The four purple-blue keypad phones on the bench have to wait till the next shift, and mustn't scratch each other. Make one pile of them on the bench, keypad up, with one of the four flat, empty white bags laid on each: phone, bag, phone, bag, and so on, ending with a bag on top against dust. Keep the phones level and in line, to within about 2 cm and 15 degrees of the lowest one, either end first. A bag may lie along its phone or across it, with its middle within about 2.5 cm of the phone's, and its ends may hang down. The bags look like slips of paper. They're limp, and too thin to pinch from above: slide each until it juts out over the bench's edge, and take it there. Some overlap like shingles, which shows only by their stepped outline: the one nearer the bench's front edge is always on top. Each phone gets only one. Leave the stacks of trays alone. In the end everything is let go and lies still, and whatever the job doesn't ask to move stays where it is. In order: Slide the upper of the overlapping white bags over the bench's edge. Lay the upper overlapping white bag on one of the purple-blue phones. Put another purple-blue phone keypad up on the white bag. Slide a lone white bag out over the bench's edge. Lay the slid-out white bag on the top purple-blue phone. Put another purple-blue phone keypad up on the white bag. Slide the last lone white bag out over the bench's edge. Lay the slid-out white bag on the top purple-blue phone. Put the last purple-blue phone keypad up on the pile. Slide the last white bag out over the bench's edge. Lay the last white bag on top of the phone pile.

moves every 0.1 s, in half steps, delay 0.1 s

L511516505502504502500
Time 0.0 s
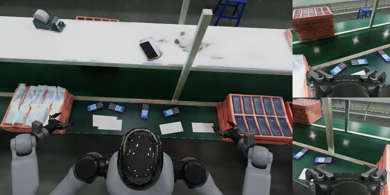C561 R611758349468558575593506535102e604722205 L391760358536558573590499457102e384724218

L523532508504508504500
L546562515507516507500e488474503
L563584522509520511500e481474510
L574600518505524512500
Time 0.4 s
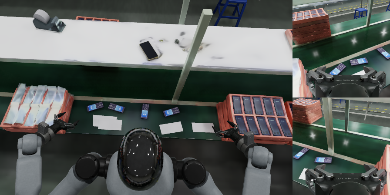C561 R611758349468558575593506535102e604722205 L396769361538557573587505450102e382723219

L577598520507526511500
L575596524509526511500
L571598523509524511500
L571600523509524513500
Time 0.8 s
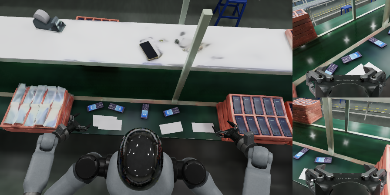C561 R611758349468558575593506535102e604722205 L412793366547556568573519435102e375724229

L571600523509524511500
L571600523509524511500
L567602523509524513500
L565598521505524513500
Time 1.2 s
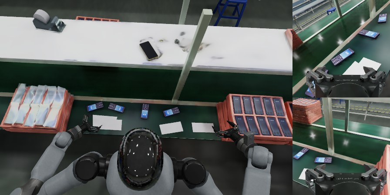C561 R611758349468558575593506535102e604722205 L426813372553555564558532425102e366727245

L560596520503524514500
L544574513490530515500
L527554507476534519500
L509526513469536525500e481482623
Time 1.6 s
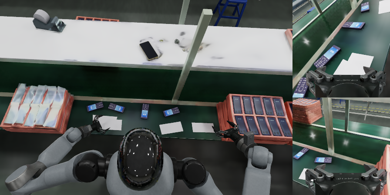C561 R611758349468558575593506535102e604722205 L435828373559563551540532414102e360729265

L502518504459538527500
L501508508457540527500
L501510510457538527500
L506522515466530520500
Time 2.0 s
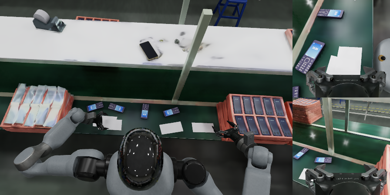C561 R611758349468558575593506535102e604722205 L434831371551586505503503400102e363737289

L506538517475520513500
L498550504485508508500
L498542504
L494524501e499494506
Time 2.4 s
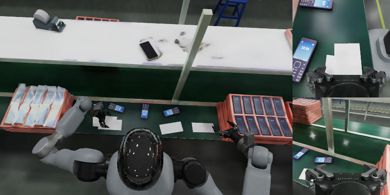C561 R611758349468558575593506535102e604722205 L435838373546588491495493400102e370748301

L500508498e497490506
L496500502
L496500502
hold
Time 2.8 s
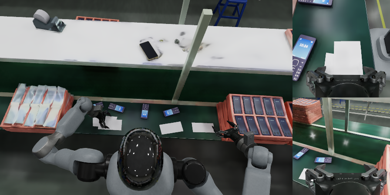C561 R611758349468558575593506535102e604722205 L435839373546588491495492400102e370747302

hold
L498506498
L498512498
L497518490
L499522486
L500516478e489486495
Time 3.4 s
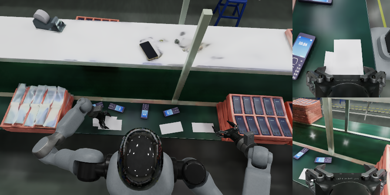C561 R611758349468558575593506535102e604722205 L434842371546588491495493400102e369747301

L497510474e485478492
L496506464
L500506460
L499504456
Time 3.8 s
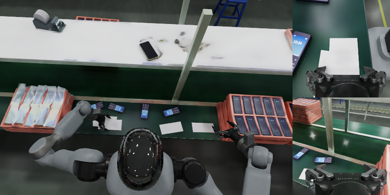C561 R611758349468558575593506535102e604722205 L434843367546588493496494400102e367743298

L499504456
L499504454
L499504454
L499504456
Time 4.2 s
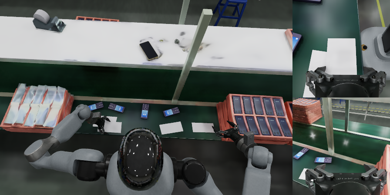C561 R611758349468558575593506535102e604722205 L434843360546588493495494400102e364739295

L499504456
L498504464
L499504470
L500504482
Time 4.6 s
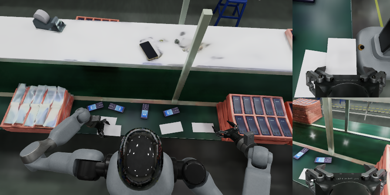C561 R611758349468558575593506535102e604722205 L433843355546588492496494400102e362736292

L501504488
L501504490
L501504490
L501504490
L499504490
L499504490
L501504492
L501500494502502500500
L500494498506502499500
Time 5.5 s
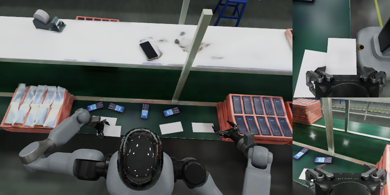C561 R611758349468558575593506535102e604722205 L433843355546588493495495400102e361732291

L502492498526502495500
L504490502545502491500
L505494487553506490492
L510494483537506490492
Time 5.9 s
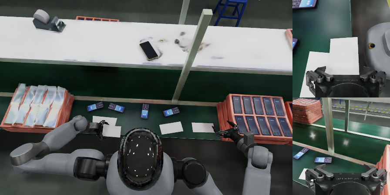C561 R611758349468558575593506535102e604722205 L433843358550584519494525403100e357720288

L509500473537506490494
L507498489535504492500
L503504470541506490474
L501494488567508485474
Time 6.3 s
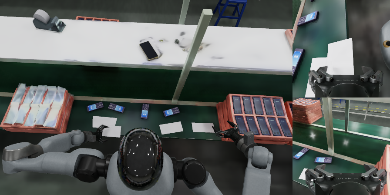C561 R611758349468558575593506535102e604722205 L435842358557571541493554416087e356713286

L489506469569508485463
L485508471569508487476
L480508484551506493486e517588432
L477512492534502496500e518568442
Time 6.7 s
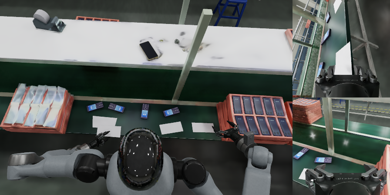C561 R611758349468558575593506535102e604722205 L435842353567540562495586450050e357723279

L481502508518498498479
L489504507504498500479
L499494506502500500473
L499490506502500500483
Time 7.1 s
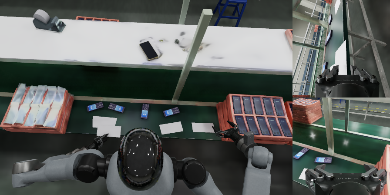C561 R611758349468558575593506535102e604722205 L433843354567534565496590457026e359728274

L499478510500500500490
L499466514
L504456518498500500495
L506454515494500499500
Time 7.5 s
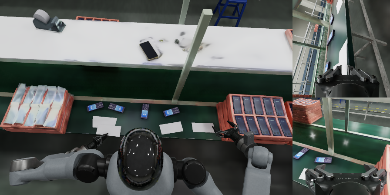C561 R611758349468558575593506535102e604722205 L432838356567536565496589455015e357722278

L508456517484500500494
L508462519474502503500
L515458525460502502490
L515458529450502503493
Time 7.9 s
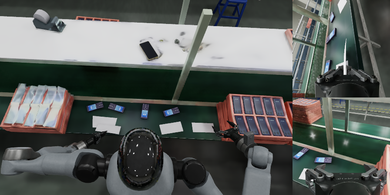C561 R611758349468558575593506535102e604722205 L431832358565551557495577437002e357706289

L520452534448504502500
L518454534446502502500
L513448531460502502500e530416555
L511440529474504503500e536418553
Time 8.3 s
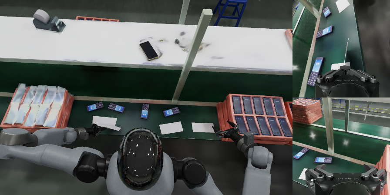C561 R611758349468558575593506535102e604722205 L433823363564569534494549413001e360686301

L507456511486504501500
L507462505
L504482498
L504492502
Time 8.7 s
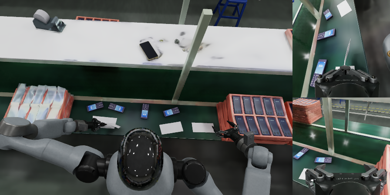C561 R611758349468558575593506535102e604722205 L433816363564572528491543410000e364676306

hold
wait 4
L517498510
L532496519
L562494534
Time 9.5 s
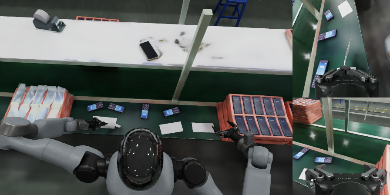C561 R611758349468558575593506535102e604722205 L437815366564571528492543410001e364678307

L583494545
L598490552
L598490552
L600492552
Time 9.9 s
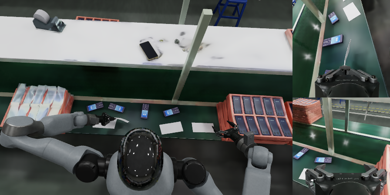C561 R611758349468558575593506535102e604722205 L452814375564571529492543410000e365685313

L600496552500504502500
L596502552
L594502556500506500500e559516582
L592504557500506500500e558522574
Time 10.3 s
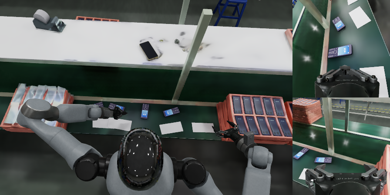C561 R611758349468558575593506535102e604722205 L476814386565572526490542410000e379685335

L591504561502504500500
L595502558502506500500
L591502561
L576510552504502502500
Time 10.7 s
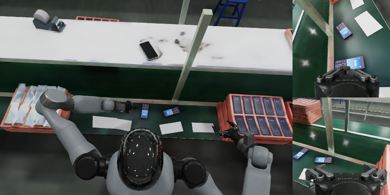C561 R611758349468558575593506535102e604722205 L493814396566571524487542410000e390688348

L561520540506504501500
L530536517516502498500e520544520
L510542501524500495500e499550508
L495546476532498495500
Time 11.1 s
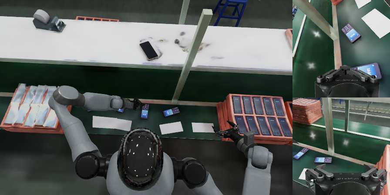C561 R611758349468558575593506535102e604722205 L503820403567567531486553416000e399696355

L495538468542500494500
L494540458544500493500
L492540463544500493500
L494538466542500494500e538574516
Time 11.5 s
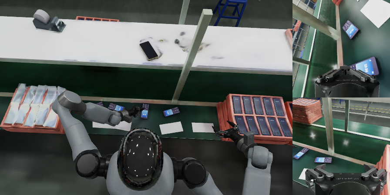C561 R611758349468558575593506535102e604722205 L503826400571548552490579439000e400709356

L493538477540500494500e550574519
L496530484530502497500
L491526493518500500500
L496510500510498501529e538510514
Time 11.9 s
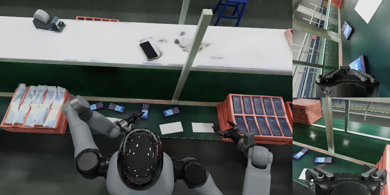C561 R611758349468558575593506535102e604722205 L503831397572533561494591458000e407720358

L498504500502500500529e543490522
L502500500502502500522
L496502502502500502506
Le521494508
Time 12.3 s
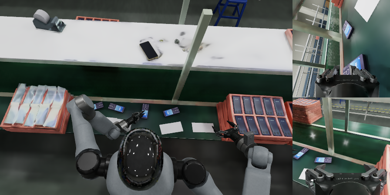C561 R611758349468558575593506535102e604722205 L502831397572532562494591460028e412720360

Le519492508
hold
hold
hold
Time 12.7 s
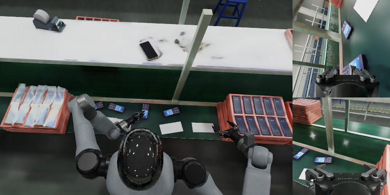C561 R611758349468558575593506535102e604722205 L503831397572532561493591460029e413720361

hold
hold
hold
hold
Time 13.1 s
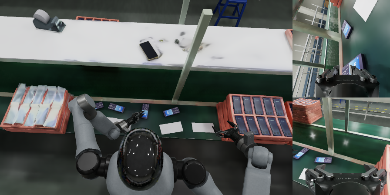C561 R611758349468558575593506535102e604722205 L502831397572532561493591460029e413719361

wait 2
L493490491
L484478482
L460462462486492499516
L442450446474484501516e459424490
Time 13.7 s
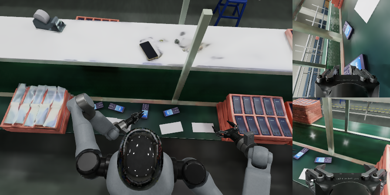C561 R611758349468558575593506535102e604722205 L500828395571533562494591458031e411716360

L431446433458474500525e441400478
L426446425446468500517
L424444424439464498524
L427442423438462499517
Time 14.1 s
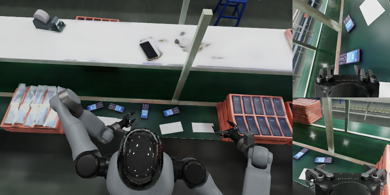C561 R611758349468558575593506535102e604722205 L480818380555558560507569427062e395693350

L428440427439462498524
L428440429441462496517e403402361
L427440433441462498524e411418347
L427440435443462498517
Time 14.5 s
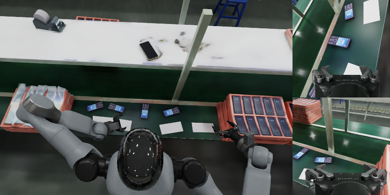C561 R611758349468558575593506535102e604722205 L465808364540580544529534411087e379673330

L436456448455472491512
L441476458464478482505
L457520476482490462500
L475554495500500444500
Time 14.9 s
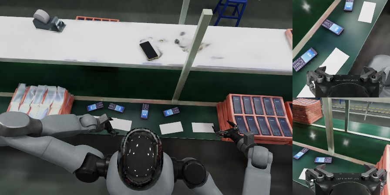C561 R611758349468558575593506535102e604722205 L455800351549584524545499411102e368669304

L473580489503504437500e436636463
L471584495507506437500
L473584513506510459500
L476580535504516483500
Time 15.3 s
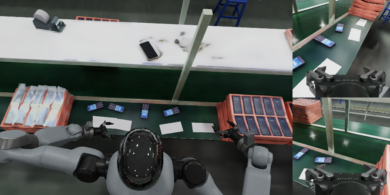C561 R611758349468558575593506535102e604722205 L455816347581555520534484407102e358698294

L489552570504528518500
L495544587503534546500
L509518606507538550500
L518522593503538550500
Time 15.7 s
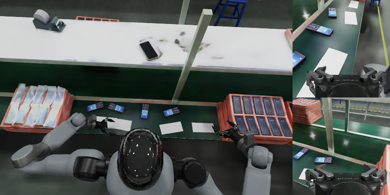C561 R611758349468558575593506535102e604722205 L451827359571571503515490402102e360730288

L516538573502532542500
L514550557501526532500
L505556526498512518500
L505544510
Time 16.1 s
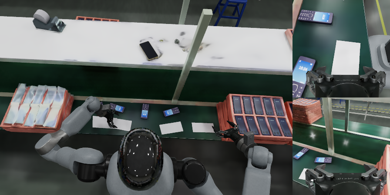C561 R611758349468558575593506535102e604722205 L453835373547588491494493400102e372749307

L494530501
L500512498
hold
hold
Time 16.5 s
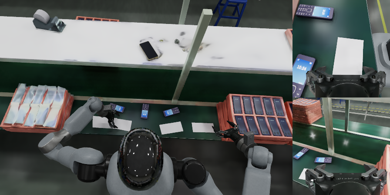C561 R611758349468558575593506535102e604722205 L452839373546588491495492400102e374750308

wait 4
L502504498
L502510496
L503516490
L502522484
L502518478
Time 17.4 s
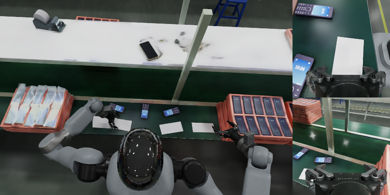C561 R611758349468558575593506535102e604722205 L452842372546588491495493400102e374751307

L501510476
L499504470
L498502466
L496502464
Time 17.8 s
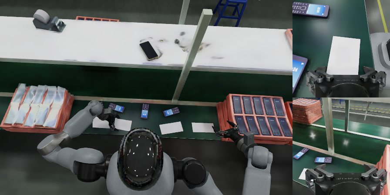C561 R611758349468558575593506535102e604722205 L452843368547588492495493400102e372750304

L496502464
L496502464
L496502464
L496502464
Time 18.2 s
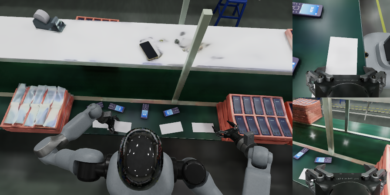C561 R611758349468558575593506535102e604722205 L452843362547588492495493400102e370748301

L496502464
L496502464
L496502464
L496502464
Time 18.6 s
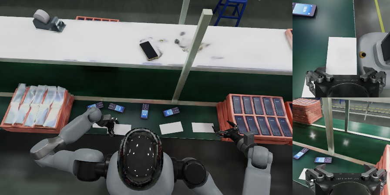C561 R611758349468558575593506535102e604722205 L452843356547588492495494400102e367745298

L496502466
L497502472
L498502478
L497502486
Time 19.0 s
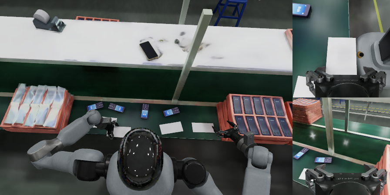C561 R611758349468558575593506535102e604722205 L452843352547588492495493400102e366743295

L497502490
L497502492
L497502494
L497502494
L497502494
L497502494
L497502494
L498502496
L498502496
L498502496
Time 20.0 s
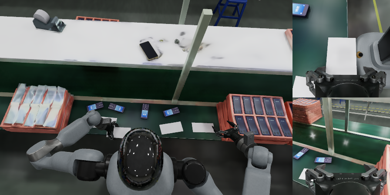C561 R611758349468558575593506535102e604722205 L451843351546588491495493400102e365741294

L500498500504502500500
L500494502510502499500
L504490502532502495500
L508486499549502491500
L512488479561506485491
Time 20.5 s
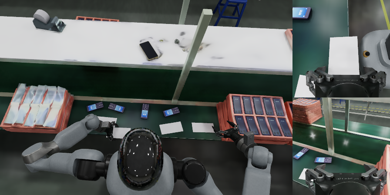C561 R611758349468558575593506535102e604722205 L450844352548587510495514401102e361734290

L516492476566506481491
L511496473541504488493
L509496475543506487472
L508488499569508485474
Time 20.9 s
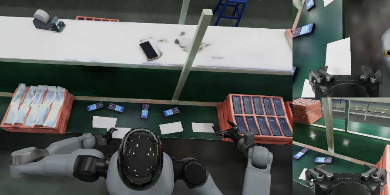C561 R611758349468558575593506535102e604722205 L454842353558569542495555417086e358724282

L498506480567508487464e512552442
L495506490567508487477e525582429
L486506503551504491487
L482510504534502494500
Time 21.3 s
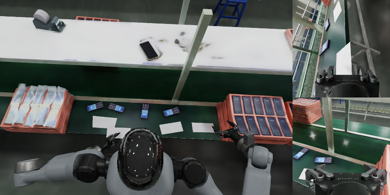C561 R611758349468558575593506535102e604722205 L454842352567538564497587451050e360733274

L490502505516502498478
L497502506504500500479
L501492508502500500473
L501490508502498498483
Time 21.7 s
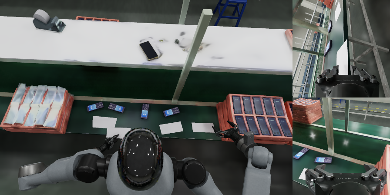C561 R611758349468558575593506535102e604722205 L453843353568534565497590457026e362736271

L501478510500500498490
L501470514
L504458520498500500500
L506456517496500498500
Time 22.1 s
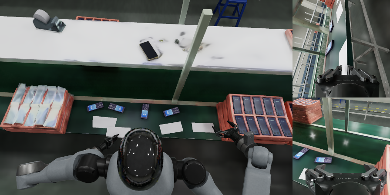C561 R611758349468558575593506535102e604722205 L453839354567536565497589455016e360732274

L508456519486500498493
L508464519474500501493
L513458525462502500488
L515454529452502499492
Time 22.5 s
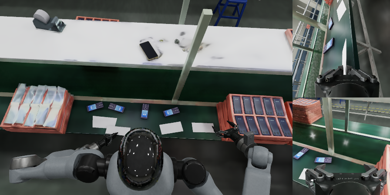C561 R611758349468558575593506535102e604722205 L452835355566550556496577436003e357720280

L516448537450502501500
L514454533448502502500
L511446529460502500500
L509440527474502499500
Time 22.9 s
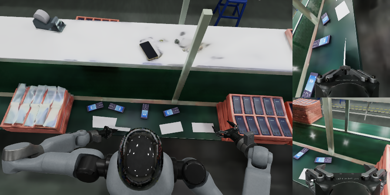C561 R611758349468558575593506535102e604722205 L453827358565568533495547412001e356708288

L508448519488502499500
L506458515
L505476506
L505486506
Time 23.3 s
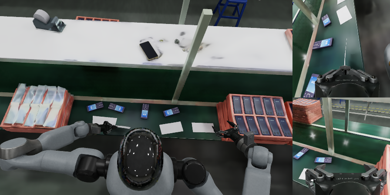C561 R611758349468558575593506535102e604722205 L453820359565571528495541409001e356703290

L505490508
L505492506
L505492506
L505492506
L505494506
L502496504
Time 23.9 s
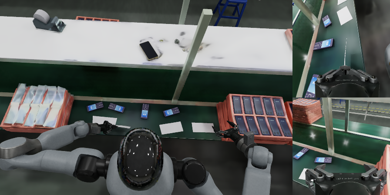C561 R611758349468558575593506535102e604722205 L454819360565570529495542409001e356703290

hold
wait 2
L515498512
L529498523
L551494547
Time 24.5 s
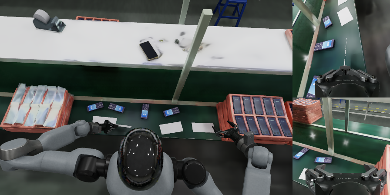C561 R611758349468558575593506535102e604722205 L457818362566570528494542409001e357712289

L567492565
L580486576
L580488576
L580496572500502500500
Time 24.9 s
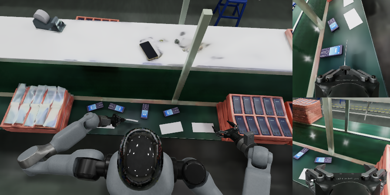C561 R611758349468558575593506535102e604722205 L473817376566570529494542410001e365741290

L580500572500506500500e576606568
L580504574500506500500e580590574
L580506574498506500500
L578508572498506500500
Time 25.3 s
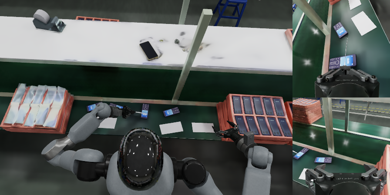C561 R611758349468558575593506535102e604722205 L488816389567569526490543410001e378759302

L576510572500506500500
L562520556502504500500
L549530543504504500500
L522544518512502499500
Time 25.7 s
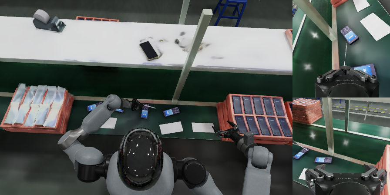C561 R611758349468558575593506535102e604722205 L504818403569568524486545412001e392767315

L506548499522500498500
L495548476532500497500
L497536468542502494500
L496532464544502493500e479516414
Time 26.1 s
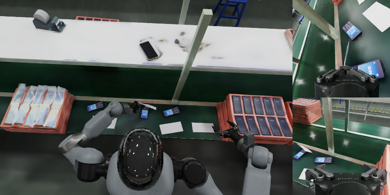C561 R611758349468558575593506535102e604722205 L505825404571557541489567427001e391770307

L498534466544500493500e489518419
L499530474541500492500
L499532476538500494500
L496532482526500497500
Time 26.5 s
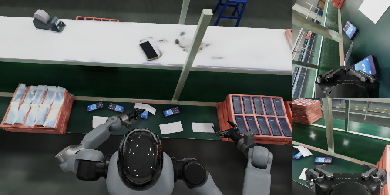C561 R611758349468558575593506535102e604722205 L505829402574536557493588453001e389772294

L499528486516500498500
L496514496508500499529
L499512494500500500529
L500506496498500500522
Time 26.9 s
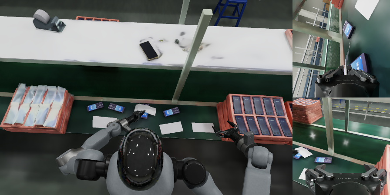C561 R611758349468558575593506535102e604722205 L505832401574531559494591460024e390773291

L500506496498500500506
L500506498
L498506498
L500504498
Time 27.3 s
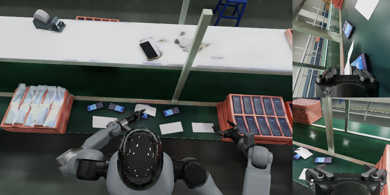C561 R611758349468558575593506535102e604722205 L505832400574531559494591459029e389773290

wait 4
R487516505502498498500 L489500491
R473532511506494497500 L478500482
R444562518510488495500e498490496 L461486470
R428584526513486493500e502494500 L450468465
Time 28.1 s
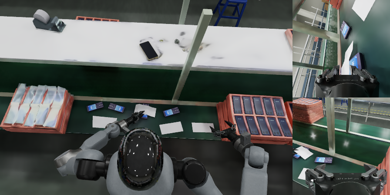C561 R606764352468555577592500539102e605723205 L500833396574532559493591458029e385770288

R410598524511484493500 L443446472498498500506
R408596528513484495500 L442430480494496499506
R407594530513482495500 L420442502484492498511
R411598530513484493500 L399468517472490499509
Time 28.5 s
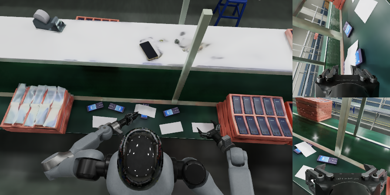C561 R589784357462550578587489549102e608725209 L486824391572537559496587451036e374758284

R413598529513484493500 L382484529466486502513e455436493
R412598527513482495500 L379490531464484502509e463440494
R416596527511482493500 L376494529462484500513
R418596527509484493500 L371496534462484500509
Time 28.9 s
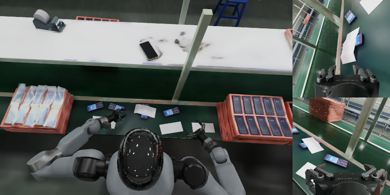C561 R572804363457544578579477557102e616731219 L461823394566553553503569427051e365745284

R432578521497474488500 L369498536462484502513
R445566516484466484500 L367496538460482502509
R466544520473458477500 L366496540460480502513e496488519
R471538511461452474500 L364498541462482502509e504508522
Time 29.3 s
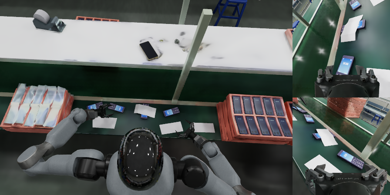C561 R560820364445557561561478576102e625737238 L435823397561569540512542410066e362737288

R480524516461450472500 L366498540462480500513
R480526516461450472500 L364498541460480502509
R480526522463452474500 L365500538460480502512
R475522529463454476500 L367502538462480500508
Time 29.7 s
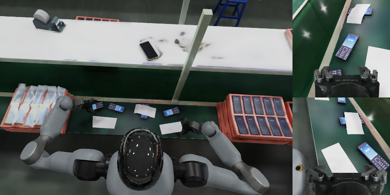C561 R557827361444580522529494596102e632739261 L413822401557578527521517404079e364739295

R475532529472464481500 L399520535472482499505
R479546526478474486500 L433538531480486500500
R491552509485486494500 L477546514486494499500
R495544509e493504527 L501538512
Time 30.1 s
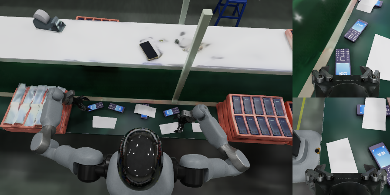C561 R554835363453588491504512599102e625753285 L396827406555582516530498405085e370744309

R504526502e503492508 L504522504
R504510498 L502508502e496494500
L496500504e494490499
L494498503
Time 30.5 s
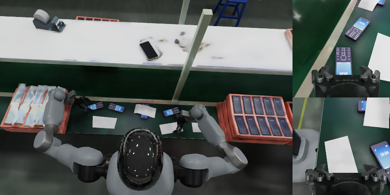C561 R554839363453588491504513599102e624754287 L398831406555582515531497405085e372745311

L496496502
L496498502
L498498504
hold
hold
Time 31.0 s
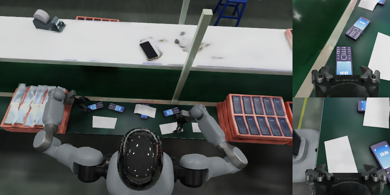C561 R554839363453588491504513599102e624754287 L397830406555582515531497405085e372745312

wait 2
L510512503
L521526506500498500500
L531542505500498500488
L530552503500500500488
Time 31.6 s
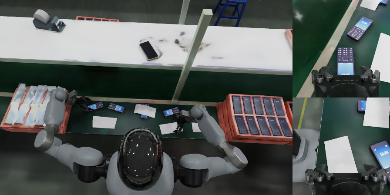C561 R554839363453588491504513599102e624754287 L400834408554582517532499405083e373746312

L520540500498500500492
L508526497
L498512500500500500460e496492504
L500506500500500498460e494488505
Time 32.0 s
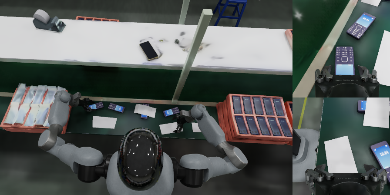C561 R554839363453588491504513599102e624754287 L403840408555582517532498405063e375748313

L496502498500500500460
L496502498500500502460
L498502498500500500460
L500502498498500500460
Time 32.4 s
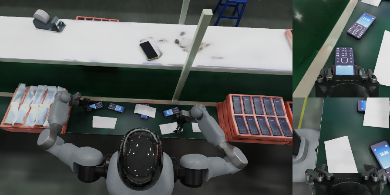C561 R554839363453588491504513599102e624754287 L403841408555582517532498405054e374747314

L500492498
L502480498
L502458500
L502442502
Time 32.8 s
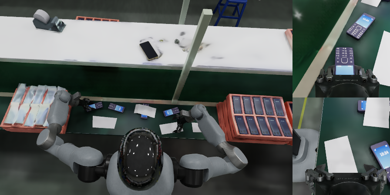C561 R554839363453588491504513599102e624754287 L402837407554583516532497405054e373745313

L502448504e479470492
L504462504e483474496
L502484500
L504494502
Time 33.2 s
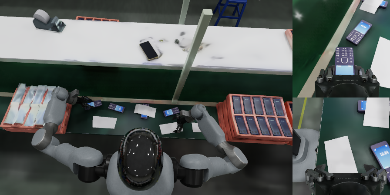C561 R554839363453588491504513599102e624754287 L402830407554582516532497405054e370741312

L502496502
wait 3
R502504498 L522498500502494500490
R502508496 L544498497502488500490
R503516492 L585498489500480500490
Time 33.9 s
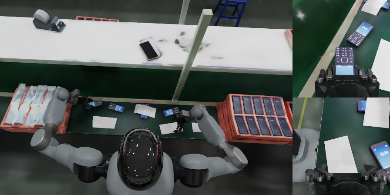C561 R555839363453588491504512599102e624753287 L406830408553583519537498407054e369741309

R503522488 L618496490500470500490
R502518480e511486491 L639494483502470498490
R499512476e513482489 L643492483502470498490
R501504470 L641492483502468498490
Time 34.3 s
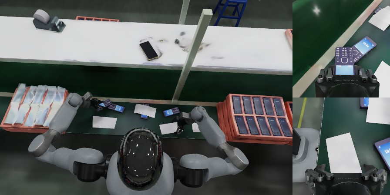C561 R555843360453588491505512599102e625752285 L427830406547583531558498418054e367742304

R496500466 L643490485502468498490
R494500460 L639492483502468500490e489432572
R496500458 L627498481500462504490e511458583
R496500458 L640504471498460502490e544518576
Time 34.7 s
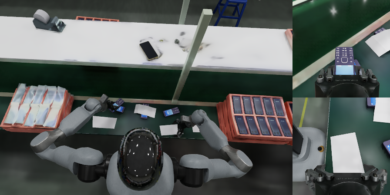C561 R555843353453588491504512599102e628749281 L456829406537582544578498438054e371743310

R496500458 L654502470498460502490e576572570
R496500458 L660496473498460500490e603602565
R496500460 L658494477500460498490e627610559
R497500470 L649496480500462498490e640600553
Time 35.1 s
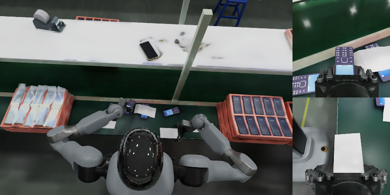C561 R554843345453588491504512599103e630745276 L485829403521582553593499464054e387755322

R496500478 L635502482498466498490
R497500488 L592518492500474500490
R497500494 L566532493500482500490
L522546496498490502490e536506516
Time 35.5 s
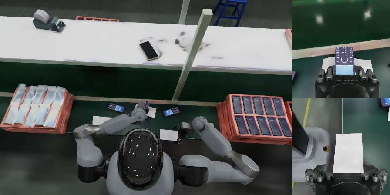C561 R554843343453588491504512599103e631744274 L507830401513582556598497481054e409768329

L508544499e508492515
L493528507
L494516503
L498506500500498500525
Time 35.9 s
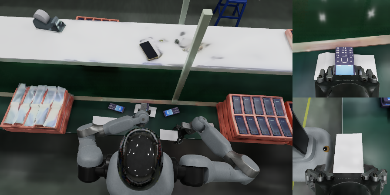C561 R554843343453588491504512599103e631744274 L509837400511582556599498483054e412769331

L500504500500498500525e498488514
L500504500500500500521e496484517
L496500504500500502507
L496502502
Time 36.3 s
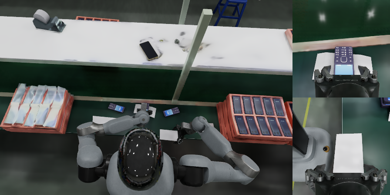C561 R554843343453588491504512599103e631744274 L509837400511582556599498484078e412767333

hold
hold
hold
R500496502508500499500 L500482498
R498492502514500501500 L499464494
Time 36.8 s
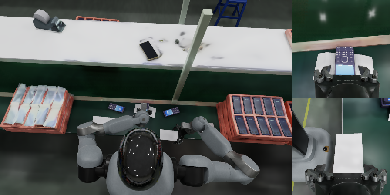C561 R554843343453588493505510599103e632741272 L508837400510583555599498484078e412767333

R494490499535498506500 L493438495500494498500
R490490497554496512500 L481424496500488496500
R487498473560492516488 L458442502495468494500
R483502470566492517488 L436468507489450491500e491472525
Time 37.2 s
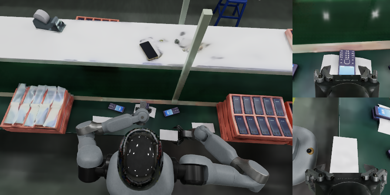C561 R552842347446580525503472596100e635732264 L503824400504584555600497497078e410762337

R488508467568490515467 L426486506485440490500e467386586
R492510467568486515473e485524455 L411488515487434493500
R501512474566486511465e472560449 L400488525490434497506
R508512485565488509477 L407498514485434496506e481398544
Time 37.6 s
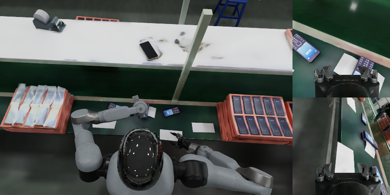C561 R548842345434551555500427568062e634731256 L490822402489590542589491544079e406744348

R509512493549492507487 L405496514485430494505e481414530
R512516495531496505500 L406492520487430493500
R506506499514498502478 L407496516485434494500
R506504503502500500478 L409498514485434494500e474464497
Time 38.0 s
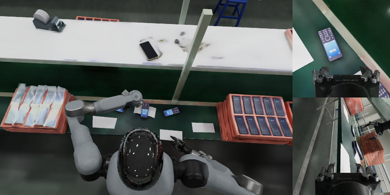C561 R549843345430533563500411546043e629741251 L472822405478595521557494582084e402731352

R502496504500500500472 L418514519491448495500
R500494502500500500483 L427534516494462497500
R500486504500500500490 L452544505494480499500
R501480506 L471538509498494500500
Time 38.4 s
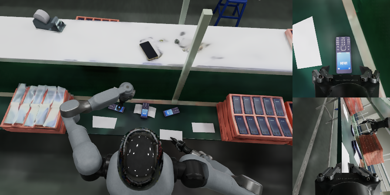C561 R549842345430533563501412547016e629740251 L457827409476597510531498595084e398730351

R501472510496498500495 L488522503
R499470510492498501500 L496506500e499514494
R499468512482498502494 Le499510494
R497470510472498503500
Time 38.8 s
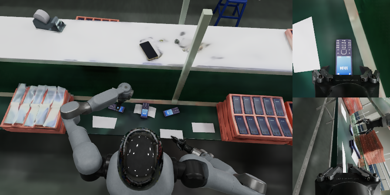C561 R550837346430538561501416554010e632734254 L456829410476597510531498595084e398732349

R498466518460498504490
R496464523450498505492
R495456529448496505500
R497458528448496505500
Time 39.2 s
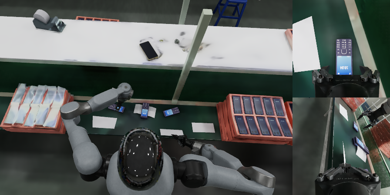C561 R550832348429552547505437578002e637724259 L456829409477597509531498595084e398733349

R499450524464496502500
R500440522480498500499
R499448512492498501500
R501460508e504468504
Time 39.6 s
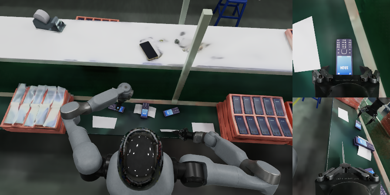C561 R550821351427560531505459591001e638717263 L456829409477597509531498595084e398733349

R500480500
R498492500
hold
hold
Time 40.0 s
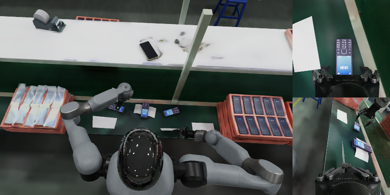C561 R550819351427561531504458591001e639715263 L456829409477597509531498595084e398733349

hold
R486494516
R473490529
R448478556
R430474576
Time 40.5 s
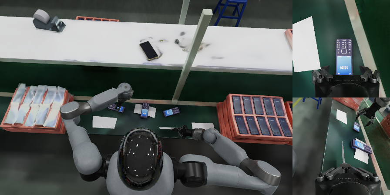C561 R545818355427562530504460592001e637724264 L456829409477597509531498595084e398733349

R417466587
R415468589
R415478589502504502500e443622552
R417486589502506502500e436612563
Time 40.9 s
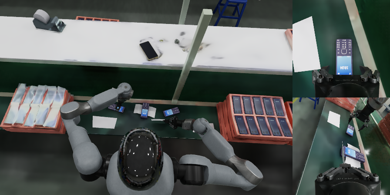C561 R529814373428562531505459591001e628747271 L456829409477597509531498595084e398733349

R415490587502506504500
R417496587500506502500
R417500585500506500500
R419498585500506500500
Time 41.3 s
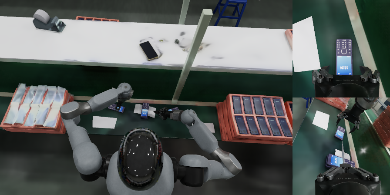C561 R512813390429561535509459591001e615765284 L456829409477597509531498595084e398733349

R427508570502504502500
R440516561506504499500e439538547
R467536528514502497500e462530504
R480542502524500497500
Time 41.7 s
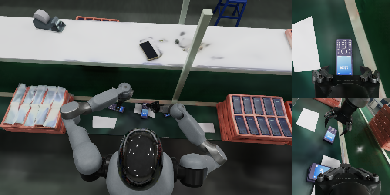C561 R499815403430558541512452587001e605772292 L456829409477597509531498595084e398733349

R494548481534500494500
R495542470543500491500
R494536466545498491500
R490534467545498491500
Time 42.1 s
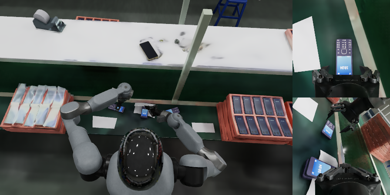C561 R499823402433546559509427568001e604775283 L456829409477597509531498595084e398733349

R495536472543500491500
R495540474539498492500
R496532482528498495500
R499524488516500496500e484512482
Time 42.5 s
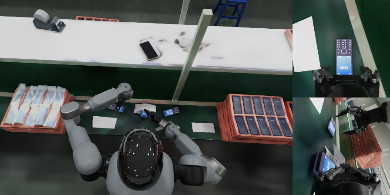C561 R499829399435531570504410543001e603777276 L456829409477597509531498595084e398733349

R499512494508500497528e489508487
R500506498502500500528
R502502500500500500521
R500500500500500500507
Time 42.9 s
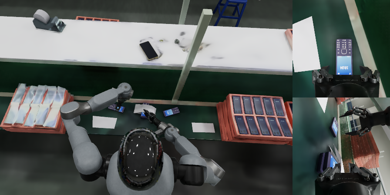C561 R499830399436529571503408540026e601778274 L456829409477597509531498595084e398733349

hold
hold
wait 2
R509498491 L490512503
R518498480 L479524506
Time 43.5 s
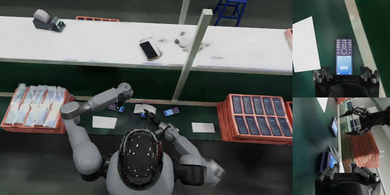C561 R499830398436529571503408540028e603777273 L456830410477597509531498595084e397733349

R534490462 L469542507500498500490
R543480451 L469550509500498500490
R549456451498502498509 L480540504500498500492
R552436456496504498509 L492524501e503524490
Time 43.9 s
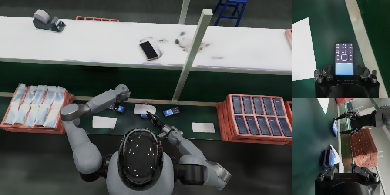C561 R507826390437530571503409541030e610770267 L450839411476597509530498595075e396736347

R574444458489508495517 L502510500500500500460e503520492
R596466458483512490513 L506504497498500498460
R610478454480514486520e563404451 L506502501500502498460
R614482454478516486514e560396457 L504502502500500500460
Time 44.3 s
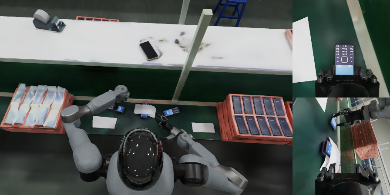C561 R527818382445542572501414551050e623753259 L450840411477597509530498595054e397739346

R618488453476518486520 L504502500500500500460
R618488455476516486514 L504502500500500500460
R616488456476514486520 L502488500
R616488456476514484514 L502472500
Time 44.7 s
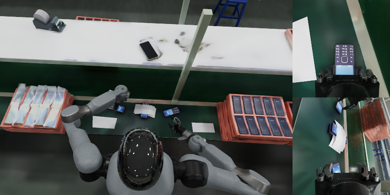C561 R552816372459558570503424565073e634722261 L450839411476597509530499595054e396738346

R610492454476514484519e522238671 L502444500
R604496453476512482513 L500426502
R572506460480504484510 L502436504
R548502475489504491505 L502454502
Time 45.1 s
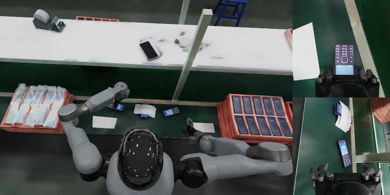C561 R572815365471571564504434575091e638687280 L450829411476597509530499595054e395734347

R521498490 L502478498
R506498495 L500492500
hold
hold
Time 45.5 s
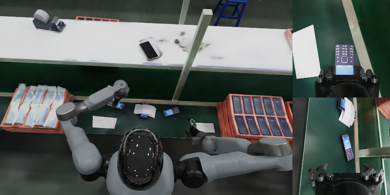C561 R576815363473573562504436577094e635678284 L450825411476597509530498595054e394732347

hold
R521500494496502498500 L516500496500510500490
R541498488491506495500 L532500497500522500490
R573504486481508488507 L566498493500542500490
R591512484470510485507 L590496492502558500490
R599522500461510478505 L605498489502566498490
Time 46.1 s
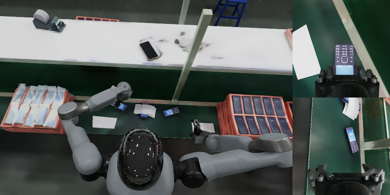C561 R589817358481583552506448585099e631671288 L462825409480597515555499583054e397732349

R594532512457508476500 L603498487500568500490
R588538529453506477500 L601498487500568500490
R588548533449508473500 L603496487500570498490
R581550540451506475500 L601498487500570500490
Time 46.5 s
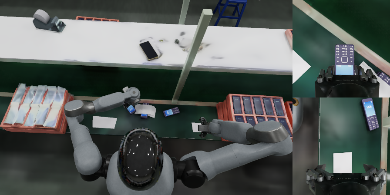C561 R608825357499598518506482598101e625668302 L483825403490597522589498545054e404731354

R574556536453504477500 L601498487502568500490
R563562529464504480500 L601498487500564500490e543482526
R549564525472502485500 L595500488500562500490e547480525
R529556511485502492500 L572514494502546500490
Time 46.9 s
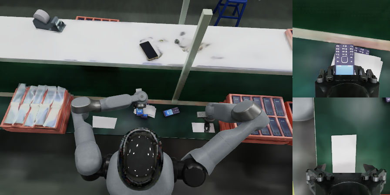C561 R620835360512599489508510599101e617676324 L503824398503597525600498497054e412730358

R513544511e498544522 L544530495500528500490
R504522502e506524503 L518538498498514500490
R502508500 L504538502
R502500502 L498528502
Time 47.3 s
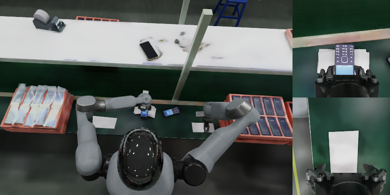C561 R621841361514598487509512599101e615682330 L508831397506597524599498485054e417730359

L502516500
L502506500500500500525
L502504500500500500525e505488506
L502502500500500500521e505486506
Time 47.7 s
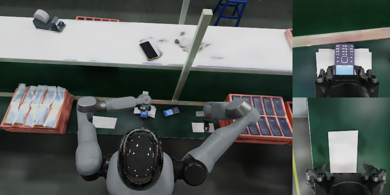C561 R621841361514598487509511599101e615682330 L508833397506597524599498485072e417731359

L502498504502500500507
hold
hold
hold
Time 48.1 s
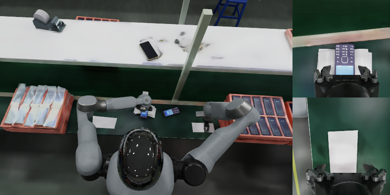C561 R621841361514598488509511599101e615682330 L508833398506597525599498485078e418730360

hold
hold
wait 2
R500504500 L500484498
R502510498 L500468498
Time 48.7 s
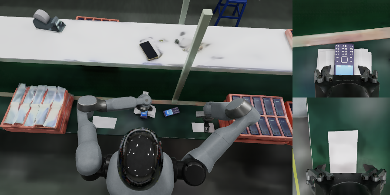C561 R621841361514598488509511599101e615683330 L508832397506597524599498485078e417728360

R501518492 L490442497
R499522488 L481424494
R498516482 L452434483500500500508
R500508478 L427452472500502500508
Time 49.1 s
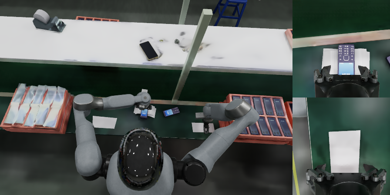C561 R622844360514598488509511599101e616684330 L504819395506597525599498485080e410724358

R497504472 L399470462500500500510
R498504464 L397474455500500500506
R498502462 L392478453500502500508
R498502460 L392480453500502500506
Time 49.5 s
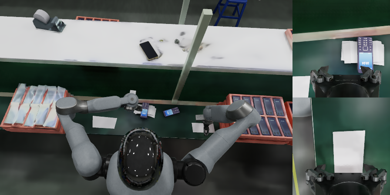C561 R621844355514598489509510599102e617684328 L482814387505597524599498486091e390718348

R496502462 L390480453500502500508
R496502462 L392480453500502500506
R498502462 L395480455500500500507
R498502462 L399480456
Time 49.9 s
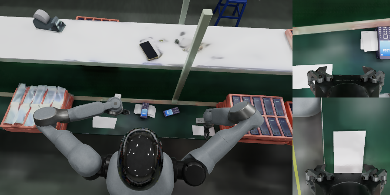C561 R621844350514598489509510599102e619683325 L458811379505597524599498485100e372713330

R498502464 L424484468
R496502464 L449490477
R496502462e516502478 L479494488
R496502462e516502478 L492498497
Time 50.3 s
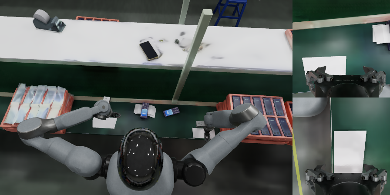C561 R621844344515598489508510599102e621682323 L447808374505597524599498486102e364710317

R496502464
R496502464
R497502470
R497502476
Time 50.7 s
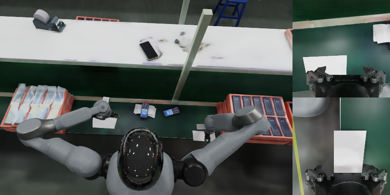C561 R620844340514598489509510599102e623682320 L447808374505597524599498485102e364710316

R498502482
R499502486
R499502490
R499502490
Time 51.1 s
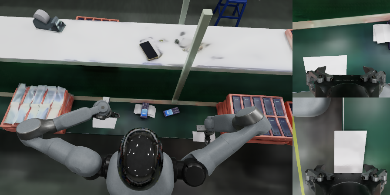C561 R620844338514598489509510599102e624681317 L447808374505597524599498485102e364710316

R499502490
R501502492
R499502492
R499502492
R500498496502500502500
R500492500508500501500
R496490504529498509500
R491490509550496517500
R486496485561496526492
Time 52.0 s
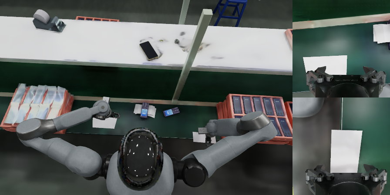C561 R620844341509599510506490599102e629682305 L447808374505597524599498485102e364710316

R482500480570494533492
R490502479572490531469e539564379
R502502480573486524473
R512500485573482520462
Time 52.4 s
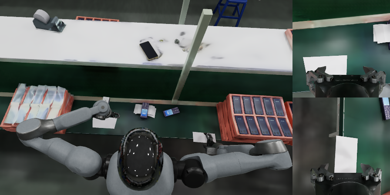C561 R614843343483578561503439579073e637694278 L447808374505597524599498485102e364710316

R520504482570480517475
R527506487553488510485
R530506497539496506500
R521494512522498502477
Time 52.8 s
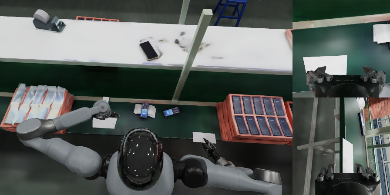C561 R614843341467546583503413549049e637716256 L447808374505597524599498485102e364710316

R519498510506502499477
R509492509502500500473
R505490508500500500484
R505484508500500498490
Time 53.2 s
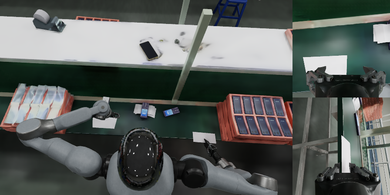C561 R616843342468544584504412547018e636720254 L447808374505597524599498485102e364710316

R503476508
R501472510496500500494
R501470512492500501495
R499472514478498502494
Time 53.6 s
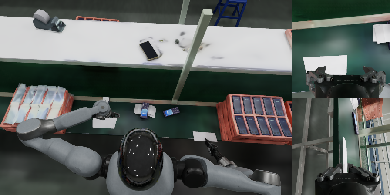C561 R616838344468546583504414550011e638711262 L447808374505597524599498485102e364710316

R499474514466498502500
R492470519454496503491
R488470519442496506493
R478464522442494506500e445370661
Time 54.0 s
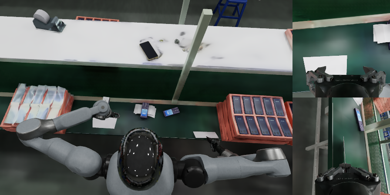C561 R618834345468567567507431572002e638692281 L447808374505597524599498485102e364710316

R468460523446494504500e430388640
R458452519464494502500
R454442519482496502499
R462456506492500501499
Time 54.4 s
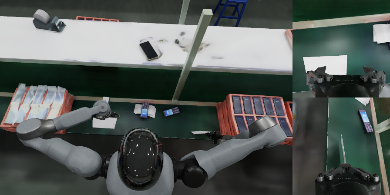C561 R611824347465584541507459591001e626670305 L447808374505597524599498485102e364710316

R472466505e485466492
R488482501e498484484
R496492504
hold
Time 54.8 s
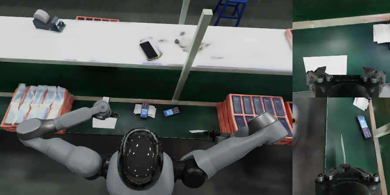C561 R607820347465585540507460591001e622664306 L447808374505597524599498485102e364710316

R500498504
R500498504
R500498504
hold
R483496512
R466492520
R429484536
R406480546e485482508
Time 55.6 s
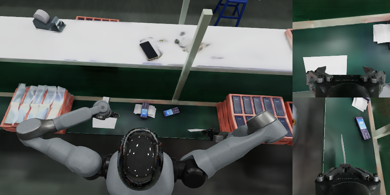C561 R601819351466585540508460591001e621662307 L447808374505597524599498485102e364710316

R389476552e487484507
R387474552
R385476552
R386478548
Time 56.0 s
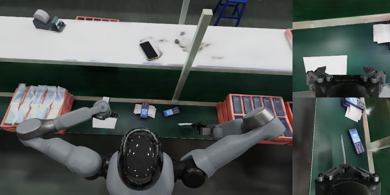C561 R583815361466585541508459591001e618660309 L447808374505597524599498485102e364710316

R386482548
R387484550e491514529
R386492548500494502499e494524535
R385496550500496504499
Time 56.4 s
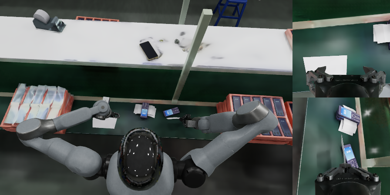C561 R559811373465585541507459591001e613661318 L447808374505597524599498485102e364710316

R387500550
R389500552500494502499
R389500554502494500499e464532562
R391502556e462536560
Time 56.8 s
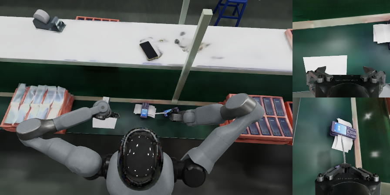C561 R537811383465585540506460591001e605666330 L447808374505597524599498485102e364710316

R387500554
R389500554500496502499
R389500556
R391500558
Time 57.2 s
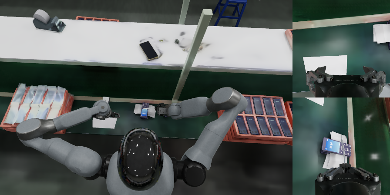C561 R518812393464585539505460592001e597671341 L447808374505597524599498485102e364710316

R410512546504496502499e454546543
R429522534508496501499e470556535
R463538510518500500499
R479542492530500499499
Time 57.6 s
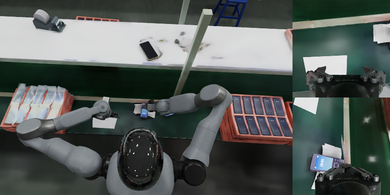C561 R501814403463580546504451587001e587682350 L447808374505597524599498485102e364710316

R495546468536500496499
R496542460544498497499e496608521
R496540460546498497499e490624517
R500544460544500497499
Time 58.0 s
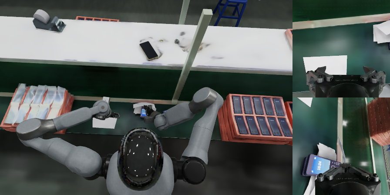C561 R500820402464564568503428569001e584698354 L447808374505597524599498485102e364710316

R497538470542498498499
R500540478540500498499
R501530488530500497499e466584498
R501526488518500498499e470554497
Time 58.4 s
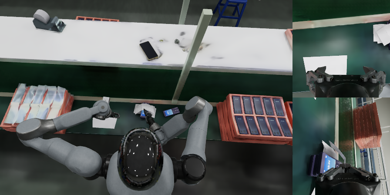C561 R501827398465539585501409542001e580722355 L447808374505597524599498485102e364710316

R498508498510500499528
R500508496502500500528
R500502500500500500521
R500500500500500500506
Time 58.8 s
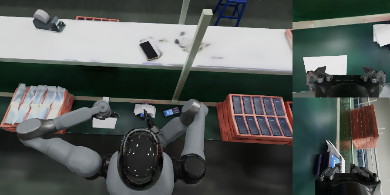C561 R500827399465535587501407538027e577727355 L447808374505597524599498485102e364710316

hold
hold
hold
hold
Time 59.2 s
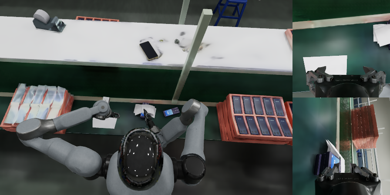C561 R500827399465535587501407538027e577727354 L447808374505597524599498485102e364711317

R505500487 L523502504504506498500
R510500477 L545504507506514495500
R519492454 L590512511509524489500
R524482439 L618516516513532487500
R532462440496500498510 L630518516515536486495
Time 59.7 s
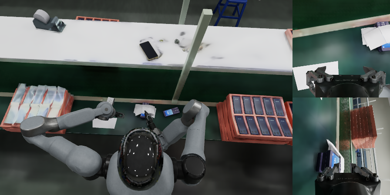C561 R504825391465534587501407537027e581725353 L463810377516594530595494469102e368713323

R537442448494500499510 L629518519515536486495
R569446465489502495521 L628520517514536484494
R595466470483504492516 L627520519516536484500
R616478478479506488524 L625520519515536486500
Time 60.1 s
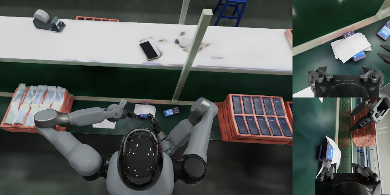C561 R514817383467541585498410543044e589716352 L486812381533588535583490446096e376718334

R620482479479506488516 L627520519515536486500
R625482481479506488524 L625520523517536486495
R627486481478508486517 L623524521515536486495
R627482483480508486524e540384445 L625522525515534486494
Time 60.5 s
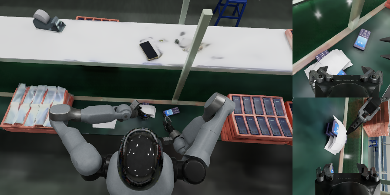C561 R543815377476559577492420559076e600691344 L516816385555577532560490421091e390725346

R625482483478506486516e532384438 L624522527517534486500
R627482484479508488519 L623522525517534486500e580538536
R621480487483506488512 L620524528515532488500e586544531
R593486490487504489508 L606536529511524489500
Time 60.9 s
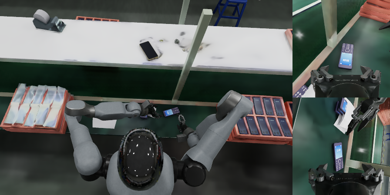C561 R568813371484572567488431572099e604671335 L542820389570567524536495407088e406732354

R566490495491504491500e501454468 L588548531509518491500
R532494499e508478479 L549556523504508498500
R510494503 L522552516
L507528509e513526493
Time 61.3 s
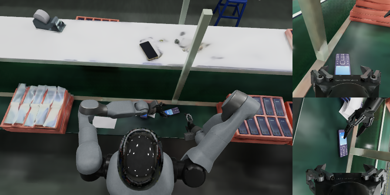C561 R576811371488576564486435574101e603663330 L555829394575563521529498404088e418738357

L502512502e503516494
L502500502
hold
hold
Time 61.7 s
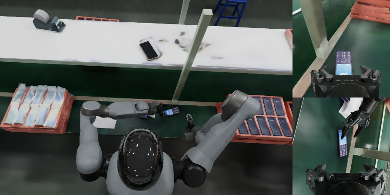C561 R576811371488576564487434574101e603663330 L555831393574564520529497404088e421740357

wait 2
L508504503
L515512504
L527528505500500500491
L533540509500500500492
L525542507500500500489
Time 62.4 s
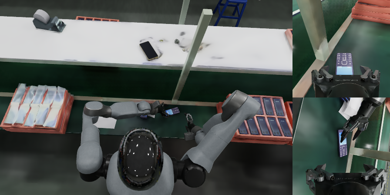C561 R576811371488576564487434574101e603662330 L560834395575563521529497404081e425742357

L511540507500500502493
L500530504500500502495
L500518500e505520489
L500512498500500500460e499518490
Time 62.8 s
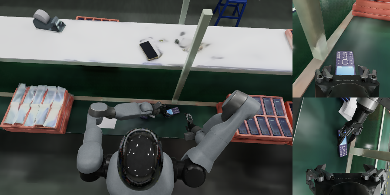C561 R576811371488576564487434574101e603662330 L562840396575563521528498404074e429746356

L500506496498500500460
L500502498500500500460
L500502500500500500460
L500502500500500500460
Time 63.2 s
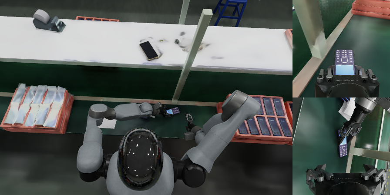C561 R576811371488576564487434574101e603662330 L562841396575563521528498404054e429747355

L500502500500500500460
L500484500
L500466500
L502430500
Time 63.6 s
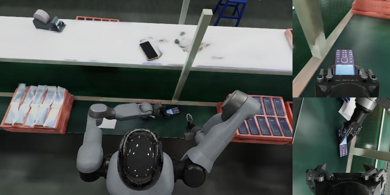C561 R576811371488576564487434574101e603662330 L561838396574564521529498404054e428746355

L504406500e470482503
L508416497e476488501
L508438495
L501474494
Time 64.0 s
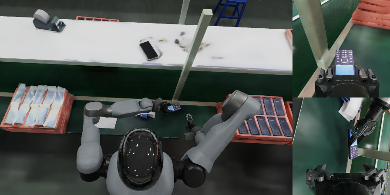C561 R576811371488576564487434574101e603662330 L562824396574564520528497404054e424743356

L502488500
hold
hold
L482498498500490500490
L462498500500480500490
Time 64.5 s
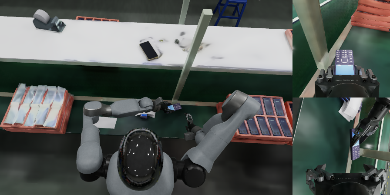C561 R576811371488576564487434574101e603662330 L561822397574563524532498405054e421743355

L429500495498462500490
L405496496500446500490
L396494485500442498490
L400492483498440496490
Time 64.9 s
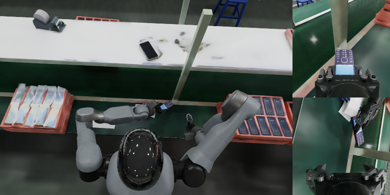C561 R576811371488576564487434574101e603662330 L541823400559564550565500424054e410751346

L398490489498438496490
L394490491500438498490
L395494493500440498490e495562436
L399500495500442498490e505564435
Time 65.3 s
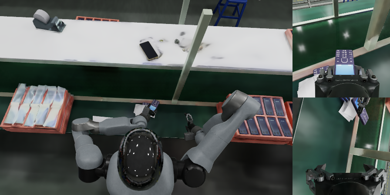C561 R576811371488576564487434574101e603662330 L519822400530564571592499462054e405761335

L429516495500458498490
L459528496500474498490
L478534500500488498490
L494536501
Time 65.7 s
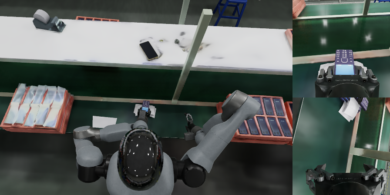C561 R576811371488576564487434574101e603662330 L509826401514563576599498483054e406769327

L498526500e506518479
L498518498e506518481
L504508498498500500525
L504502500498500500525
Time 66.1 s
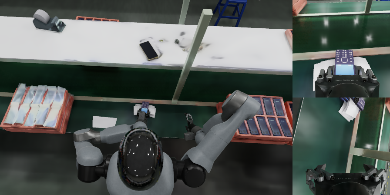C561 R576811371488576564487434574101e603662330 L508830401514563576599498484055e407771324

L502502498500500500521
L500500500500500500507
hold
hold
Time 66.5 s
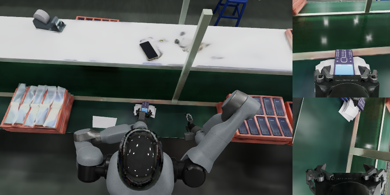C561 R576811371488576564487434574101e603662330 L509830401514564576599497484078e407771324

hold
hold
hold
hold
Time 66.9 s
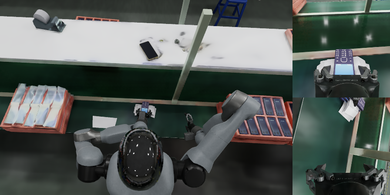C561 R576811371488576564487434574101e603662330 L509830401514564576599498484078e407771324

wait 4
L500482496
L499466494
L489444489
L472434485500504502500e470494483
L438462480498510502500e430480461
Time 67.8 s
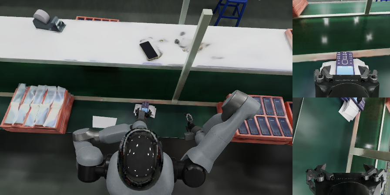C561 R576811371488576564487434574101e603662330 L506821399514564575598499482078e401768322

L409496475496512502500
L383520474497514506506
L388522472496516504506
L380526472494516505506e394416427
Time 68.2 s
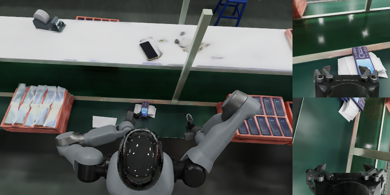C561 R576811371488576564487434574101e603662330 L484824393520567572596501472083e382756313

L382526472494516505500e408410425
L377528475495514507500
L379528477495514507500
L377528477495516507505
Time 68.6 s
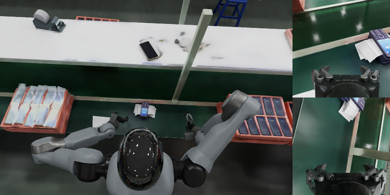C561 R576811371488576564487434574101e603662330 L459829387527570566592502460085e364736300

L373532475495514507505
L381532476493518511506e474416461
L395528477491524511500e483432470
L427510490488538515500
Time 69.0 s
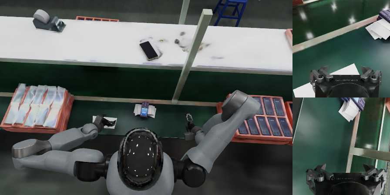C561 R576811371488576564487434574101e603662330 L439834382532574559586504448091e358720293

L451502497486550520500
L473488507484554520505
L472490505482556522505
L481486510484558520506
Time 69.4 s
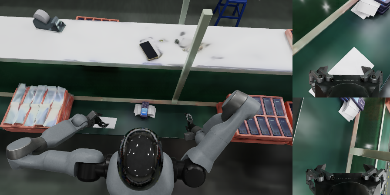C561 R576811371488576564487434574101e603662330 L428834378539587531553506415096e358717295

L479490506482560520500
L481490506482558520505
L481490508482556520500
L488512503486544516500e532552557
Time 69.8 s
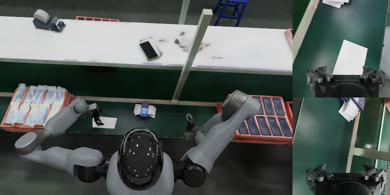C561 R576811371488576564487434574101e603662330 L422831377532595501510497401101e362726303

L490532505489532511500e531546545
L494542497493518507500
L496540502
L494526499
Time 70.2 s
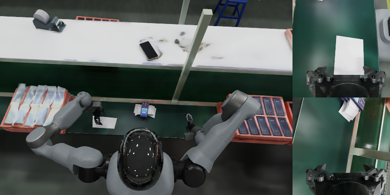C561 R576811371488576564487434574101e603662330 L420837379527596492495493400102e366733311

L498510496
hold
hold
L500506496
L499512494
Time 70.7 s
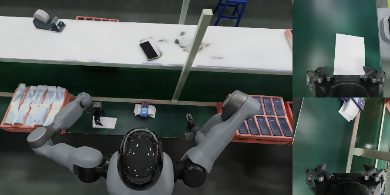C561 R576811371488576564487434574101e603662330 L420839379526596492495493400102e366734311

L499520486
L498524482
L497518476
L497508474
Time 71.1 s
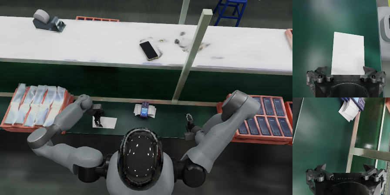C561 R576811371488576564487434574101e603662330 L420842376526596492495493400102e366734310

L497504470
L498504466
L498502464
L498502464
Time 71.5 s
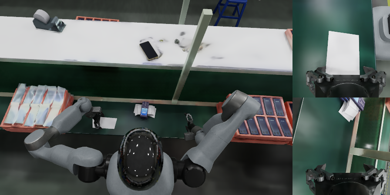C561 R576811371488576564487434574101e603662330 L419843371526596493495494400102e364731306

L498502464
L498502464
L498502464
L500502464
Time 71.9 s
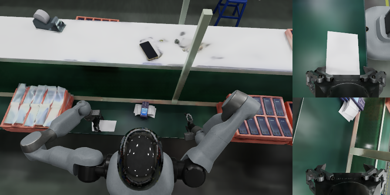C561 R576811371488576564487434574101e603662330 L419843365526596493495494400102e362728303

L500502464
L498502464
L498502464
L498502466
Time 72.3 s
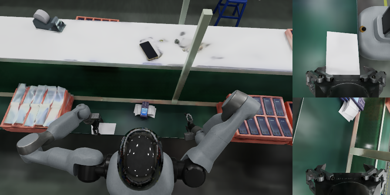C561 R576811371488576564487434574101e603662330 L418843359526596493495494400102e360725300

L499502472
L500502478
L501502486
L499502490
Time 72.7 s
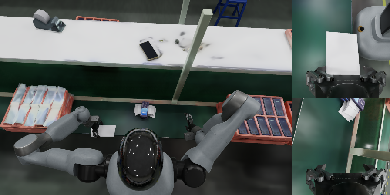C561 R576811371488576564487434574101e603662330 L418843356526596492495494400102e359723298

L499502494
L499502494
L499502494
L499502494
L499502494
L500502496
L500502496
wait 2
L500498500504500500500
L500494502510500499500
L504490498531502493500
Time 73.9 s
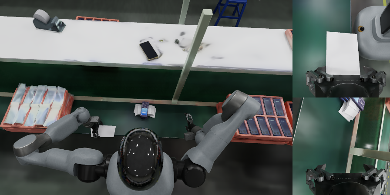C561 R576811371488576564487434574101e603662330 L418843355526596494495495400102e359720297

L510486495551504487500
L509492475555508484490
L516494476537508488490
L511500475537506488493
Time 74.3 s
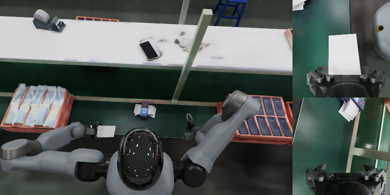C561 R576811371488576564487434574101e603662330 L418844353535590526493530405095e356705289

L514492497535504488500
L501502474539506488474
L504488498567512483474
L492504479569512483464
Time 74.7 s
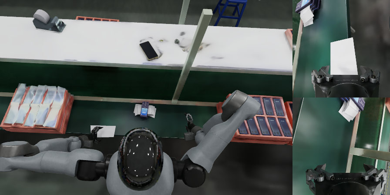C561 R576811371488576564487434574101e603662330 L421842355546569555493565424071e356705289

L489504487569512483478
L481508492551508491488
L480510498534504496500
L487502507518502498477e504534485
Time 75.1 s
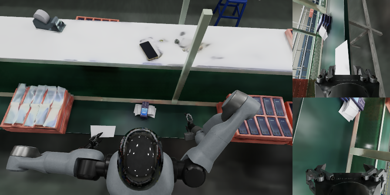C561 R576811371488576564487434574101e603662330 L421842355556538573497590456050e357719289

L493502507504500500477e501510486
L495492513502500500473
L501488512502500500484
L501476514502500500491
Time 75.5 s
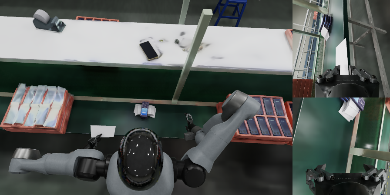C561 R576811371488576564487434574101e603662330 L420842354557538573496590457018e357720288

L502464516
L502458520496500500494
L504458520490500501495
L509454527478500500494
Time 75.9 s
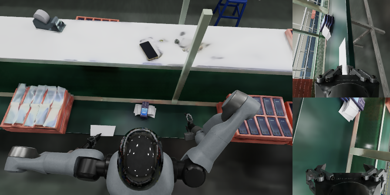C561 R576811371488576564487434574101e603662330 L419836355556542572495588452012e356711288

L511458527466500500500
L514448539456502501491
L516450540446502502494
L519444548446502504500
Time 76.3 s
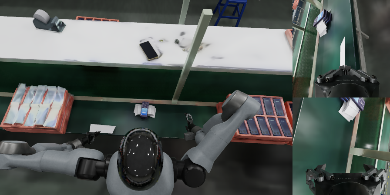C561 R576811371488576564487434574101e603662330 L419831358554567552494564424002e356695289

L517450548446502504500
L515442543460502502500
L510434537474502501500e504482504
L503444526490502501500e507470505
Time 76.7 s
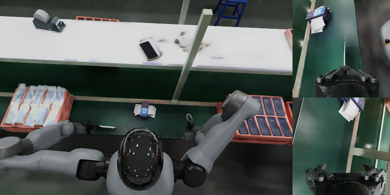C561 R576811371488576564487434574101e603662330 L421820362553581526493535406001e357687287

L498456518
L503476506
L505486508
L505492508
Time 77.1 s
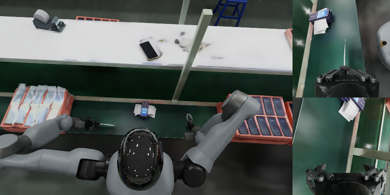C561 R576811371488576564487434574101e603662330 L420816363552582525492534406001e358683288

L505492508
L505492508
L503492508
L503494508
L501496506
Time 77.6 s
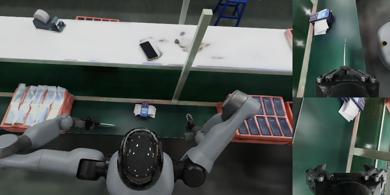C561 R576811371488576564487434574101e603662330 L421815363552581525492535407001e358683288

hold
hold
hold
L517494508
L532488515
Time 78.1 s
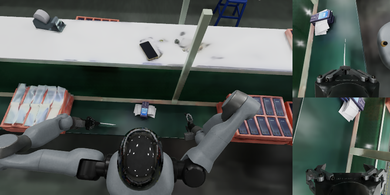C561 R576811371488576564487434574101e603662330 L421815365552582526492535407001e358685288

L565474529
L585466539
L601458546
L599458544
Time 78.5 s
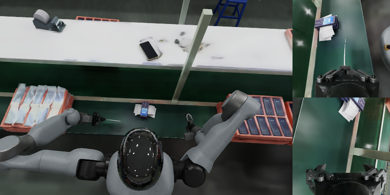C561 R576811371488576564487434574101e603662330 L436809372551582525492534406001e357699289

L601460546
L602462548
L606472549502502498500e548678553
L604482551502504498500e566654571
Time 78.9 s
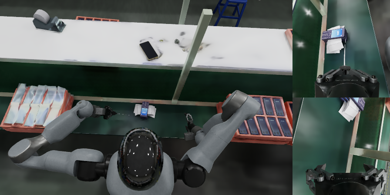C561 R576811371488576564487434574101e603662330 L456803381551582525490535407001e361728297

L604490551502504496500
L598498552500504498500
L600504548498504500500
L600504548500504500500
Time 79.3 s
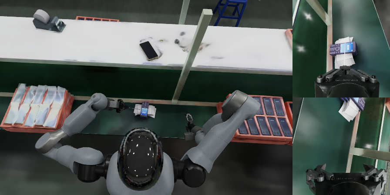C561 R576811371488576564487434574101e603662330 L475801391553581524488535407001e374748311

L600504548500504500500
L598508548498504500500e590538575
L585514541500504500500e580534556
L570522533502502500500
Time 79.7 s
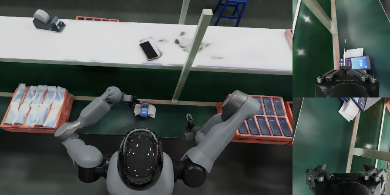C561 R576811371488576564487434574101e603662330 L498802402554581523485537408001e391758326

L537536512512502499500
L515546494522502496500
L499548472532500495500
L498536464542500494500
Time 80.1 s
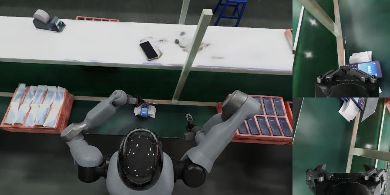C561 R576811371488576564487434574101e603662330 L502810405556574536486552415001e393763321

L500528458545502491500e464534387
L502528458547504491500e470528387
L500532462545502491500
L496534466543500491500
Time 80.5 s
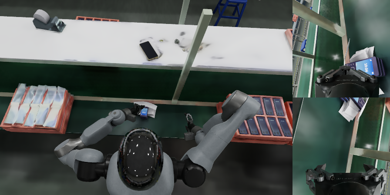C561 R576811371488576564487434574101e603662330 L502814401561552560490580440001e387768301

L499538470540500494500
L495544476536500494500
L496536484526500495500
L497534486516500498500
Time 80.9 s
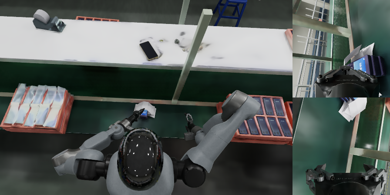C561 R576811371488576564487434574101e603662330 L502820398563531571495593464001e385770290

L499514494508500499529
L499510494500500500529
L502504496500500500522
L502502496500500500506
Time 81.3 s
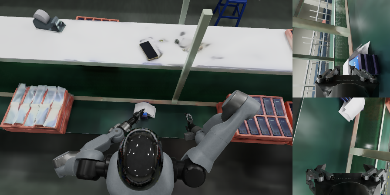C561 R576811371488576564487434574101e603662330 L502821398563528573495595468028e386771288

L502502496
L502502496
hold
hold
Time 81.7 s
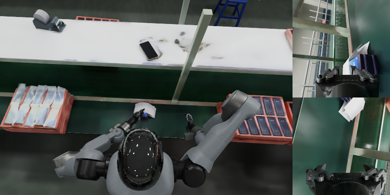C561 R576811371488576564487434574101e603662330 L502821398563528573495594468029e386770287

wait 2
L491500489
L482498478
L464486464
L455470455
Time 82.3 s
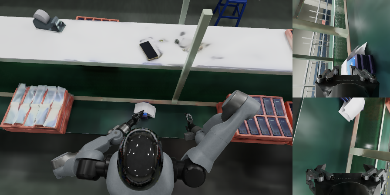C561 R576811371488576564487434574101e603662330 L498821393563528572495594467029e381766285

L454446447500500500540
L458428444500502500540
L467438453502502498540
L473462459502500498540e469454473
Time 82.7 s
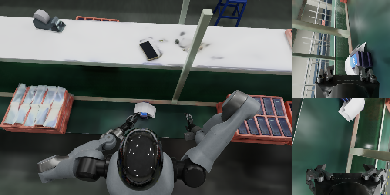C561 R576811371488576564487434574101e603662330 L489810382563528572495594468071e372756279

L485488475500500500532e486478481
L495494494500500500518
L498494504502500500506
L498496504
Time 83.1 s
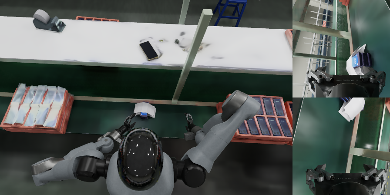C561 R576811371488576564487434574101e603662330 L488809379563528572495594467102e369751277

L498498504
hold
hold
hold
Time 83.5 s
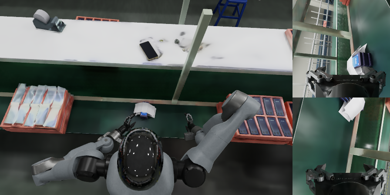C561 R576811371488576564487434574101e603662330 L488809379563528572495594468102e369751277

hold
hold
hold
hold
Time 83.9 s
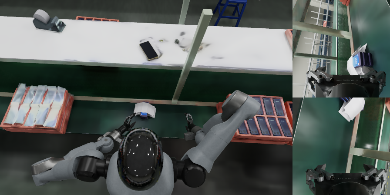C561 R576811371488576564487434574101e603662330 L487809379563528572495595468102e369751277

hold
hold
hold
hold
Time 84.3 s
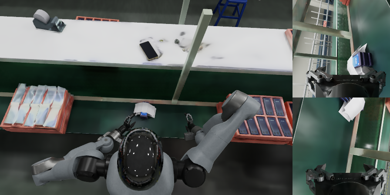C561 R576811371488576564487434574101e603662330 L487809379563528572495595468102e369751277

done
